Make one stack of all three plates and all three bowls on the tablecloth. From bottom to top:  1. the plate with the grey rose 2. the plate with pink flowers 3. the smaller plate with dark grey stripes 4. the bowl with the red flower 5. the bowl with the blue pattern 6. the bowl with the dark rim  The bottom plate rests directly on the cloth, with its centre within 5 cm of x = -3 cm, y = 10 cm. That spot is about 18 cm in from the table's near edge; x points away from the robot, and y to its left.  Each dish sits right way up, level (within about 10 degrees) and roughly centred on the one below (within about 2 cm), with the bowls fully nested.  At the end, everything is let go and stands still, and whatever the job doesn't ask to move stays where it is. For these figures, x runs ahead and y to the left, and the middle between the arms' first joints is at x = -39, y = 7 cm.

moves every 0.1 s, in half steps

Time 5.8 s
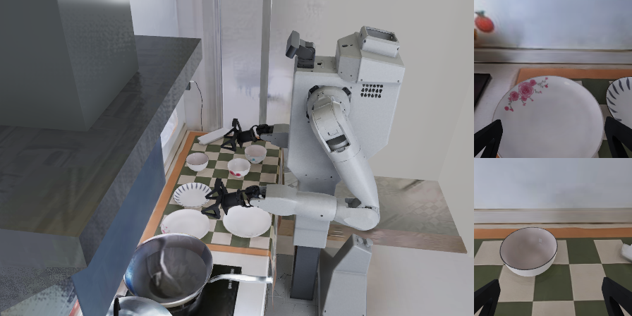C534 R482787717407533514515501599089e639780689 L466786594407533513514499599089e625779577

L516506496490512503500
L531508492479522509500
L542514484471528510492
L546520483473528508492
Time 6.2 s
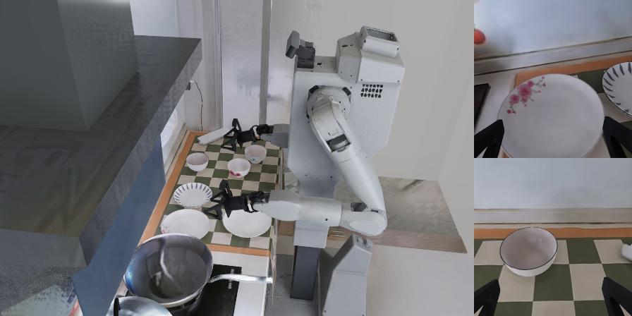C534 R482787717407533514515501599089e639780689 L471787593407530523528513595084e629775565

L544516486473528508491
L542514486473528508500
L542514486473528508493
L542514486473528508495
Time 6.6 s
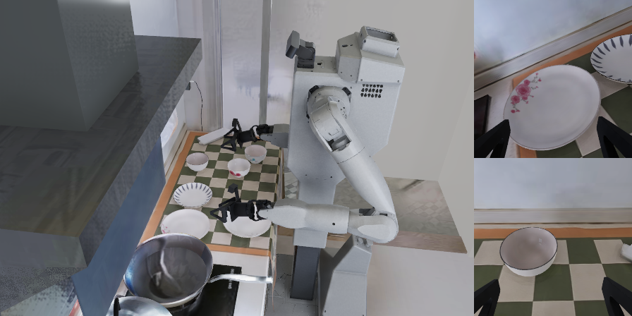C534 R482787717407533514515501599089e639780689 L479790591411529535544532584074e633767548

L543516488473528508493
L543516488473530510495
L542516486473530510493
L542516486475528508500
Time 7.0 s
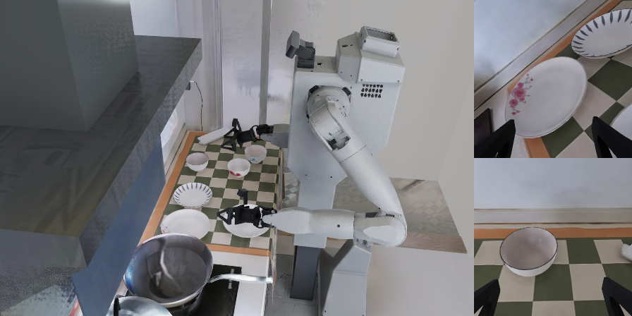C534 R482787717407533514515501599089e639780689 L486793588417530547556550567066e635758534

L545516488475528508493e512458454
L545514490475528508495e513460462
L543514488475526510493
L543516490475528508500
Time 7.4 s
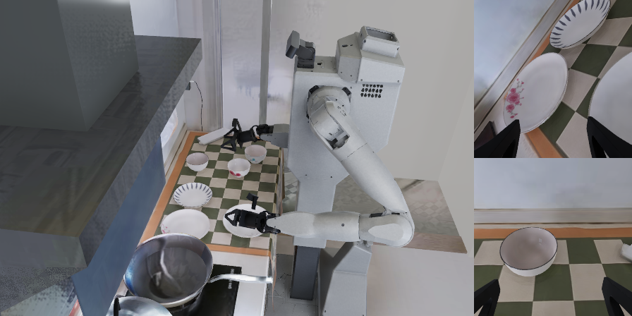C534 R482787717407533514515501599089e639780689 L494796586425534556563563545057e636751526

L543514488473530508493
L540512486473528510500e511470480
L543514490475528510493e520478495
L543514490477526507500
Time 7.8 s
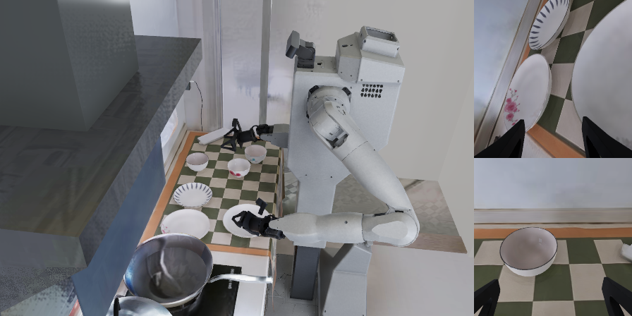C534 R482787717407533514515501599089e639780689 L501798584434541563564574519049e637745520

L545516492477528507493
L543514488473528508500e518482499
L541510488475528510493e525494517
L539510491477524509500
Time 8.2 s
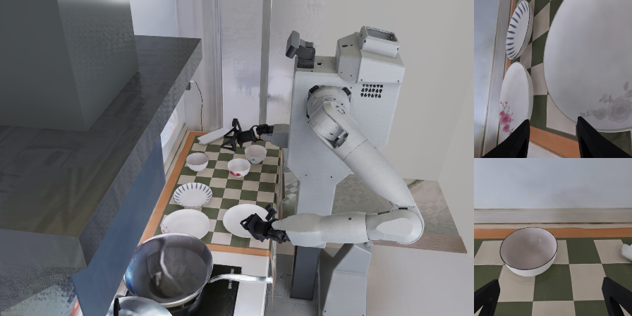C534 R482787717407533514515501599089e639780689 L509802581445550567561579491040e640741519

L544510494479526509493
L543510490475528510500e525496521
L539508489475528510493e534512542
L537508493477524509500
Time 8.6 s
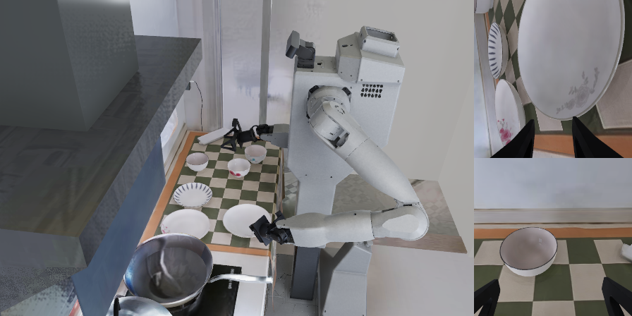C534 R482787717407533514515501599089e639780689 L518805578455559567551578465032e644740522

L524502501489514506500
L518500496489514506500
L522502495487516506500e517506524
L523504495487516508500
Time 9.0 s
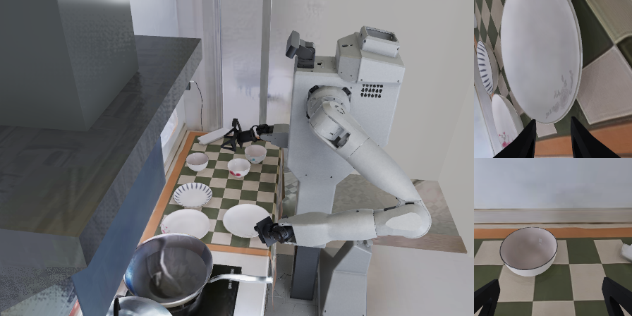C534 R482787717407533514515501599089e639780689 L522807577461565566543576451030e647741526

L514498502495508505500
L512498500494506503492
L512498498492508503492
L514500496490510503495
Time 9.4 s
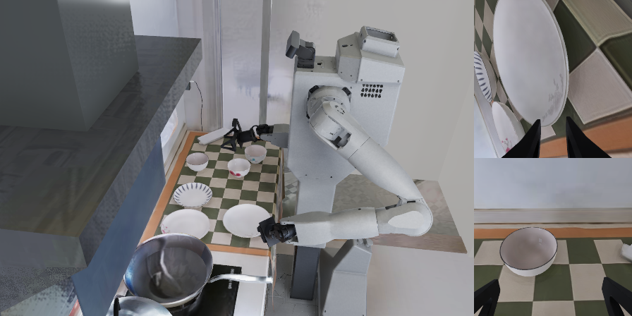C534 R482787717407533514515501599089e639780689 L525808576464567564538574444022e649742530

L514500500492510503500
L514498500493510505500
L510498501495506505500
L504496501
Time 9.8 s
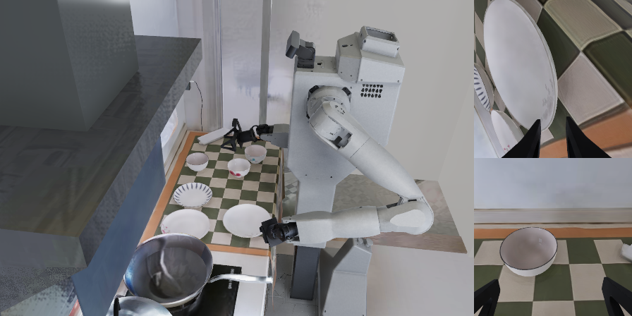C534 R482787717407533514515501599089e639780689 L527809576466570563534571439022e651743532

L501494504
L501494504
L500494502
L500496502
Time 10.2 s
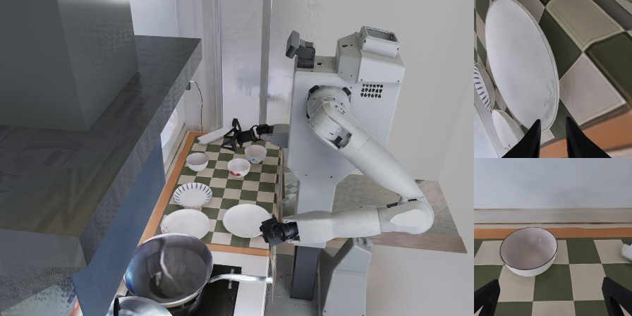C534 R482787717407533514515501599089e639780689 L527808576465570563534572439022e651743533

hold
hold
hold
L496516513
L489532524502500500500
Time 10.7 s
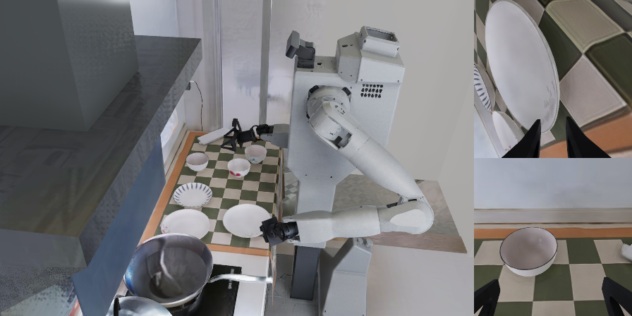C534 R482787717407533514515501599089e639780689 L528809577466570563533572439022e650743532

L483540535e462504459
L474538532e454502446
L479536525e452498444
L481530521
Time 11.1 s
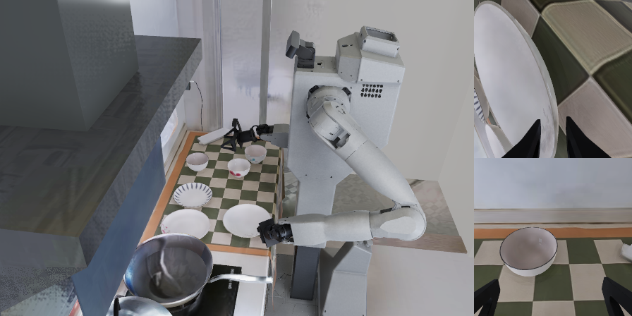C534 R482787717407533514515501599089e639780689 L525816584466569564533572439022e644744527

L485514510500500500478
L492508503500498500478e482492474
L498502498500498500490e485482468
L502498498
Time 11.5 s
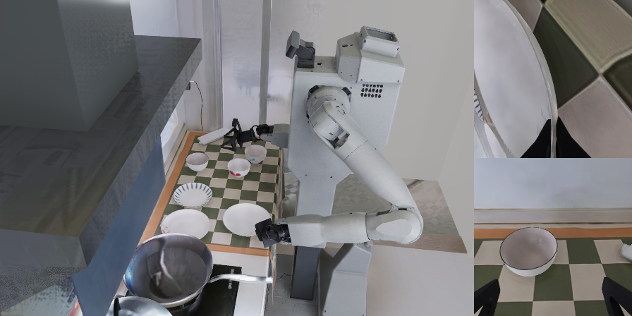C534 R482787717407533514515501599089e639780689 L523818585465569564534572440004e641744523

L502482498
L500470498
L500454500e501476478
L497440508e501474478
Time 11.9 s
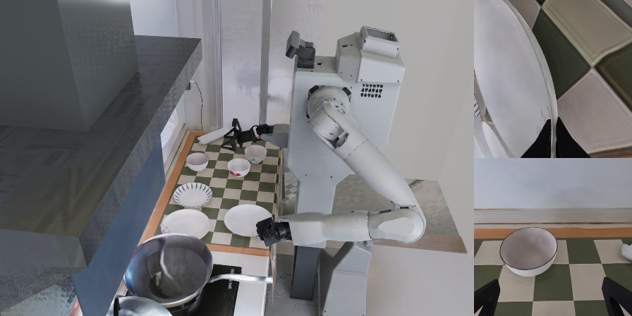C534 R482787717407533514515501599089e639780689 L524814583467572561535570438004e642741521

L496452513506502503496
L493474509505500503496
L493490507
L495492509
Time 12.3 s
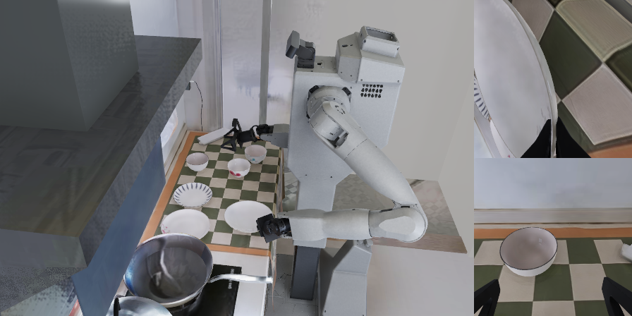C534 R482787717407533514515501599089e639780689 L524811583467572561534570437004e641739519

L493488509506500503496
L493488509506500503496
L495492507
L497496505
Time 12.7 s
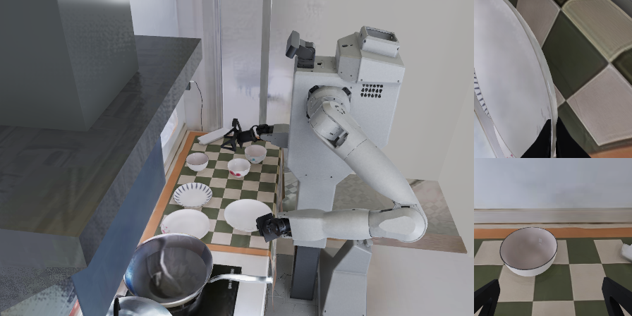C534 R482787717407533514515501599089e639780689 L524810584466570563534571438004e641739519

L499496504
hold
hold
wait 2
L493500525
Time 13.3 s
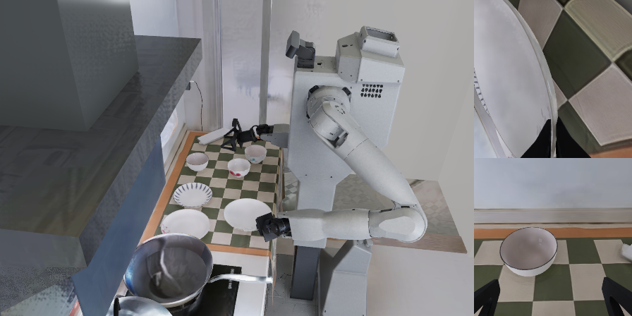C534 R482787717407533514515501599089e639780689 L523810584466570563534571439004e641740519

L485502549500504500496
L477500568502506500496
L469494567502506502496
L466496563e447540495
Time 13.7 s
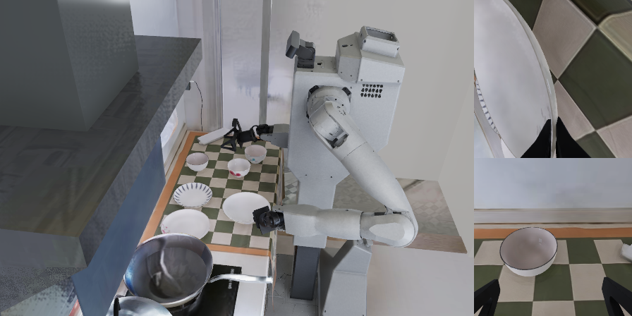C534 R482787717407533514515501599089e639780689 L521811596469570565533572439004e636746521

L468498563500504502496e445538494
L472498562500508500496
L470498563500508502496
L466498563
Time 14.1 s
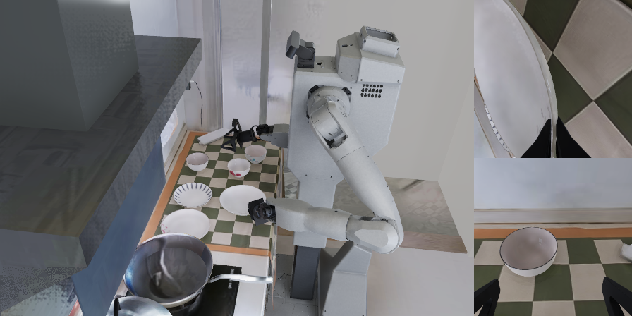C534 R482787717407533514515501599089e639780689 L516811610472569567530572438004e626755521

L470500563500504502496e452544521
L479500537e463526507
L480504527
L481512523498502500496
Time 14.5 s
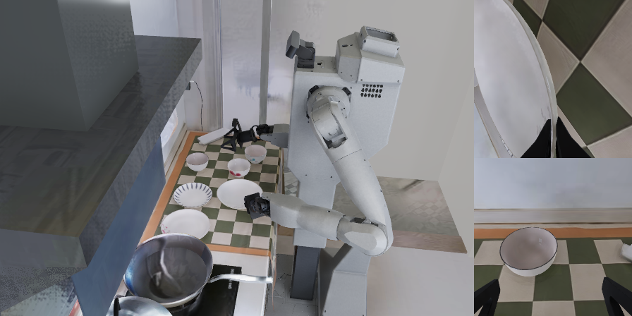C534 R482787717407533514515501599089e639780689 L513811619473569567529573438004e620761525

L488518528
L487508526
L489512512
L494518501
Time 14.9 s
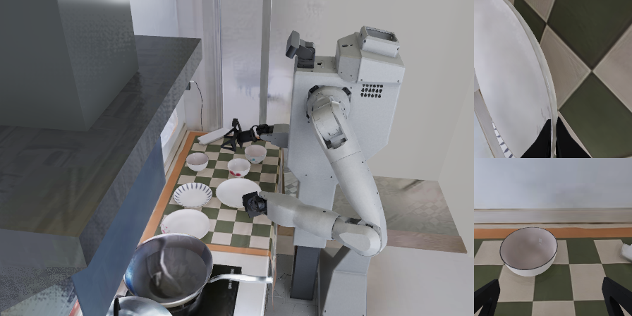C534 R482787717407533514515501599089e639780689 L511813623474568568529573438004e617764528

L498522498
L498520500
L498516502
L496516501
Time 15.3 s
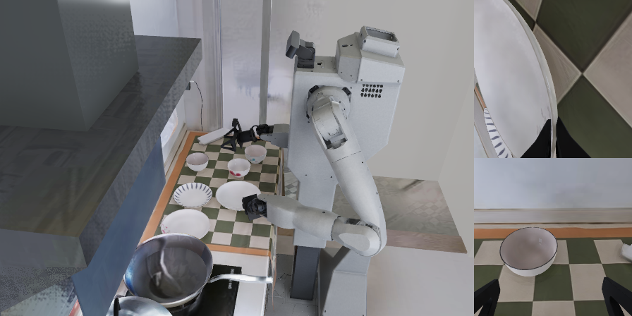C534 R482787717407533514515501599089e639780689 L511817623474569568529573438004e617765528

L498514500
L498508500
hold
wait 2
L499498504500502500514
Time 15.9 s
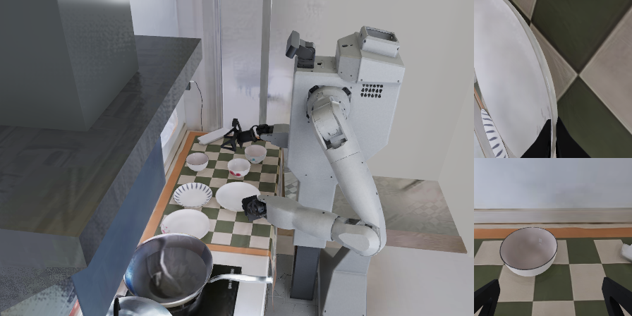C534 R482787717407533514515501599089e639780689 L511818623474569568529573438005e617765529

L497496506500502500512
L504480485498500500510
L515470462
L512468442496496499500
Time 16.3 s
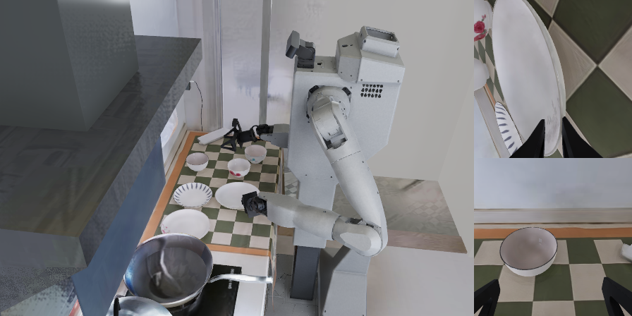C534 R482787717407533514515501599089e639780689 L510810622472566570528575440015e617763527

L506478430492492497500
L484492431489486495500
L469502436491482495500e499486482
L457506437491480495500e492494489
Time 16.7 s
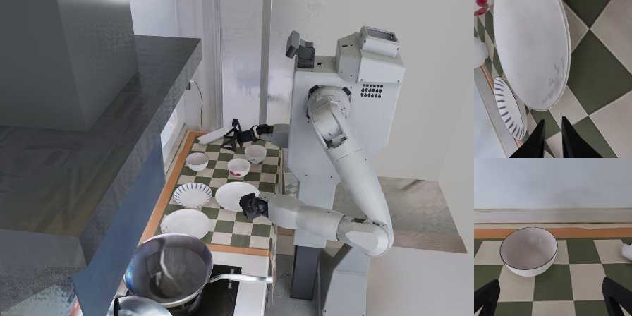C534 R482787717407533514515501599089e639780689 L506805611466567566534574443015e619759522

L453508436489478495500
L453508436489478495500
L453506438492478497500
L453506438492478497500
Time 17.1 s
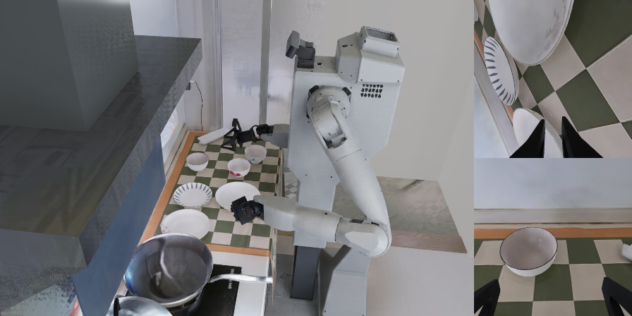C534 R482787717407533514515501599089e639780689 L496804600457569559543572446015e617760522

L455508438491478495500
L453506438491478495505
L453504438491478495505
L453504438491478495500
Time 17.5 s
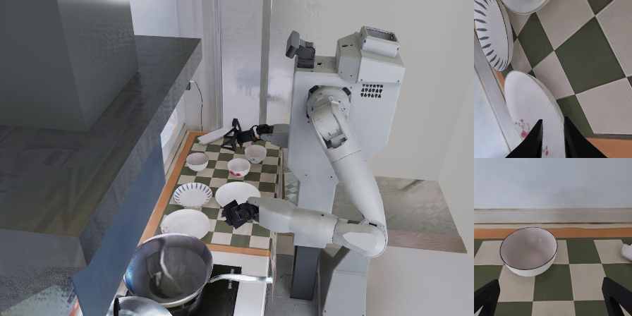C534 R482787717407533514515501599089e639780689 L486802590450571550551571451019e615762524

L455504440493478495500
L472508457493486495500
L477512465493488495500e483502494
L477514465493488495500e483502494
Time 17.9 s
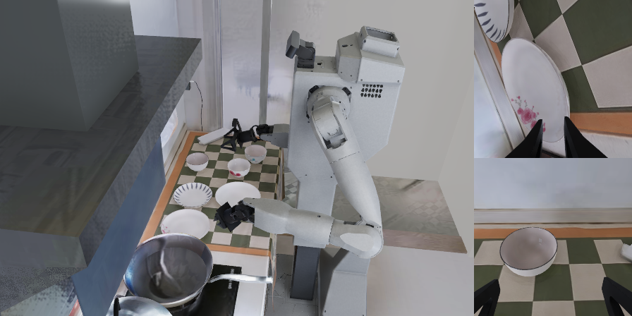C534 R482787717407533514515501599089e639780689 L479801584445571544555570456019e612764525

L476514461493488495500
L481512466493490495500
L487518476495492495500
L490524483495496495500
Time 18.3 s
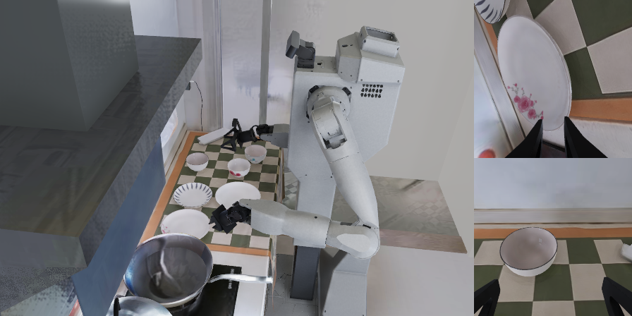C534 R482787717407533514515501599089e639780689 L474801580443572540559569458019e609765525

L492526487495496495500
L494524489495496495500
L494524489495496497500
L492524487495496497500
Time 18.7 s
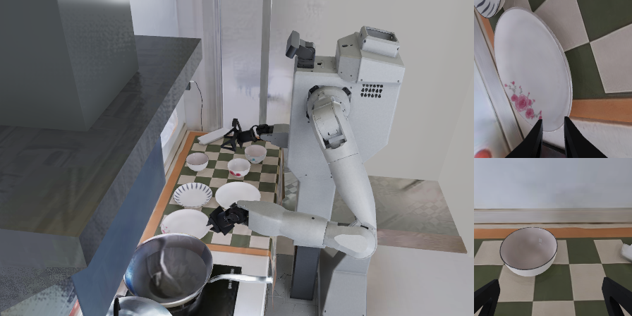C534 R482787717407533514515501599089e639780689 L472803579443572539559569459019e607766525

L494524489495496495500
L500520488495498495500
L505516489495500497500
L507516489495500495500
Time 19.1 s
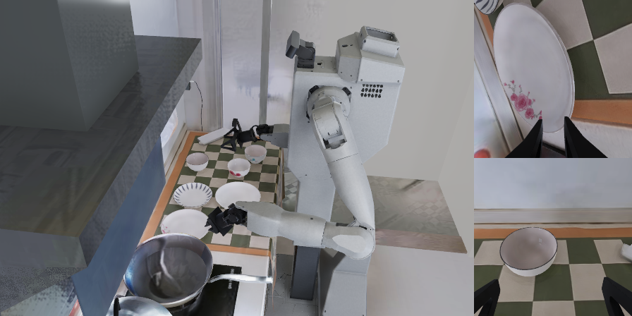C534 R482787717407533514515501599089e639780689 L470804579442572539560570460019e606767526

L506516487493498495500
L506516487493498495500
L509516489495500495500
L505510493
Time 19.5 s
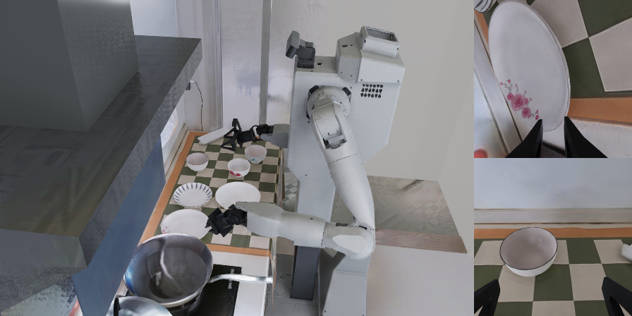C534 R482787717407533514515501599089e639780689 L471805578443573538561568459019e606767526

L503506495
L502504498
hold
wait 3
L495522505
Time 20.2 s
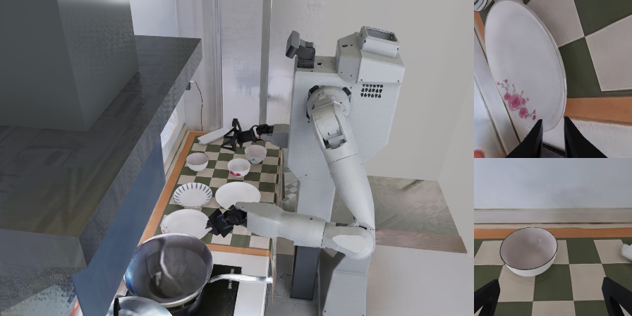C534 R482787717407533514515501599089e639780689 L471806578444574537561567459019e606767526

L487542510
L478552515
L470544516500498500500
L466532517
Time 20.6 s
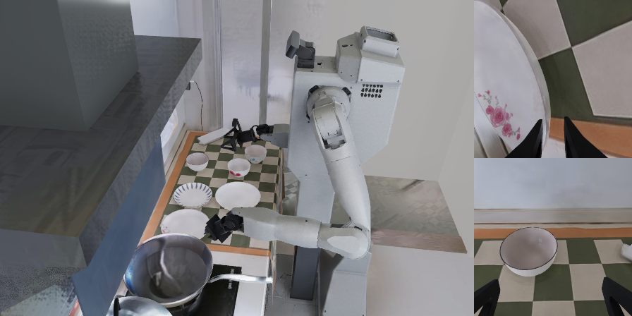C534 R482787717407533514515501599089e639780689 L468817581445575537563566458019e603770529

L468524515
L479512507501498504481
L490504501500498502481
L500500498500500500492
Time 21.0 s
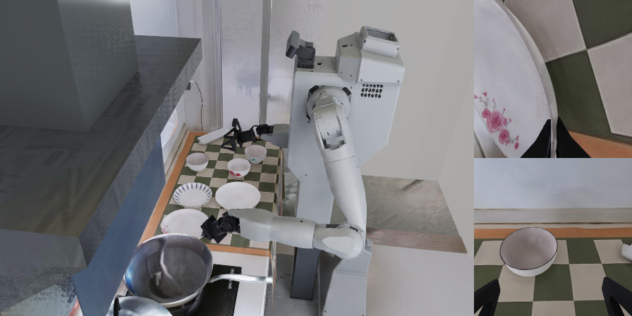C534 R482787717407533514515501599089e639780689 L465819583443574537562567459004e600772531

L502496498
L502472498
L502450500
L498426500
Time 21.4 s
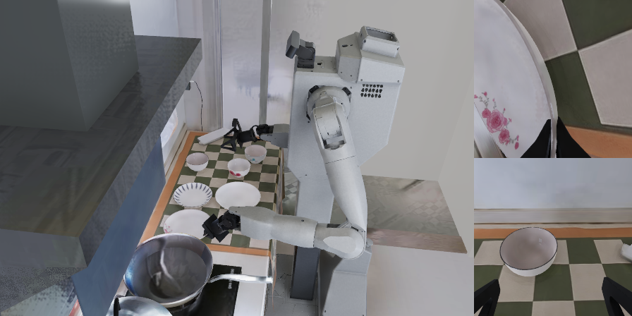C534 R482787717407533514515501599089e639780689 L468816582447577535565563458004e600771531

L490408503503500506496
L482424504503500510496
L484456504503500510496e490492485
L488484504503500506496e495496491
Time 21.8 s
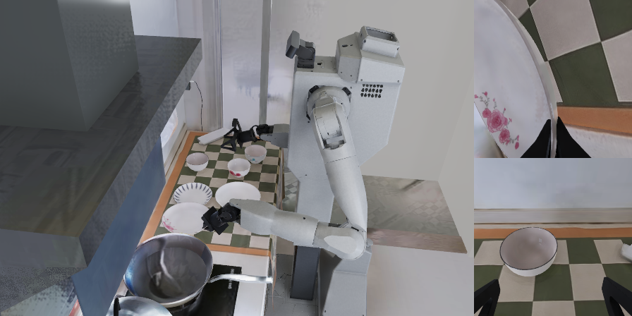C534 R482787717407533514515501599089e639780689 L467807582446576535563565458004e599770528

L492488503
L490484503
L491482505503500506496
L491484505
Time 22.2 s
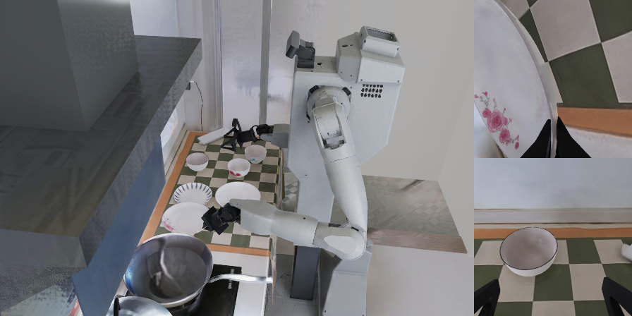C534 R482787717407533514515501599089e639780689 L466807582445576536563565458004e599770528

L492490503
L496494499
L498496498
hold
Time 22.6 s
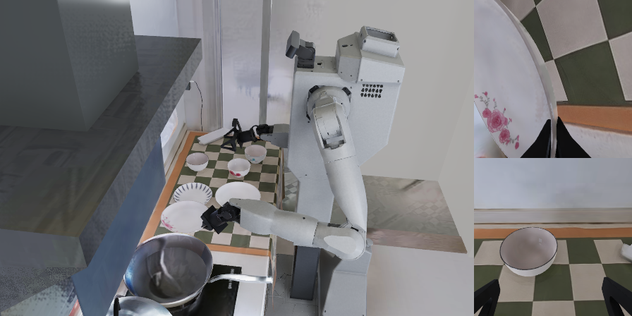C534 R482787717407533514515501599089e639780689 L466805582444575536562566458004e599770528

hold
hold
L521500519502506498496
L540500539502514498496
L556502551502520498496
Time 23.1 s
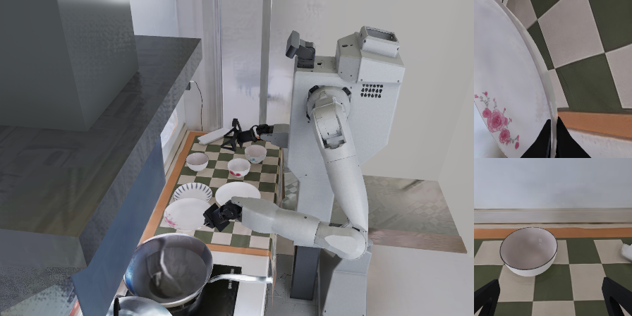C534 R482787717407533514515501599089e639780689 L469804586446574539560567456004e601769527

L560504554500522498496
L560504550500520500496
L555500549500520500496
L557500549500520500496
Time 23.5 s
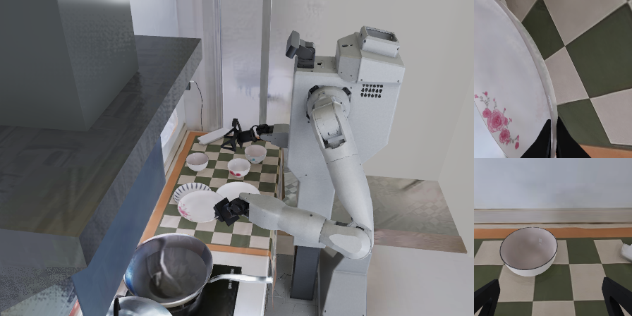C534 R482787717407533514515501599089e639780689 L480805597452574547554567449004e605767525

L557502549500522498496
L557502549500520498496
L557500549500520500496
L558500551500520500496e508484483
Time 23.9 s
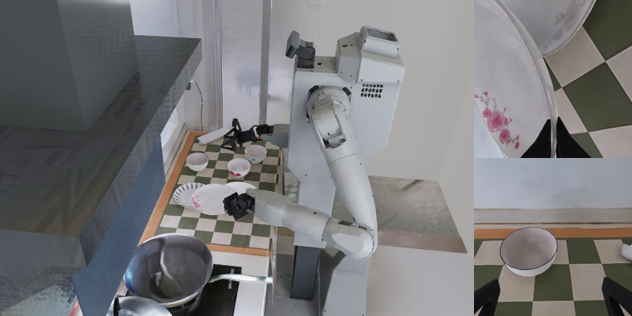C534 R482787717407533514515501599089e639780689 L491804607459574553547567442004e607765523

L560500552500522498496e504486483
L557502549500522498496
L555500547500520500496
L555502549500520500496
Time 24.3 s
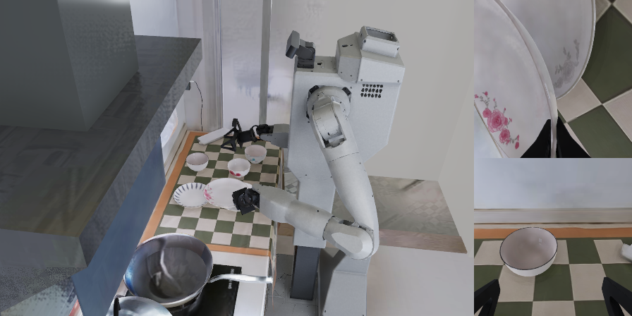C534 R482787717407533514515501599089e639780689 L501804616468575558538567436004e608763521

L555504549500520500496
L537502531500512500496
L523516519500508500496
L518528514500506500496
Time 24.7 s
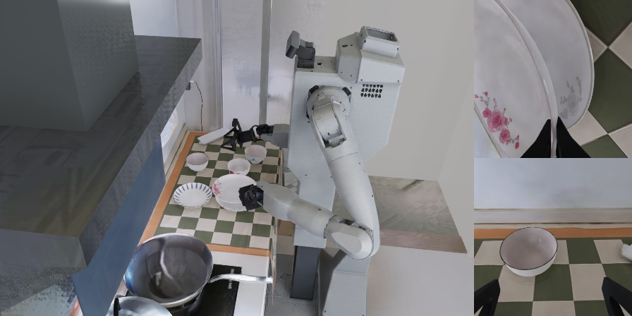C534 R482787717407533514515501599089e639780689 L508806622472574561532567433004e609763522

L520534515500506498496
L518528514500506498496
L509522509
L503520504
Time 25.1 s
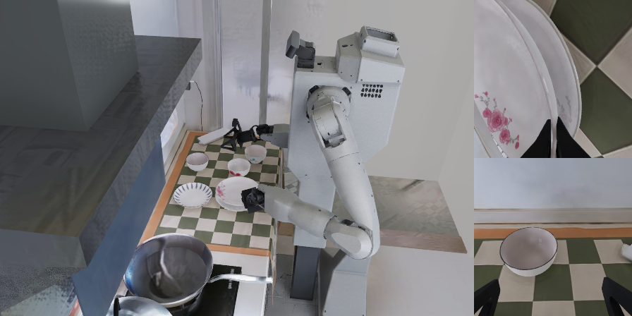C534 R482787717407533514515501599089e639780689 L511811624474575562531567432004e609763522

L502518502
L505518503
L505518505
L505518505
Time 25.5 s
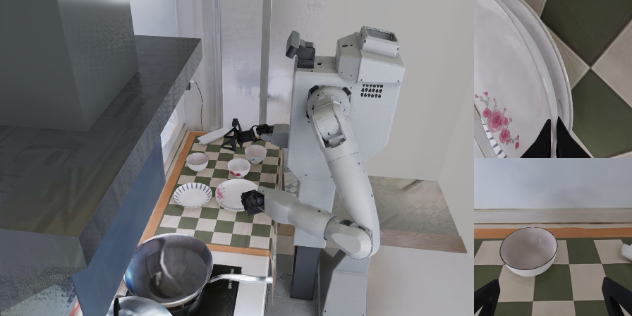C534 R482787717407533514515501599089e639780689 L511814624474575561531567432004e609763523

L505514503
L503508504
L503504504
L503502504
L503502504
L505502503
L505502503
L502502502
hold
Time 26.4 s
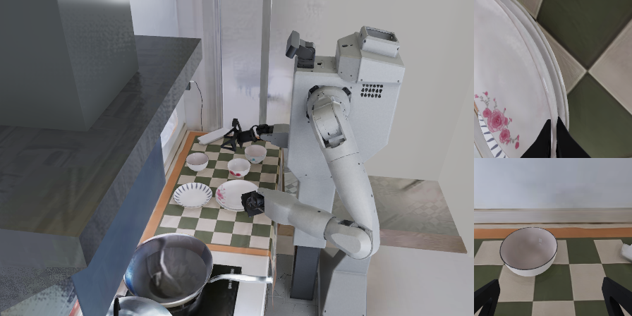C534 R482787717407533514515501599089e640780691 L511815624475575562531567432004e609764523

R509502495509488493500 L501500504500500498514
R519506489518476487500 L499498506500500500512
R527506490524470485493 L504478487500500500510
R530510496524472483493 L513464466
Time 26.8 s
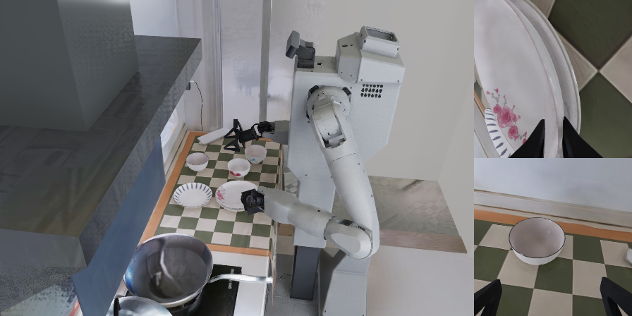C534 R485788715408539504499490599084e642778702 L510811625474573564530569434015e609764523

R529508490524470483492 L498460458498502498500
R527506490524470483500 L482472456494506497500
R527506488524470483493 L451488470494508499500
R527508490524470483500 L429500480494508501500
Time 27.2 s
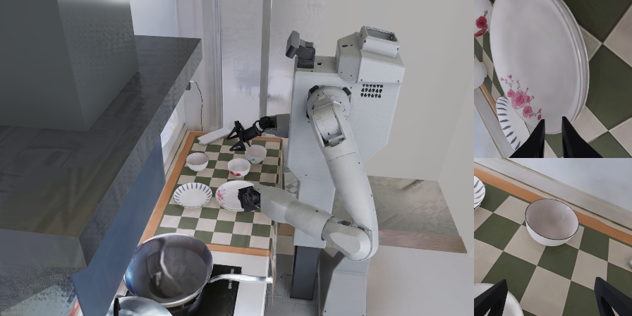C534 R490789713414550492478476594075e645773721 L505804620477572565528569433015e604761518

R527508488524470485493 L419508485494506501500
R529508490524470485500 L421508487494506501500
R529508490524470483494 L424506490494508501500
R527508490524470483500 L424506488494508501500
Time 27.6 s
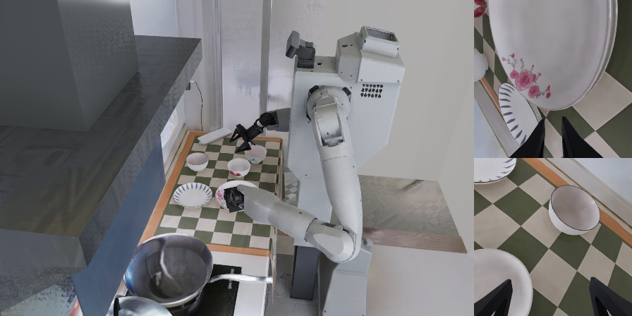C534 R496791710423561484456466583067e644766740 L491804620480572566523569432015e590765520

R525506490524470485494 L420506489494506501500e415502498
R525504490524470485500 L420506489496506501500e412496494
R523502493524470485493 L421506485494508499500
R523502495524470485495 L414504480492506501500
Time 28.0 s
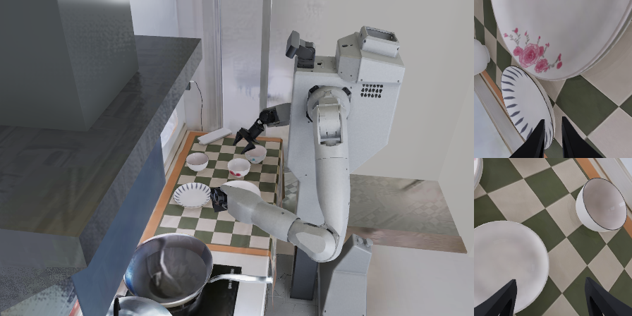C534 R501793707435573479436462566058e638757757 L477803620484572568520570431015e575766520

R522502495524470485493 L417504485494506501505
R521502493524470485500e449454572 L422506491496508501505e415484498
R519500493524470487494e446458564 L422510493496506501500e412478494
R518498496524472487500 L417510487494506501500e413476498
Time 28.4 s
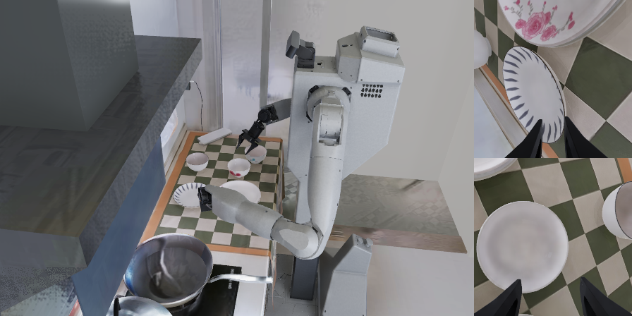C534 R507795705448583478419462545050e628748771 L464804621488571569515570430019e561765522

R521500493522472485493 L422520489492504503500
R516498500524472487495 L440532504494502501500
R512496500525470488493 L475532506e464490503
R514496498525470488500 L503524506e475478483
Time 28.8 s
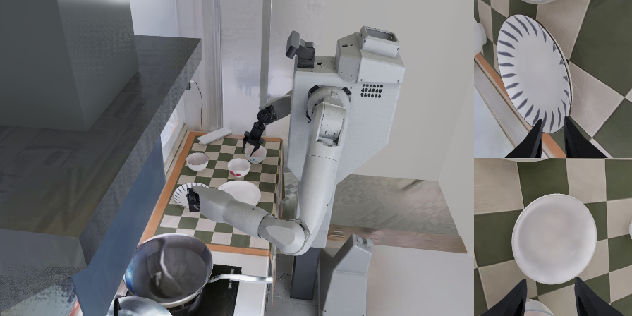C534 R513797702463591482408467522041e617740780 L456807624490571570513570430019e551764525

R514496498525470488494e446490518 L500510484494500499500
R514496496524470487500e449500509 L484504470490496503500
R511500490520472487493 L489506481492496501500e485478480
R511504488519472489495 L498512488e485474478
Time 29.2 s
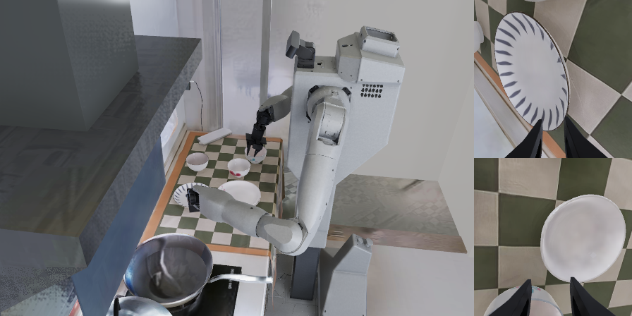C534 R518798701476597491403476498032e608739783 L455808623488572568514569429019e549761522

R499500496513480494500 L502510488
R490502499508490499500e488522488 L490498485
R490508501506496499500e501528482 L495500497
R505520491503496495500 L504506501e483476482
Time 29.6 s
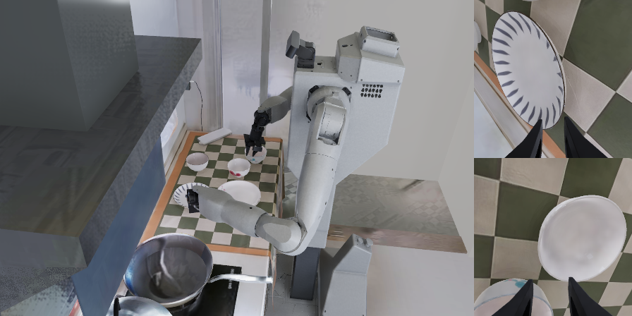C534 R517799701478598495403478489031e604742781 L455808622488573567514568428019e548759520

R511520490501494494500 L504506501e483474480
R502516498504494497500 L497498492
R498514500504494497500e502520486 L489492493
R494508501e504518487
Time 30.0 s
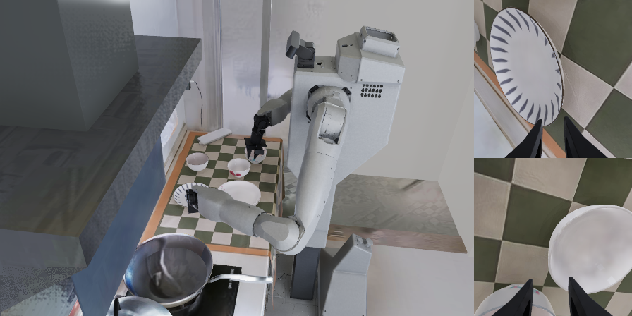C534 R518802700481598497403481485031e604745780 L453807621487573567514568428019e546756518

R499506496 L507506505e493488491
R504504497 L506506503e493490491
hold
L494494497
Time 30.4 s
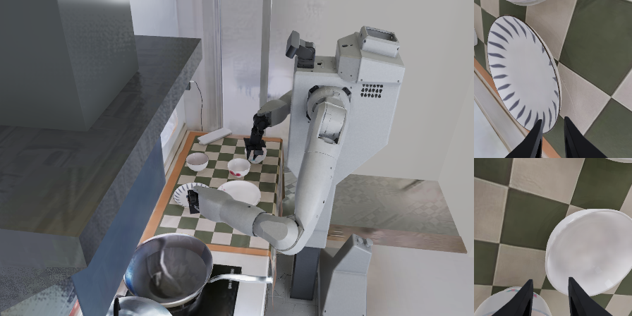C534 R518802700481598496403481485031e605746778 L455808621488574567514568428019e546755517

hold
hold
hold
hold
R500518502 L499518510
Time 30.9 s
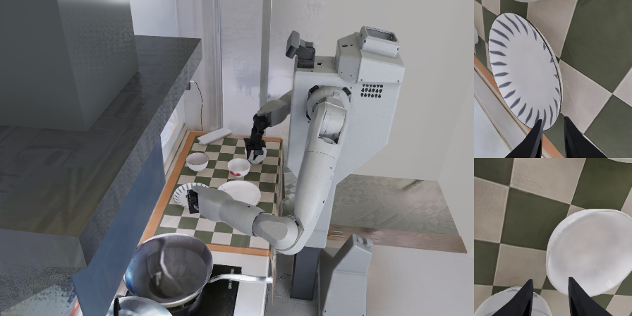C534 R518802700481598496403481485031e605746778 L454808621488573567514568428019e545755518

R499536506502502502500 L497536521502502502500
R499548504 L494546529
R498548500 L500546540
R494540497e513528476 L499536538e481512525
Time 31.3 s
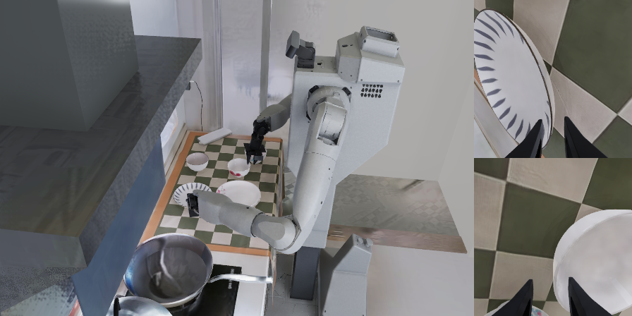C534 R518811701481598498403481485031e607748776 L454817626488573567514568428019e544759522

R490534499e513528474 L496526533e478504517
R495520495498500500470 L492512513498500502481
R497508494498500500470 L486500498498498502481
R497496496500500500484 L494496499500500500492
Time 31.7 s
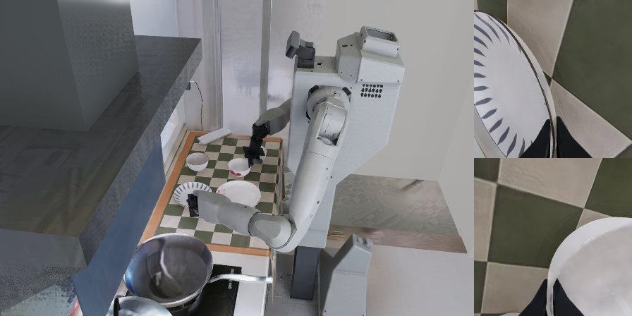C534 R517815701481598497403481485005e608752774 L454820629488574567513568428005e542759524

R498494498 L498492502502500500495
R498478500 L498478502500500500495e488484488
R498464498 L498464500500500502495e485476482
R494436497e499494506 L494430501
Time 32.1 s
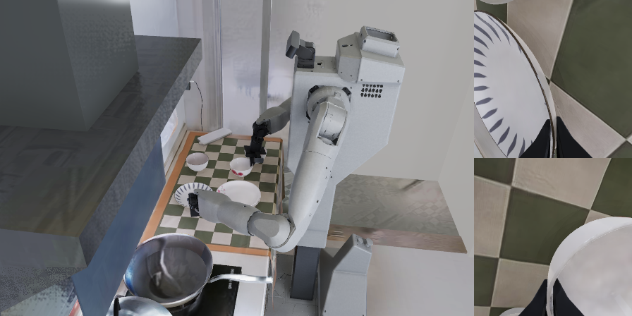C534 R519812700485599497402484485005e608751774 L455818628489575565514566426005e541757522

R488416500e493490509 L488404504
R488418498499500506497 L487402510506500503495
R494432497 L487412510506500503495
R496460499 L491448507
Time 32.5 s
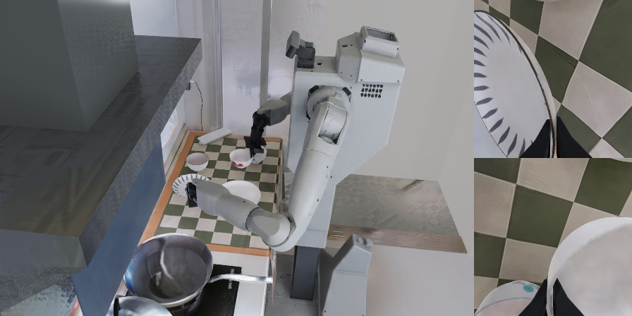C534 R519799700484599497403484484005e606749776 L453804627488575565514566426005e539752518

R488478502 L497474508
R492492501 L497486508
R494494499 L499486508
R494494499 L499486508
R494494499 L499488508
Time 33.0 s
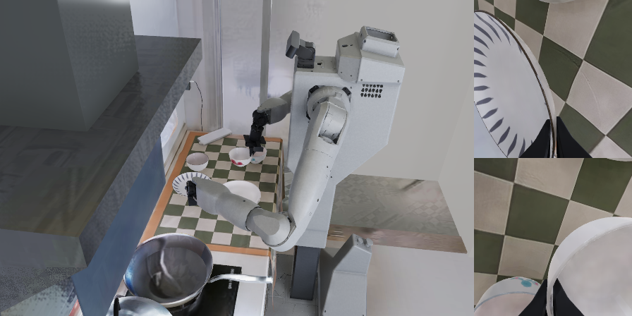C534 R518798700483599497403483485004e605748777 L453803628488575566514567427005e539752518

R494494499 L497492505
R496496501 L496494503
R496498501 L498496502
hold
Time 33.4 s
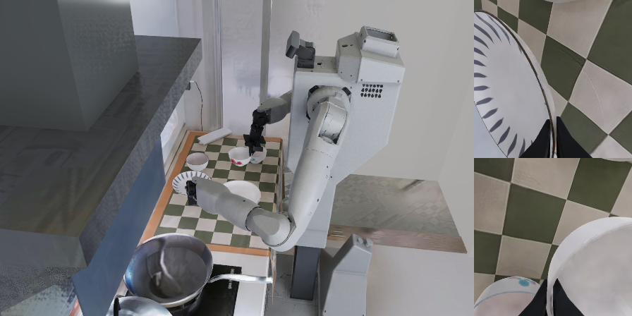C534 R517797700482598497403482485004e605748777 L453802628488574566514567427005e539752517

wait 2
L524498501500498500495
L550500499500494500495
L572504498500494498495
L581514491497494496495
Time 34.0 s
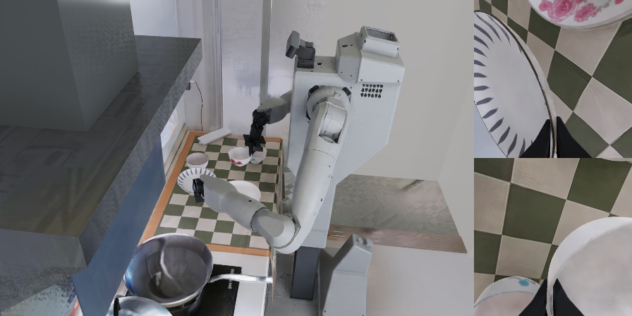C534 R517797700482598497403482485004e605748777 L462800630485573567516569429005e544751514

L579516489495494497495
L576510491496494499495
L574506492496494499495
L576508491496492499495
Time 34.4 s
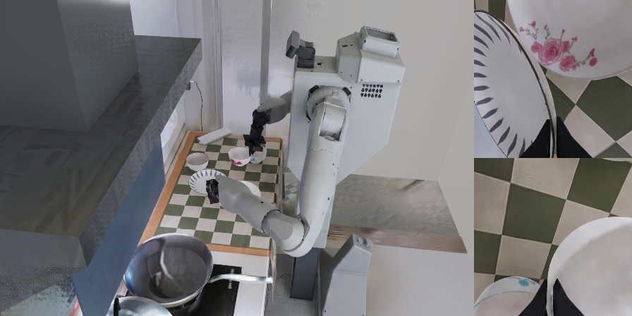C534 R517797700482598497403482485004e605748777 L476801629483574565521568429005e551748508

L578508491498494498495
L578510491498494498495
L578508491496494499495
L578508493496492499495
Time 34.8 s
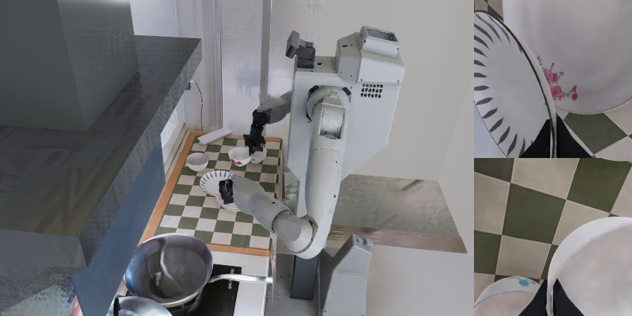C534 R517797700482598497403482485004e605748777 L489801628479574564525567430005e559745503

L580508495498494498495e546488480
L582510495497494496495
L580518495497494496495
L576520495498496498495
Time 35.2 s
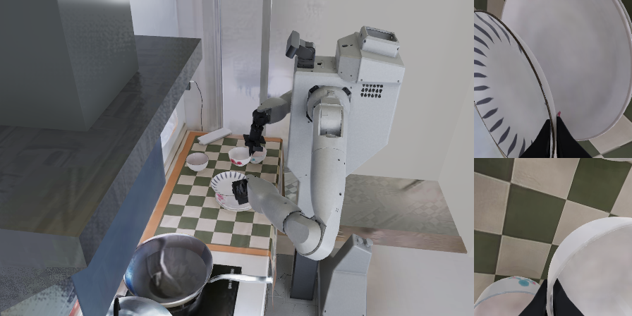C534 R517797700482598497403482485004e605748777 L503802628477575563529567431005e566743500

L550516495
L533528493
L520536495498498500495
L520540495
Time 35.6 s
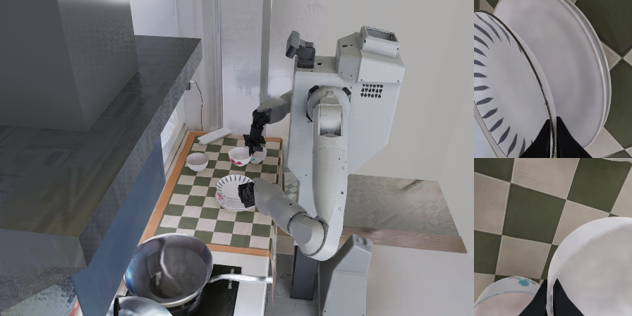C534 R517797700482598497403482485004e605748777 L508806627476575562530566431005e569742499

L522534499
L516526500
L506522499
L504522499
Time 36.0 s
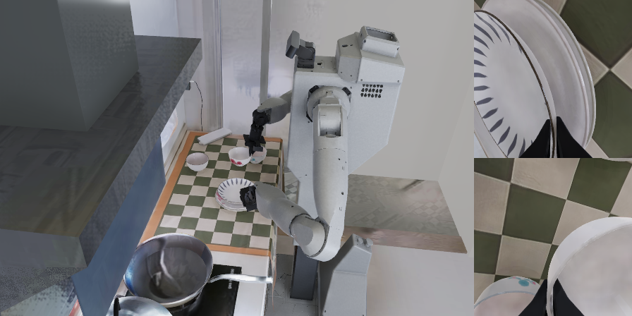C534 R517797700482598497403482485004e605748777 L509811627476575562531566431005e571743500

L506522499
L508522501
L508520501
L508516499
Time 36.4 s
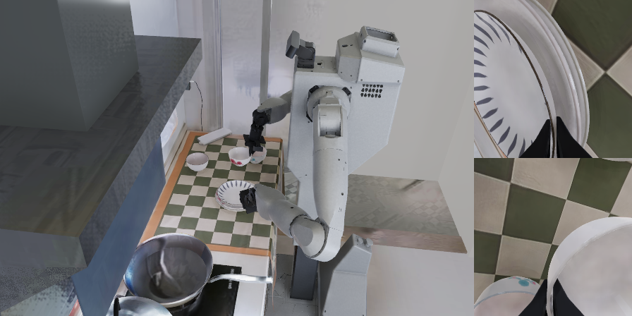C534 R517797700482598497403482485004e605748777 L509814627476575561531566431005e571745500

L508510499
L508508499
L508506499
L508506499
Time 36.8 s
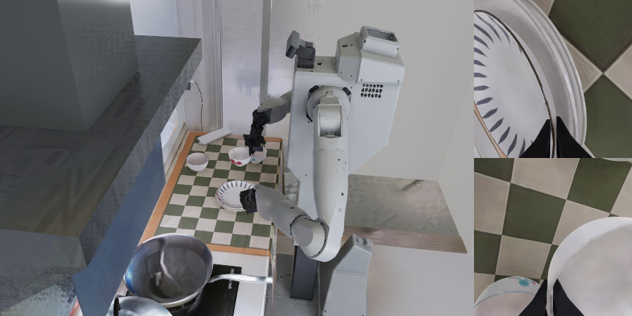C534 R517797700482598497403482485004e605748777 L509814627476575561531566431005e571745500

L508504501
L504502499
hold
hold
hold
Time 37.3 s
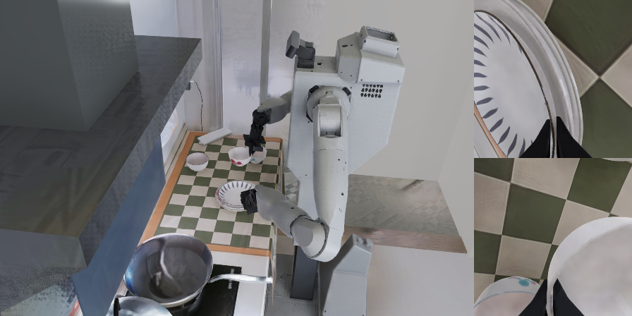C534 R517797700482598497403482485004e605749776 L510815627476575561531566431005e571745500

R496500474500488500497 L498498502500500500514
R491500449500476500497 L499498506500500500511
R486498429498470500497 L503482492498500500509
R481494424498470502497 L510470470
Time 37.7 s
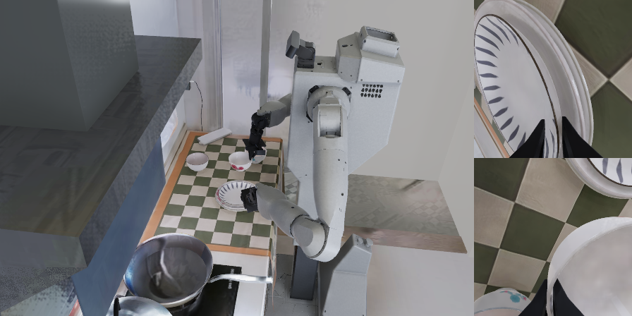C534 R517798691484599495406483470004e600753773 L511811628476574563529567432015e571743500

R480494432498470502497e442528476 L513454452
R481494436498472502497e439520480 L512454438
R480492456498480502497 L513468448
R483494462500482502497 L511472446494498497510
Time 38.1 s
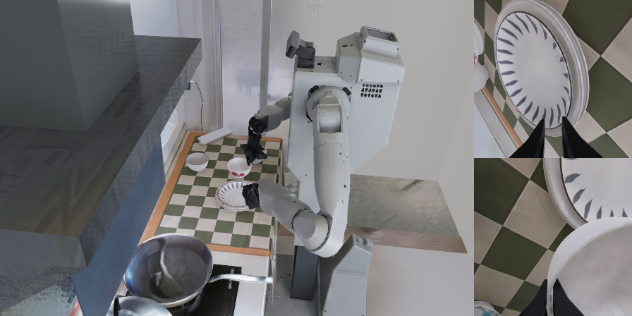C534 R514797680484598491413481454004e590758769 L512801620475574563529568432017e570729491

R488498455500480500497 L508466442495498497510
R495500448500478498497e449510483 L506458441495500497507
R489498439498474500497e439508480 L503464435492500497506
R479492434498470502497 L504466439492498497505
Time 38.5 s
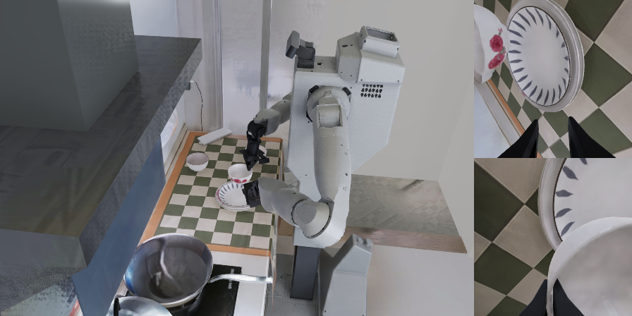C534 R514798670487598489422483440004e582760764 L512791612476573564530568433027e567713485

R474494431498468502497 L504486459494500499500
R482500426498470500497 L502504473494500499500
R493502450498480500497e449500483 L502512488
R494516471500488500497e461490497 L503512492
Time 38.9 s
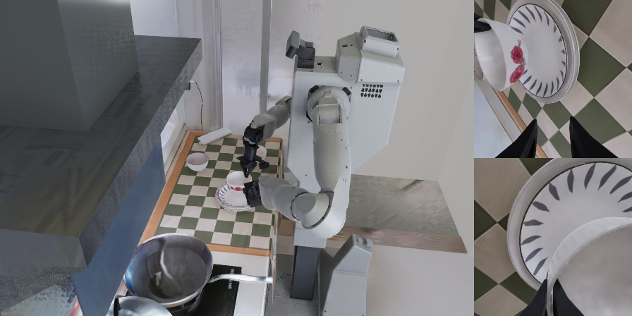C534 R512799657488598485434481428004e572764758 L512789609476574563529568432028e566704483

R490524485502492502497 L501512492
R484528490502494502497 L501510490
R498524484500492498497 L501508492
R504520485498494498497e486494502 L501506494
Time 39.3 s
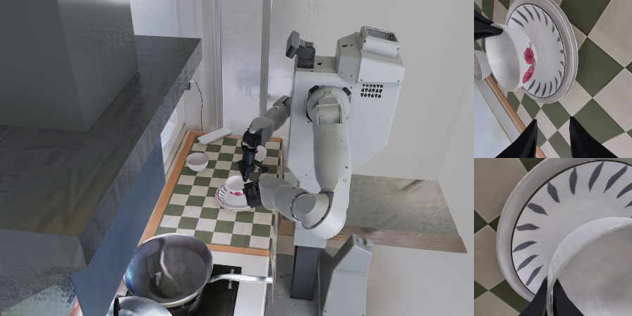C534 R510803657488598486436482425004e570763757 L512789609476574563529567432028e566704483

R503518494e485488508 L502504498
R494512503
R493512507
R498516500
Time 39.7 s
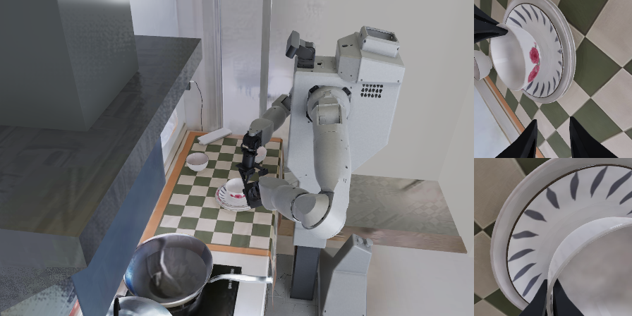C534 R510807655488598485437481425004e568762758 L513790608476574562530567432028e566704483

R502518500
R504514499e493492505
R504508499e491492505
hold
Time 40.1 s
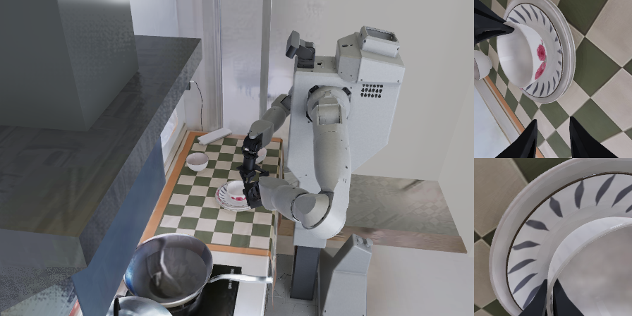C534 R511809655489598485438481424004e567761759 L513790608476575562530567432028e566704483

R494498503
R496498503
hold
hold
hold
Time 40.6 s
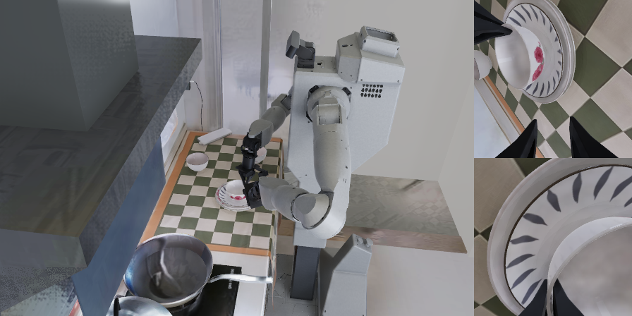C534 R510809655488598485437481424004e567761759 L513790608476575562530567432028e566704483

R499502496500500500515
R497502492500500500515
R500476498500500500513
R505452505
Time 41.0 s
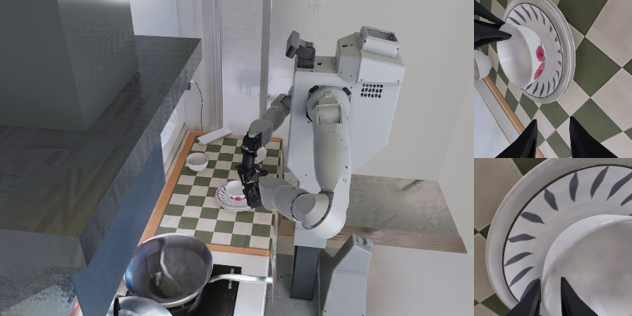C534 R510806655488598485437481424018e566760760 L513790608476575562530567432028e566704483

R513440524500502500500
R518444540500504500500e498456547
R527472561504508497500e516448560
R524490573504510497500
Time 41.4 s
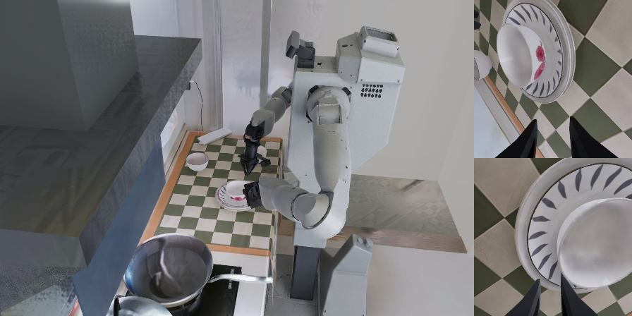C534 R513796662487598484435480427018e567754767 L513790608476575562530567432028e566704483

R526500573502512500500
R535506574502512498500
R538506571501512496500
R538506573501512496500
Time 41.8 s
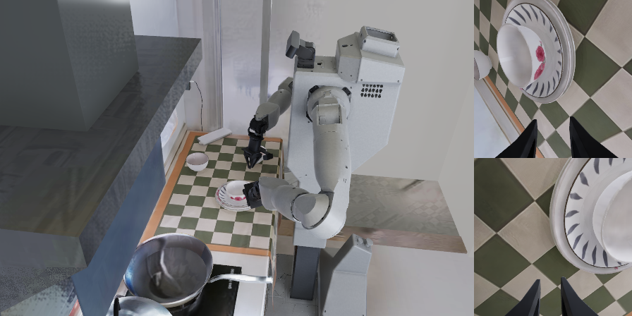C534 R517796675485598485430479432018e577745778 L513790608476575562530567432028e566704483

R533504574502512498505
R535506574503512495505
R537506574503512495500
R536502572502512498500
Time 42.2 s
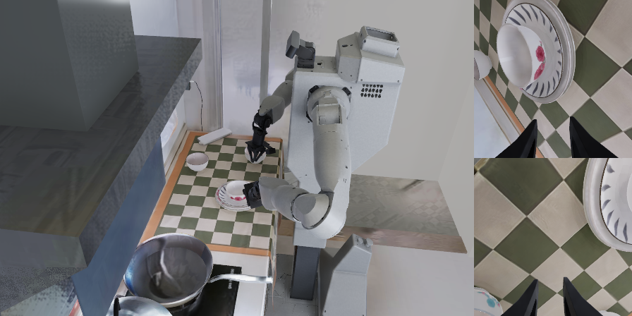C534 R522796688484598486425479438022e588733786 L513790608476575562530567432028e566704483

R537502574502512498500
R537504576503512495500
R537504576503512495500
R535504574501512496500
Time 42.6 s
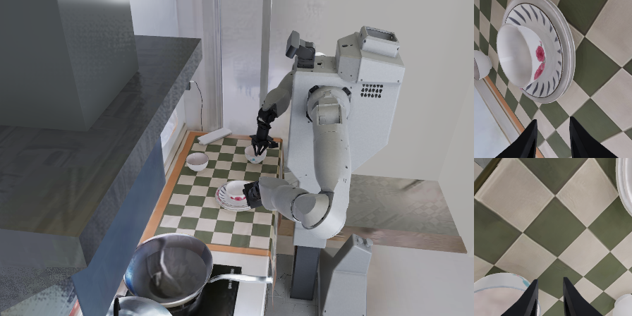C534 R527796701483598487420479444022e597718794 L513790608476575562530567432028e566704483

R537504574501512496500
R535502576504510497500
R537502574504510497505
R536502572503510495505
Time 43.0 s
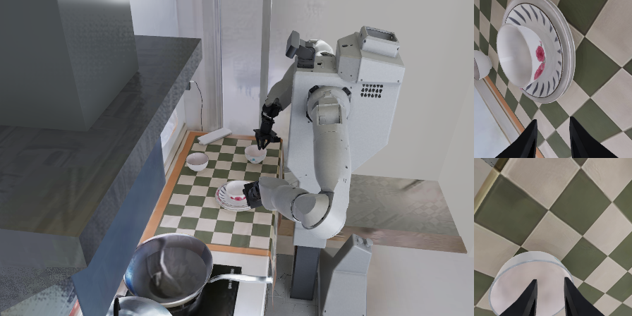C534 R532795714482598489416479450024e605701798 L513790608476575562530567432028e566704483

R537502574503512495500
R534502570501510496500
R527504549501506496500
R522506543503506495500
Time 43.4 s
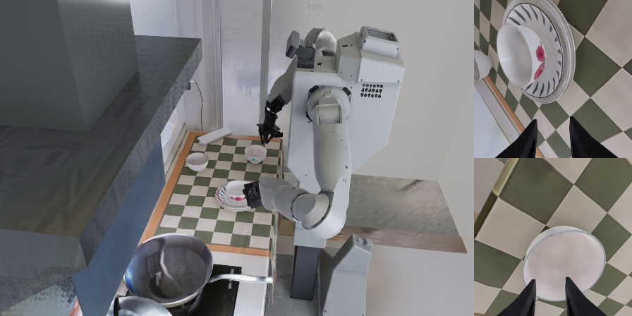C534 R536795725482598491413480455026e610687799 L513790608476575562530567432028e566704483

R519506538502506498500
R523508537500506498500
R519506536502506498500
R513512524
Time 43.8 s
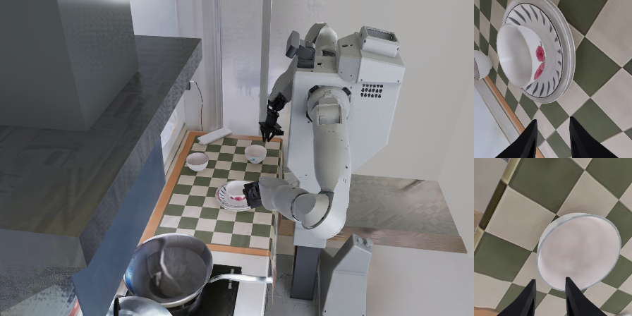C534 R538796731481598492411480458026e612681799 L513790608476575562530567432028e566704483

R508518515
R509520509
R509520505499502496500
R507518505
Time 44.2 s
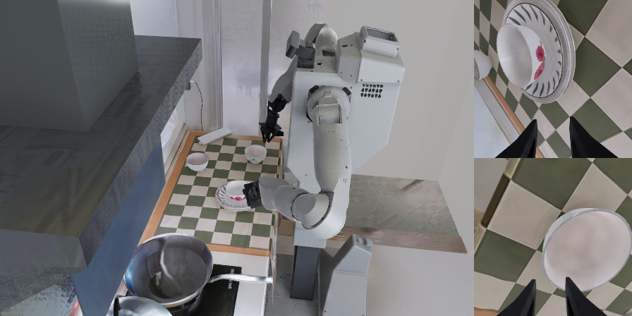C534 R539798733482598492411480459026e612681799 L513790608476575562530567432028e566704483

R507520505
R507516505
R506510503
R504506501
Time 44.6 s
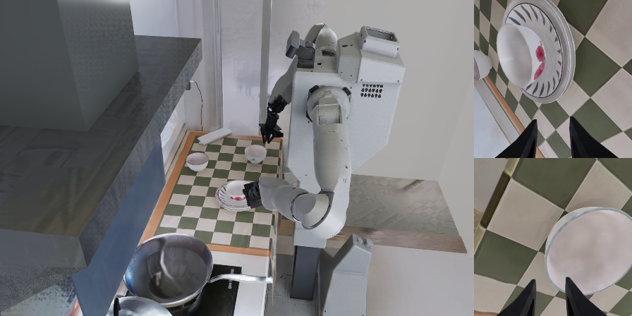C534 R539800734482598492411481460026e611682799 L513790608476575562530567432028e566704483

R506504501
R506504501
R506504499
R506504499
R504504501
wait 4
R498518502
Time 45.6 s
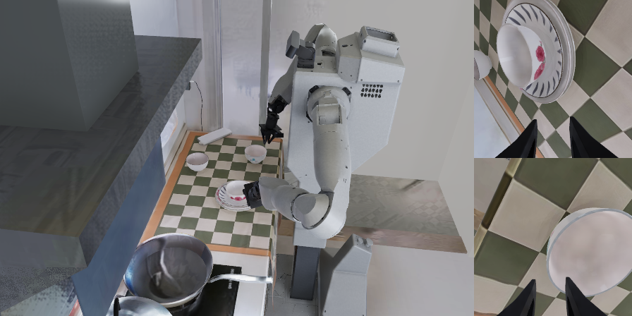C534 R539801734483598492411481459026e611683799 L513790608476575562530567432028e566704483

R498534502500502500500
R496546501
R494546497
R490538497
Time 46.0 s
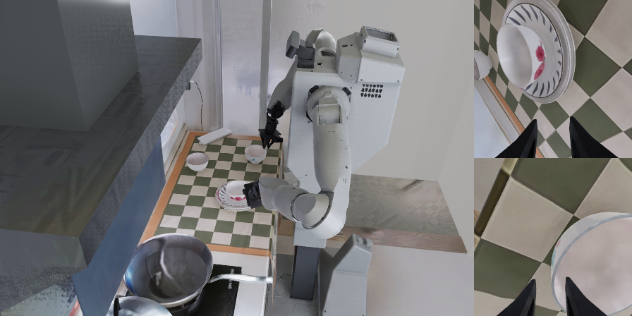C534 R539809734483598492410482460026e610689799 L513790608476575562530567432028e566704483

R492532497
R495518497500502502475
R496508499500502502475
R498498500500502500488
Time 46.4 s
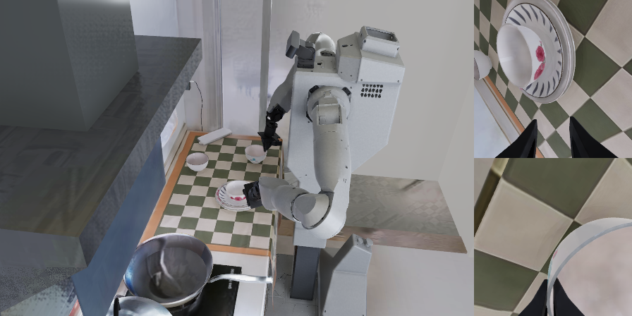C534 R538812733483598492410481460005e609693799 L513790608476575562530567432028e566704483

R500494500
R498478502
R500466500
R496438501
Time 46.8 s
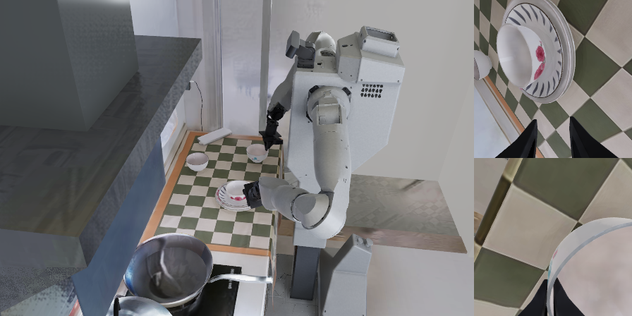C534 R540809733485599492410483461005e610690799 L513790608476575562530567432028e566704483

R490416501
R488416504
R491430505
R495462505
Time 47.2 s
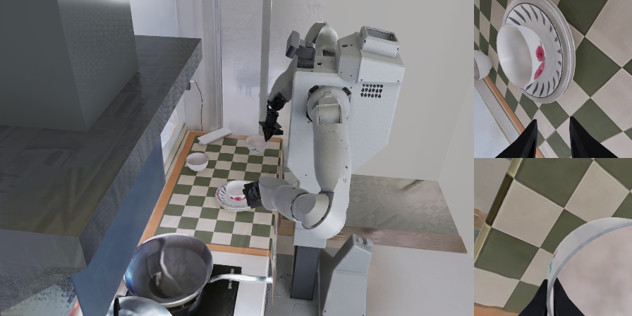C534 R539796734484598492410482461005e612680799 L513790608476575562530567432028e566704483

R494482501
R494494499
R495494497
R495494497
R495494497
R494496499
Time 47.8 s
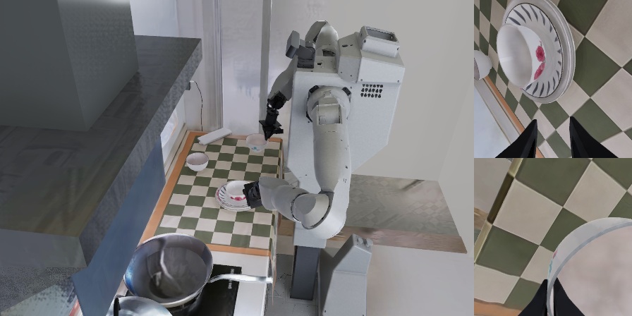C534 R539795734484598492410482461005e612678799 L513790608476575562530567432028e566704483

R496498499
hold
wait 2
R491496477500496502497
R483494452500492502497
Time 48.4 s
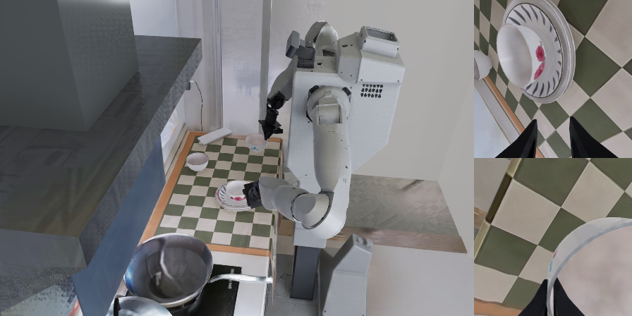C534 R538794732484598493410482460005e612680799 L513790608476575562530567432028e566704483

R476494431498488502497
R475496425496488501497
R474496429498488500497
R474494429500488500497
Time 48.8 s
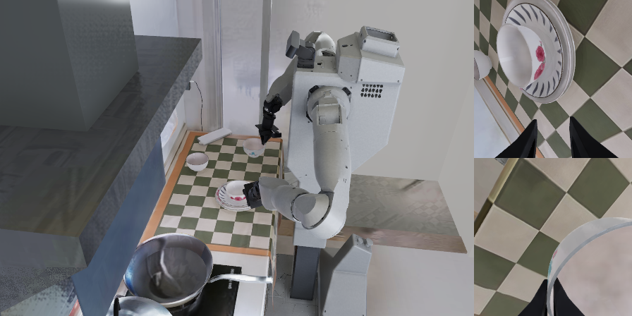C534 R534793719485598491414482452005e607695798 L513790608476575562530567432028e566704483

R473492425498488502497
R473492423498488502497
R474494427498488502497
R472492427498490500497
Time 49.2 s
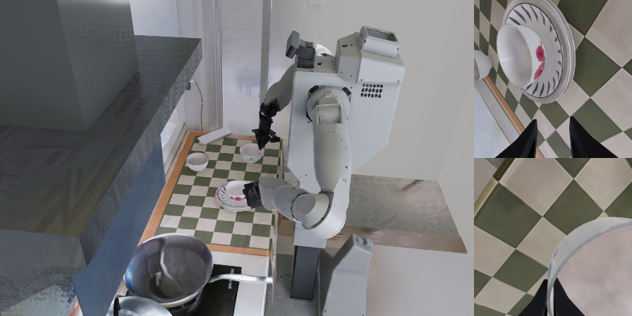C534 R529792706486598490418483445005e599711796 L513790608476575562530567432028e566704483

R472492427498490500497
R471492425498488502497
R469494426498488502497e456594460
R474494427498488500497e455592456
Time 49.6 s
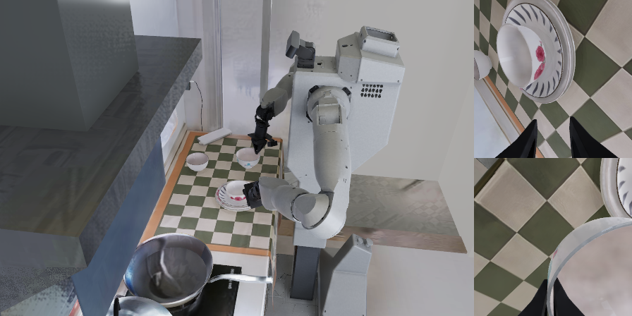C534 R524790693486598489422482439005e590727790 L513790608476575562530567432028e566704483

R473494425496488501497
R481498424498488500497
R476494427498488502497
R470490427498488502497
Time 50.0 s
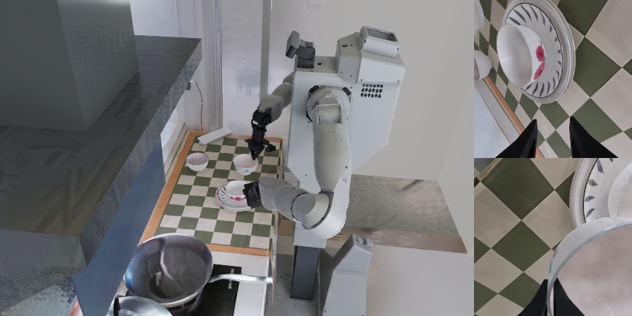C534 R521790681487598488427482434005e582740782 L513790608476575562530567432028e566704483

R470490427498488500497
R472492427500488500497
R472492427498488502497
R474492427498488502497e425524452
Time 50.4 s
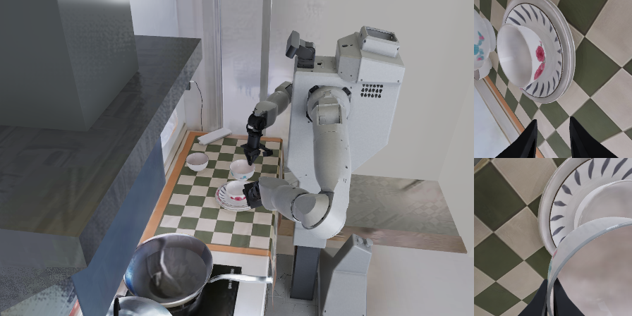C534 R516788668488598486432482429005e570750771 L513790608476575562530567432028e566704483

R474508433500488502497e429516455
R472518441502490502497
R476514461
R491524479
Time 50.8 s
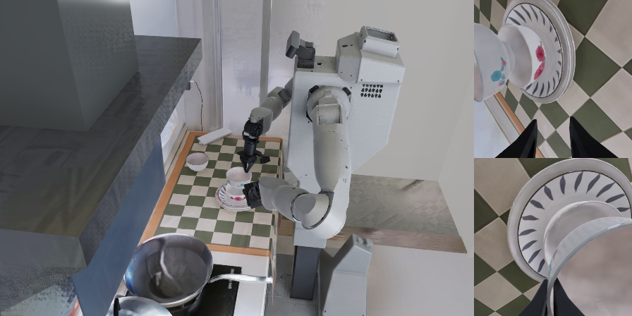C534 R512790656488598485437481425005e559754763 L513790608476575562530567432028e566704483

R501534492e490492501
R497540496500498500497e489488506
R496530501
R486518502
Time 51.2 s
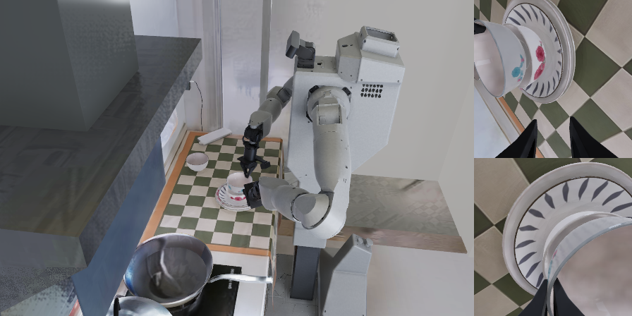C534 R512797655489598484438481424005e558753763 L513790608476575562530567432028e566704483

R496520503
R502520502
R502520502e494494503
R502520500e492492503
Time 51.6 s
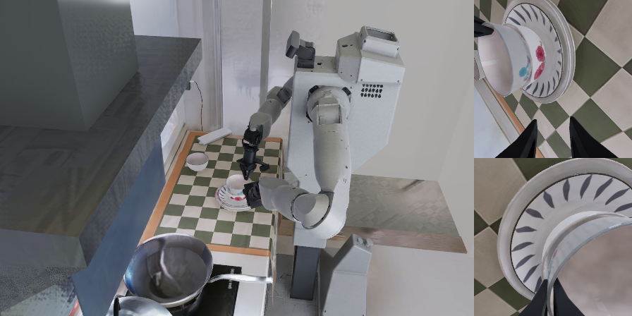C534 R512800655488598484438480424005e559753763 L513790608476575562530567432028e566704483

R498518502
R497510505
R501508504
R503506504
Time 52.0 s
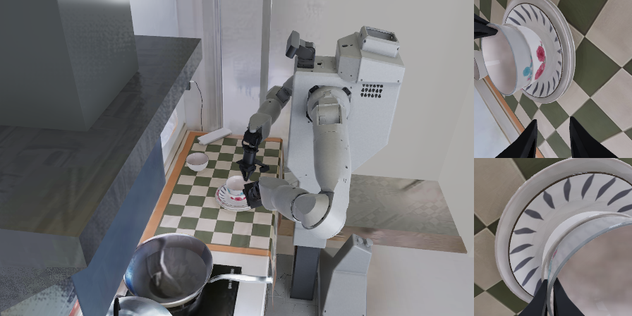C534 R511801655488598484438480424005e558753764 L513790608476575562530567432028e566704483

R505506503
R504506501
R505506503
R502504502
R500504502
hold
R498502498502500500515
R495502495502500500515
R500476498500500500512
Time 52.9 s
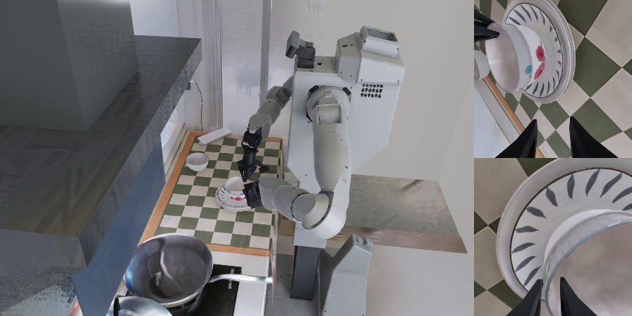C534 R511802655488598486438481424017e558752764 L513790608476575562530567432028e566704483

R504448501
R497438519498504500500
R481442537500508500500
R469472553502512500500e499456538
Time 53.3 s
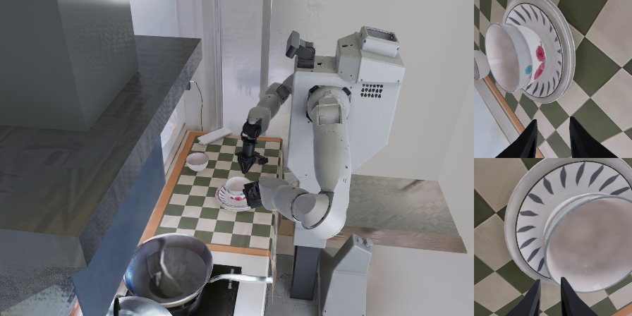C534 R509792659488598485435481426018e557749767 L513790608476575562530567432028e566704483

R462492558500514500500e506458540
R456502561500516502500
R454504563502516500500
R460506560500514498500
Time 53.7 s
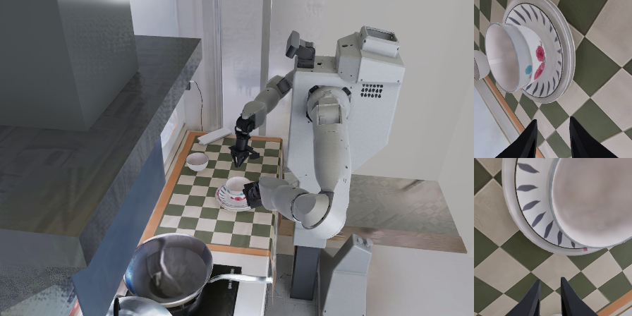C534 R502792669486598487429481432018e558743773 L513790608476575562530567432028e566704483

R460506558500514500500
R458506560500516500505
R462508558500516498505
R459506556500514498505
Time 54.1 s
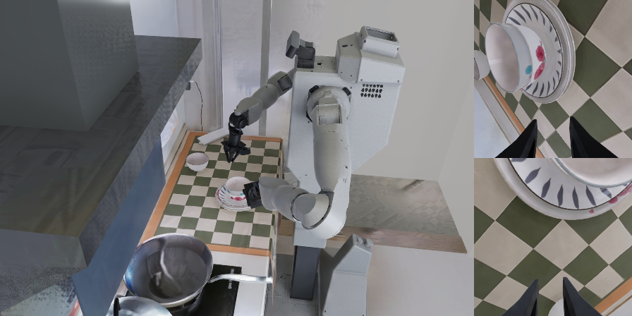C534 R492792681484598488421480442022e562739777 L513790608476575562530567432028e566704483

R460506558500514500500
R460506558500514500500
R460506558500516500500
R459506556500516498500
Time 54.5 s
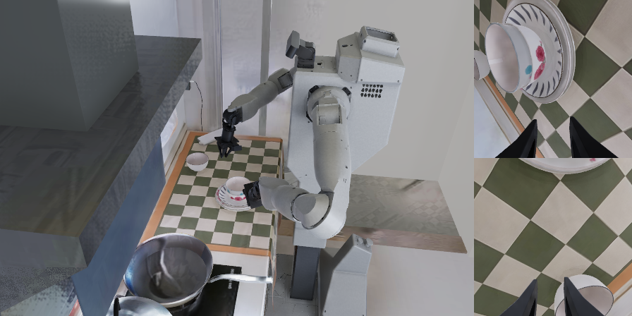C534 R483793693483598490416480450023e564736780 L513790608476575562530567432028e566704483

R459506556500514498500
R457504556500514500500
R457504556500514500500
R457504556500516500500
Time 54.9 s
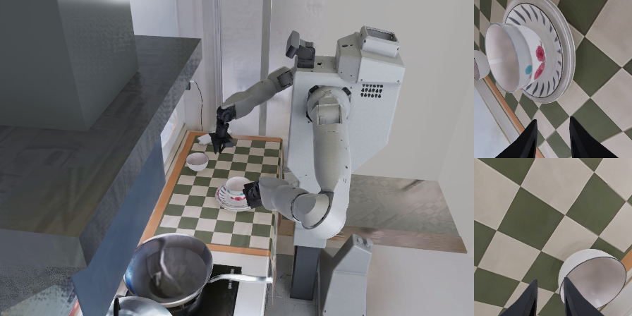C534 R475795704483598492411481459023e565734781 L513790608476575562530567432028e566704483

R459502554500514500500
R474500534498508500500
R478502527498506500505
R477506525498508500505
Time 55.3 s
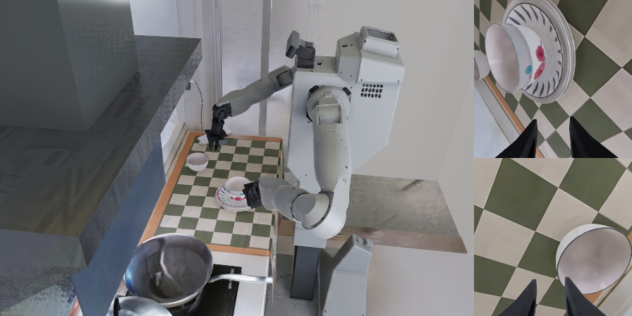C534 R470796711482598493408481465026e565733781 L513790608476575562530567432028e566704483

R476508528500508500500
R480504519
R487508510498502500500
R490512503
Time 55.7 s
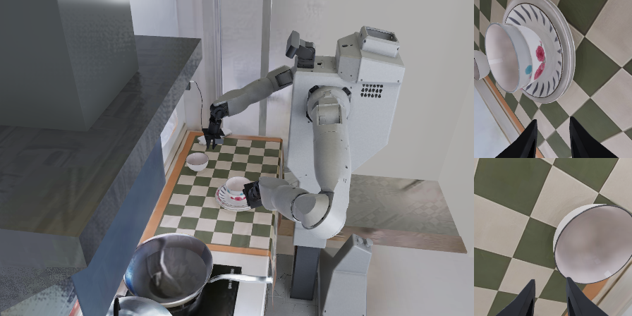C534 R467797716482598495407481469027e564733781 L513790608476575562530567432028e566704483

R492514499498502500500
R494514497
R494514497
R494514501
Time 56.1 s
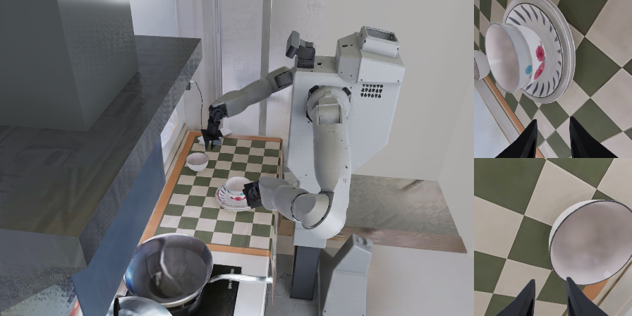C534 R464799717481598494407480470027e564734781 L513790608476575562530567432028e566704483

R496512501
R498508498e501514492
R499504494e501512494
R503504494
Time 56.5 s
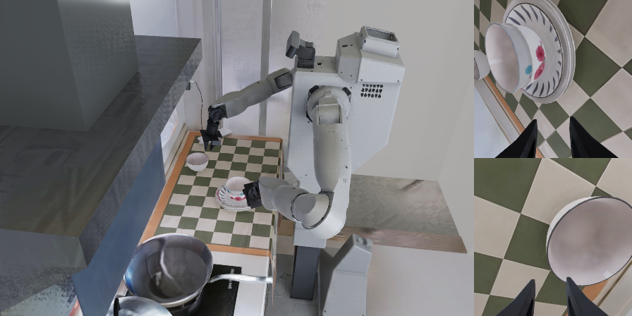C534 R464801717481598494407480470027e564736780 L513790608476575562530567432028e566704483

R505504495
R501500496
R501500496
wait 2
R501518494500502500500
R498534488
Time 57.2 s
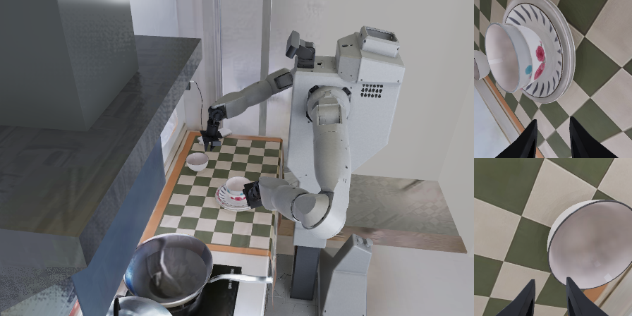C534 R463802717481598494407480470027e564736779 L513790608476575562530567432028e566704483

R496546486
R499552490
R495544495
R494538499
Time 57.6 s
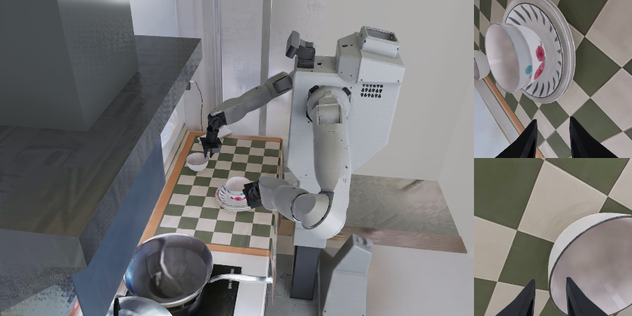C534 R463810715481598494406480471027e563740777 L513790608476575562530567432028e566704483

R496522499498500500474
R500510500498500498474
R500500500500500500487
R500496502
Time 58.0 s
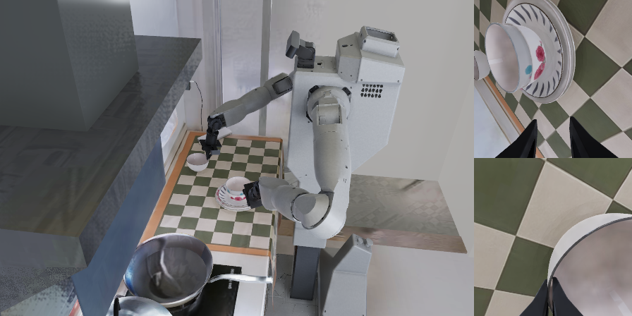C534 R463813715482598493406481470004e563741776 L513790608476575562530567432028e566704483

R498480502
R498466500
R496438499
R488414504
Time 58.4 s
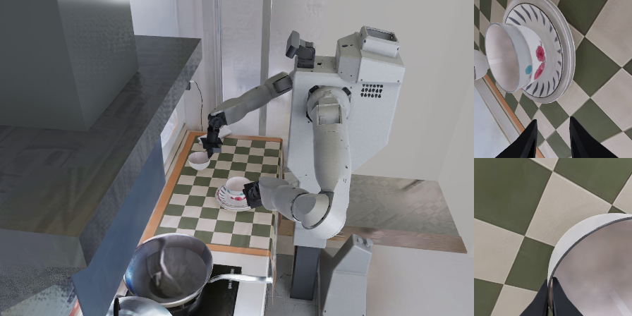C534 R465807713484599493406483470004e563739777 L513790608476575562530567432028e566704483

R485410506
R485422506
R492458503
R496484501
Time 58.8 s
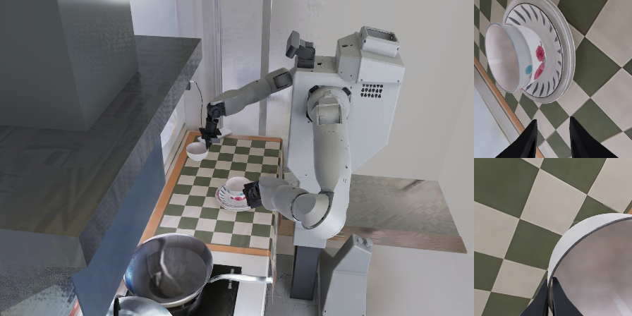C534 R463796714482598494407481470004e562735779 L513790608476575562530567432028e566704483

R496496501
R498496500
R496496501
R496496501
R498496500
R498496500
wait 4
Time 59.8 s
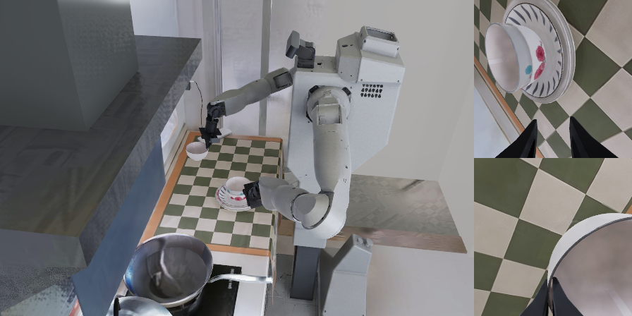C534 R463795714482598494407481470004e562735779 L513790608476575562530567432028e566704483

hold
R515492480500496498498
R531482461500490498498
R543476446500484498498
R545476445500484500498
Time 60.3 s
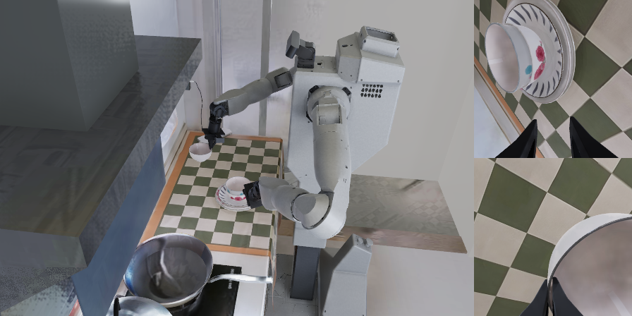C534 R469791707483598491409481464004e562735779 L513790608476575562530567432028e566704483

R545478449502484500498
R543478450502486500498
R543480448502484498498
R545480445500484498498
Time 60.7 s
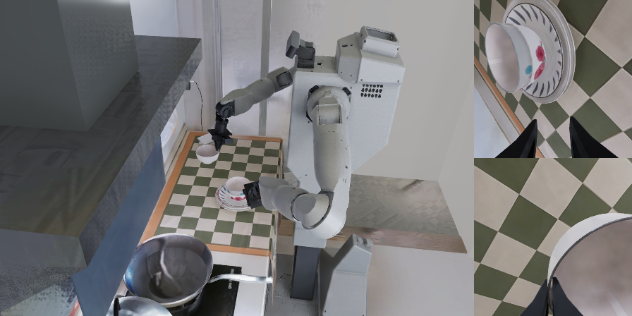C534 R476788699484598491412482456004e562734780 L513790608476575562530567432028e566704483

R545480443500484500498
R544482441500484500498
R546486441500484500498
R546486441500484500498
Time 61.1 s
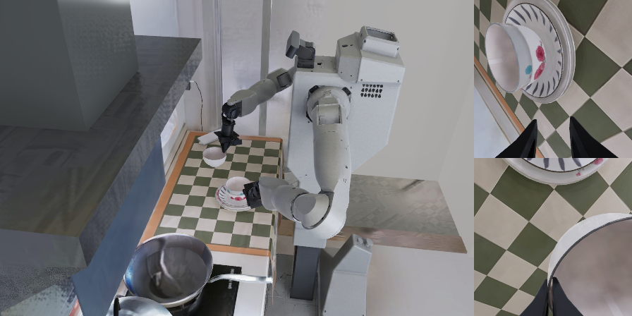C534 R485784688486598489417482447004e560736778 L513790608476575562530567432028e566704483

R546488441502482498498
R546490439502482498498
R544490437500484500498
R546492439500484500498e471502484
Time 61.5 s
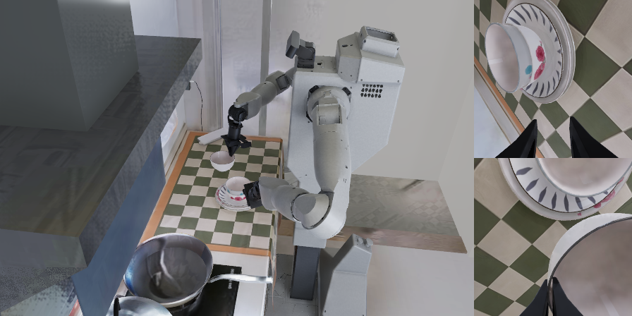C534 R495782676488599488424483438004e556738775 L513790608476575562530567432028e566704483

R548498439500482500498e470500484
R542496442500482500498
R540494440498484500498
R544500439500484500498
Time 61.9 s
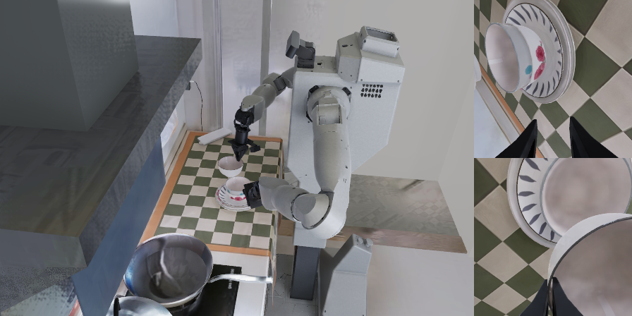C534 R503781665489599487431483430004e551739771 L513790608476575562530567432028e566704483

R545520443500484500498e470510474
R539536450500486498498e473508478
R520524471500492500498
R502524488
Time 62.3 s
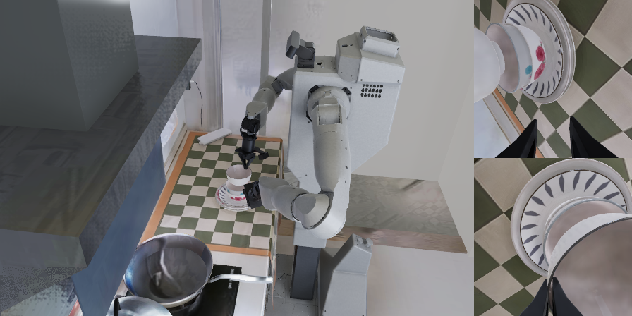C534 R510786657491599486437483425004e548741768 L513790608476575562530567432028e566704483

R497534494
R506544497
R512540496e498502498
R509530495e494496499
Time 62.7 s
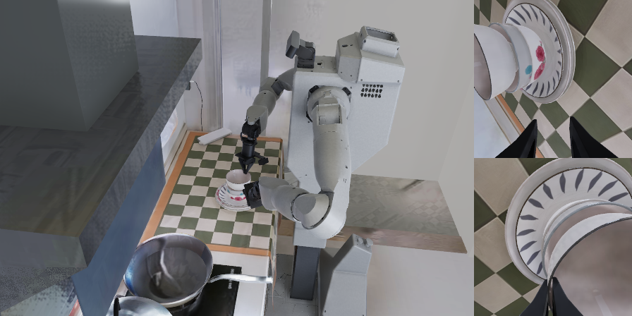C534 R510792656490599486436483425004e549743767 L513790608476575562530567432028e566704483

R500518498
R492512499
R498518500
R504520497
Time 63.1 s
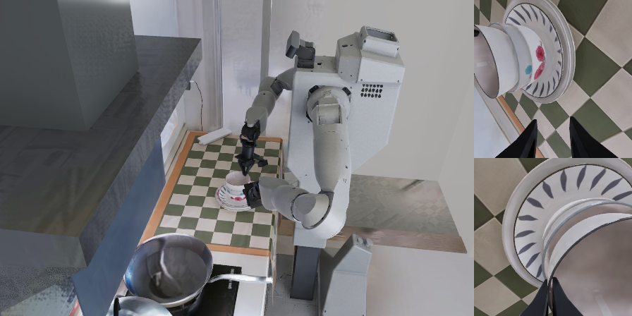C534 R510795656490598486436483425004e548742767 L513790608476575562530567432028e566704483

R504522497
R506518499
R504512499
R504506499
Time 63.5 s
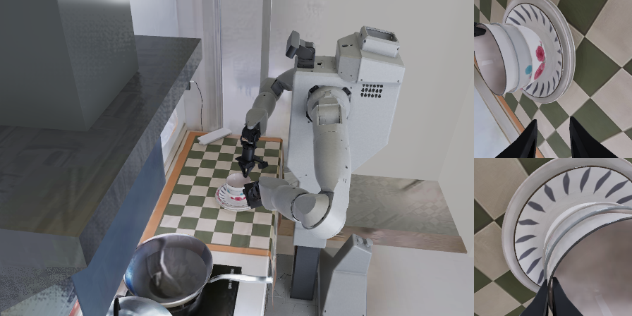C534 R510797656490599486436483425004e549743767 L513790608476575562530567432028e566704483

R502506500
R502506500
R502504500
hold
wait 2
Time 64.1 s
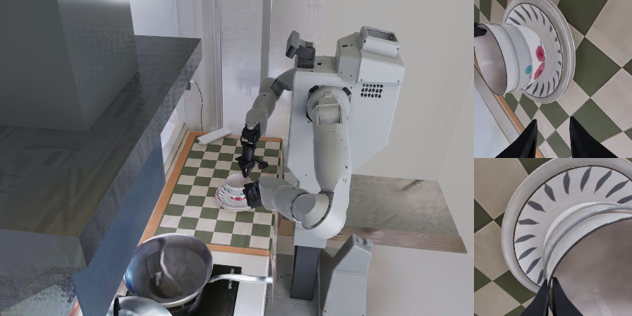C534 R510798656490599486436483425004e549743767 L513790608476575562530567432028e566704483

R499502496500498500516
R495500495500498500516
R500476498500500500513
R503454506
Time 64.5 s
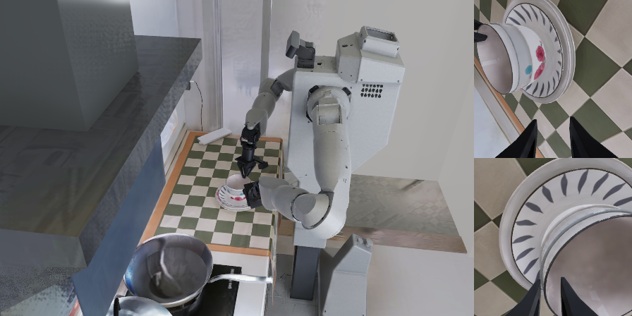C534 R510795655490598486437483424018e548742767 L513790608476575562530567432028e566704483

R510426517500500498506
R514414526500500500506
R519424536502502500511
R523438535502502500508
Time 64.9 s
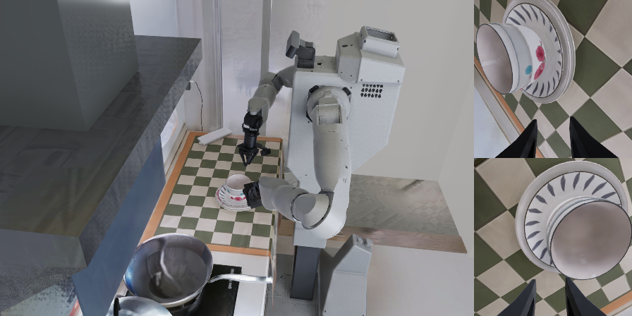C534 R513780659490598485438482424027e547737771 L513790608476575562530567432028e566704483

R517468524502500498505e501464524
R508490513e498476514
R497498506
R496498501
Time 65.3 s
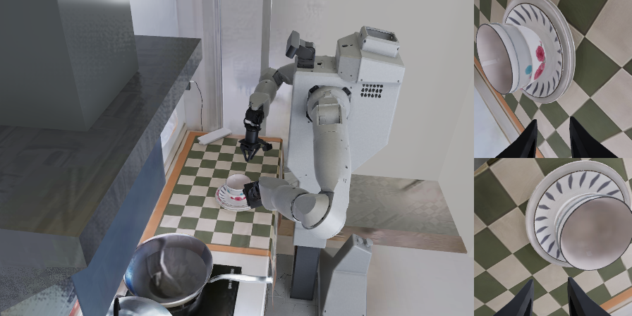C534 R514777662490599486438483423029e547733774 L513790608476575562530567432028e566704483

hold
hold
hold
hold
hold
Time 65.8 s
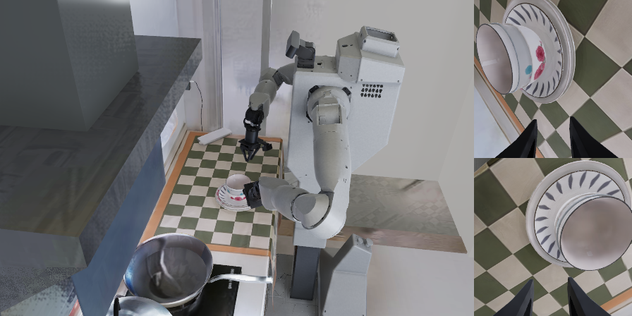C534 R514777662491599486437484424029e547733773 L513790608476575562530567432028e566704483

hold
hold
hold
hold
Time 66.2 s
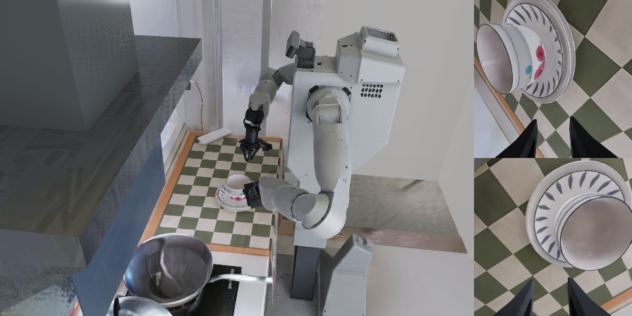C534 R514777662491599486437484424029e547733773 L513790608476575562530567432028e566704483

hold
hold
hold
hold
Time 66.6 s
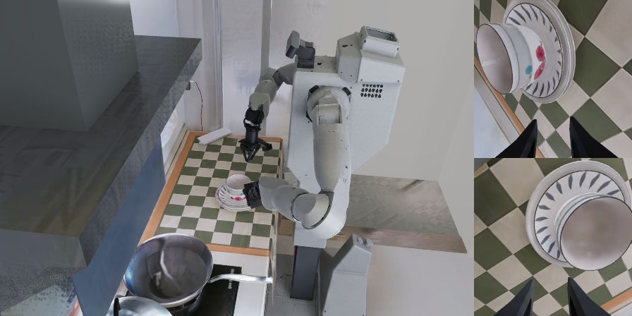C534 R514777662491599486437484424029e547733773 L513790608476575562530567432028e566704483

hold
hold
hold
hold
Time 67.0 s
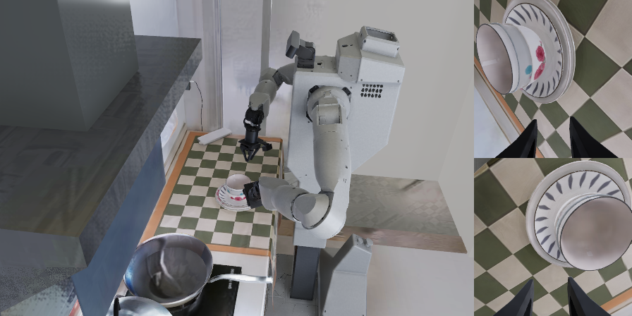C534 R514777662491599486437484424029e547733773 L513790608476575562530567432028e566704483

done
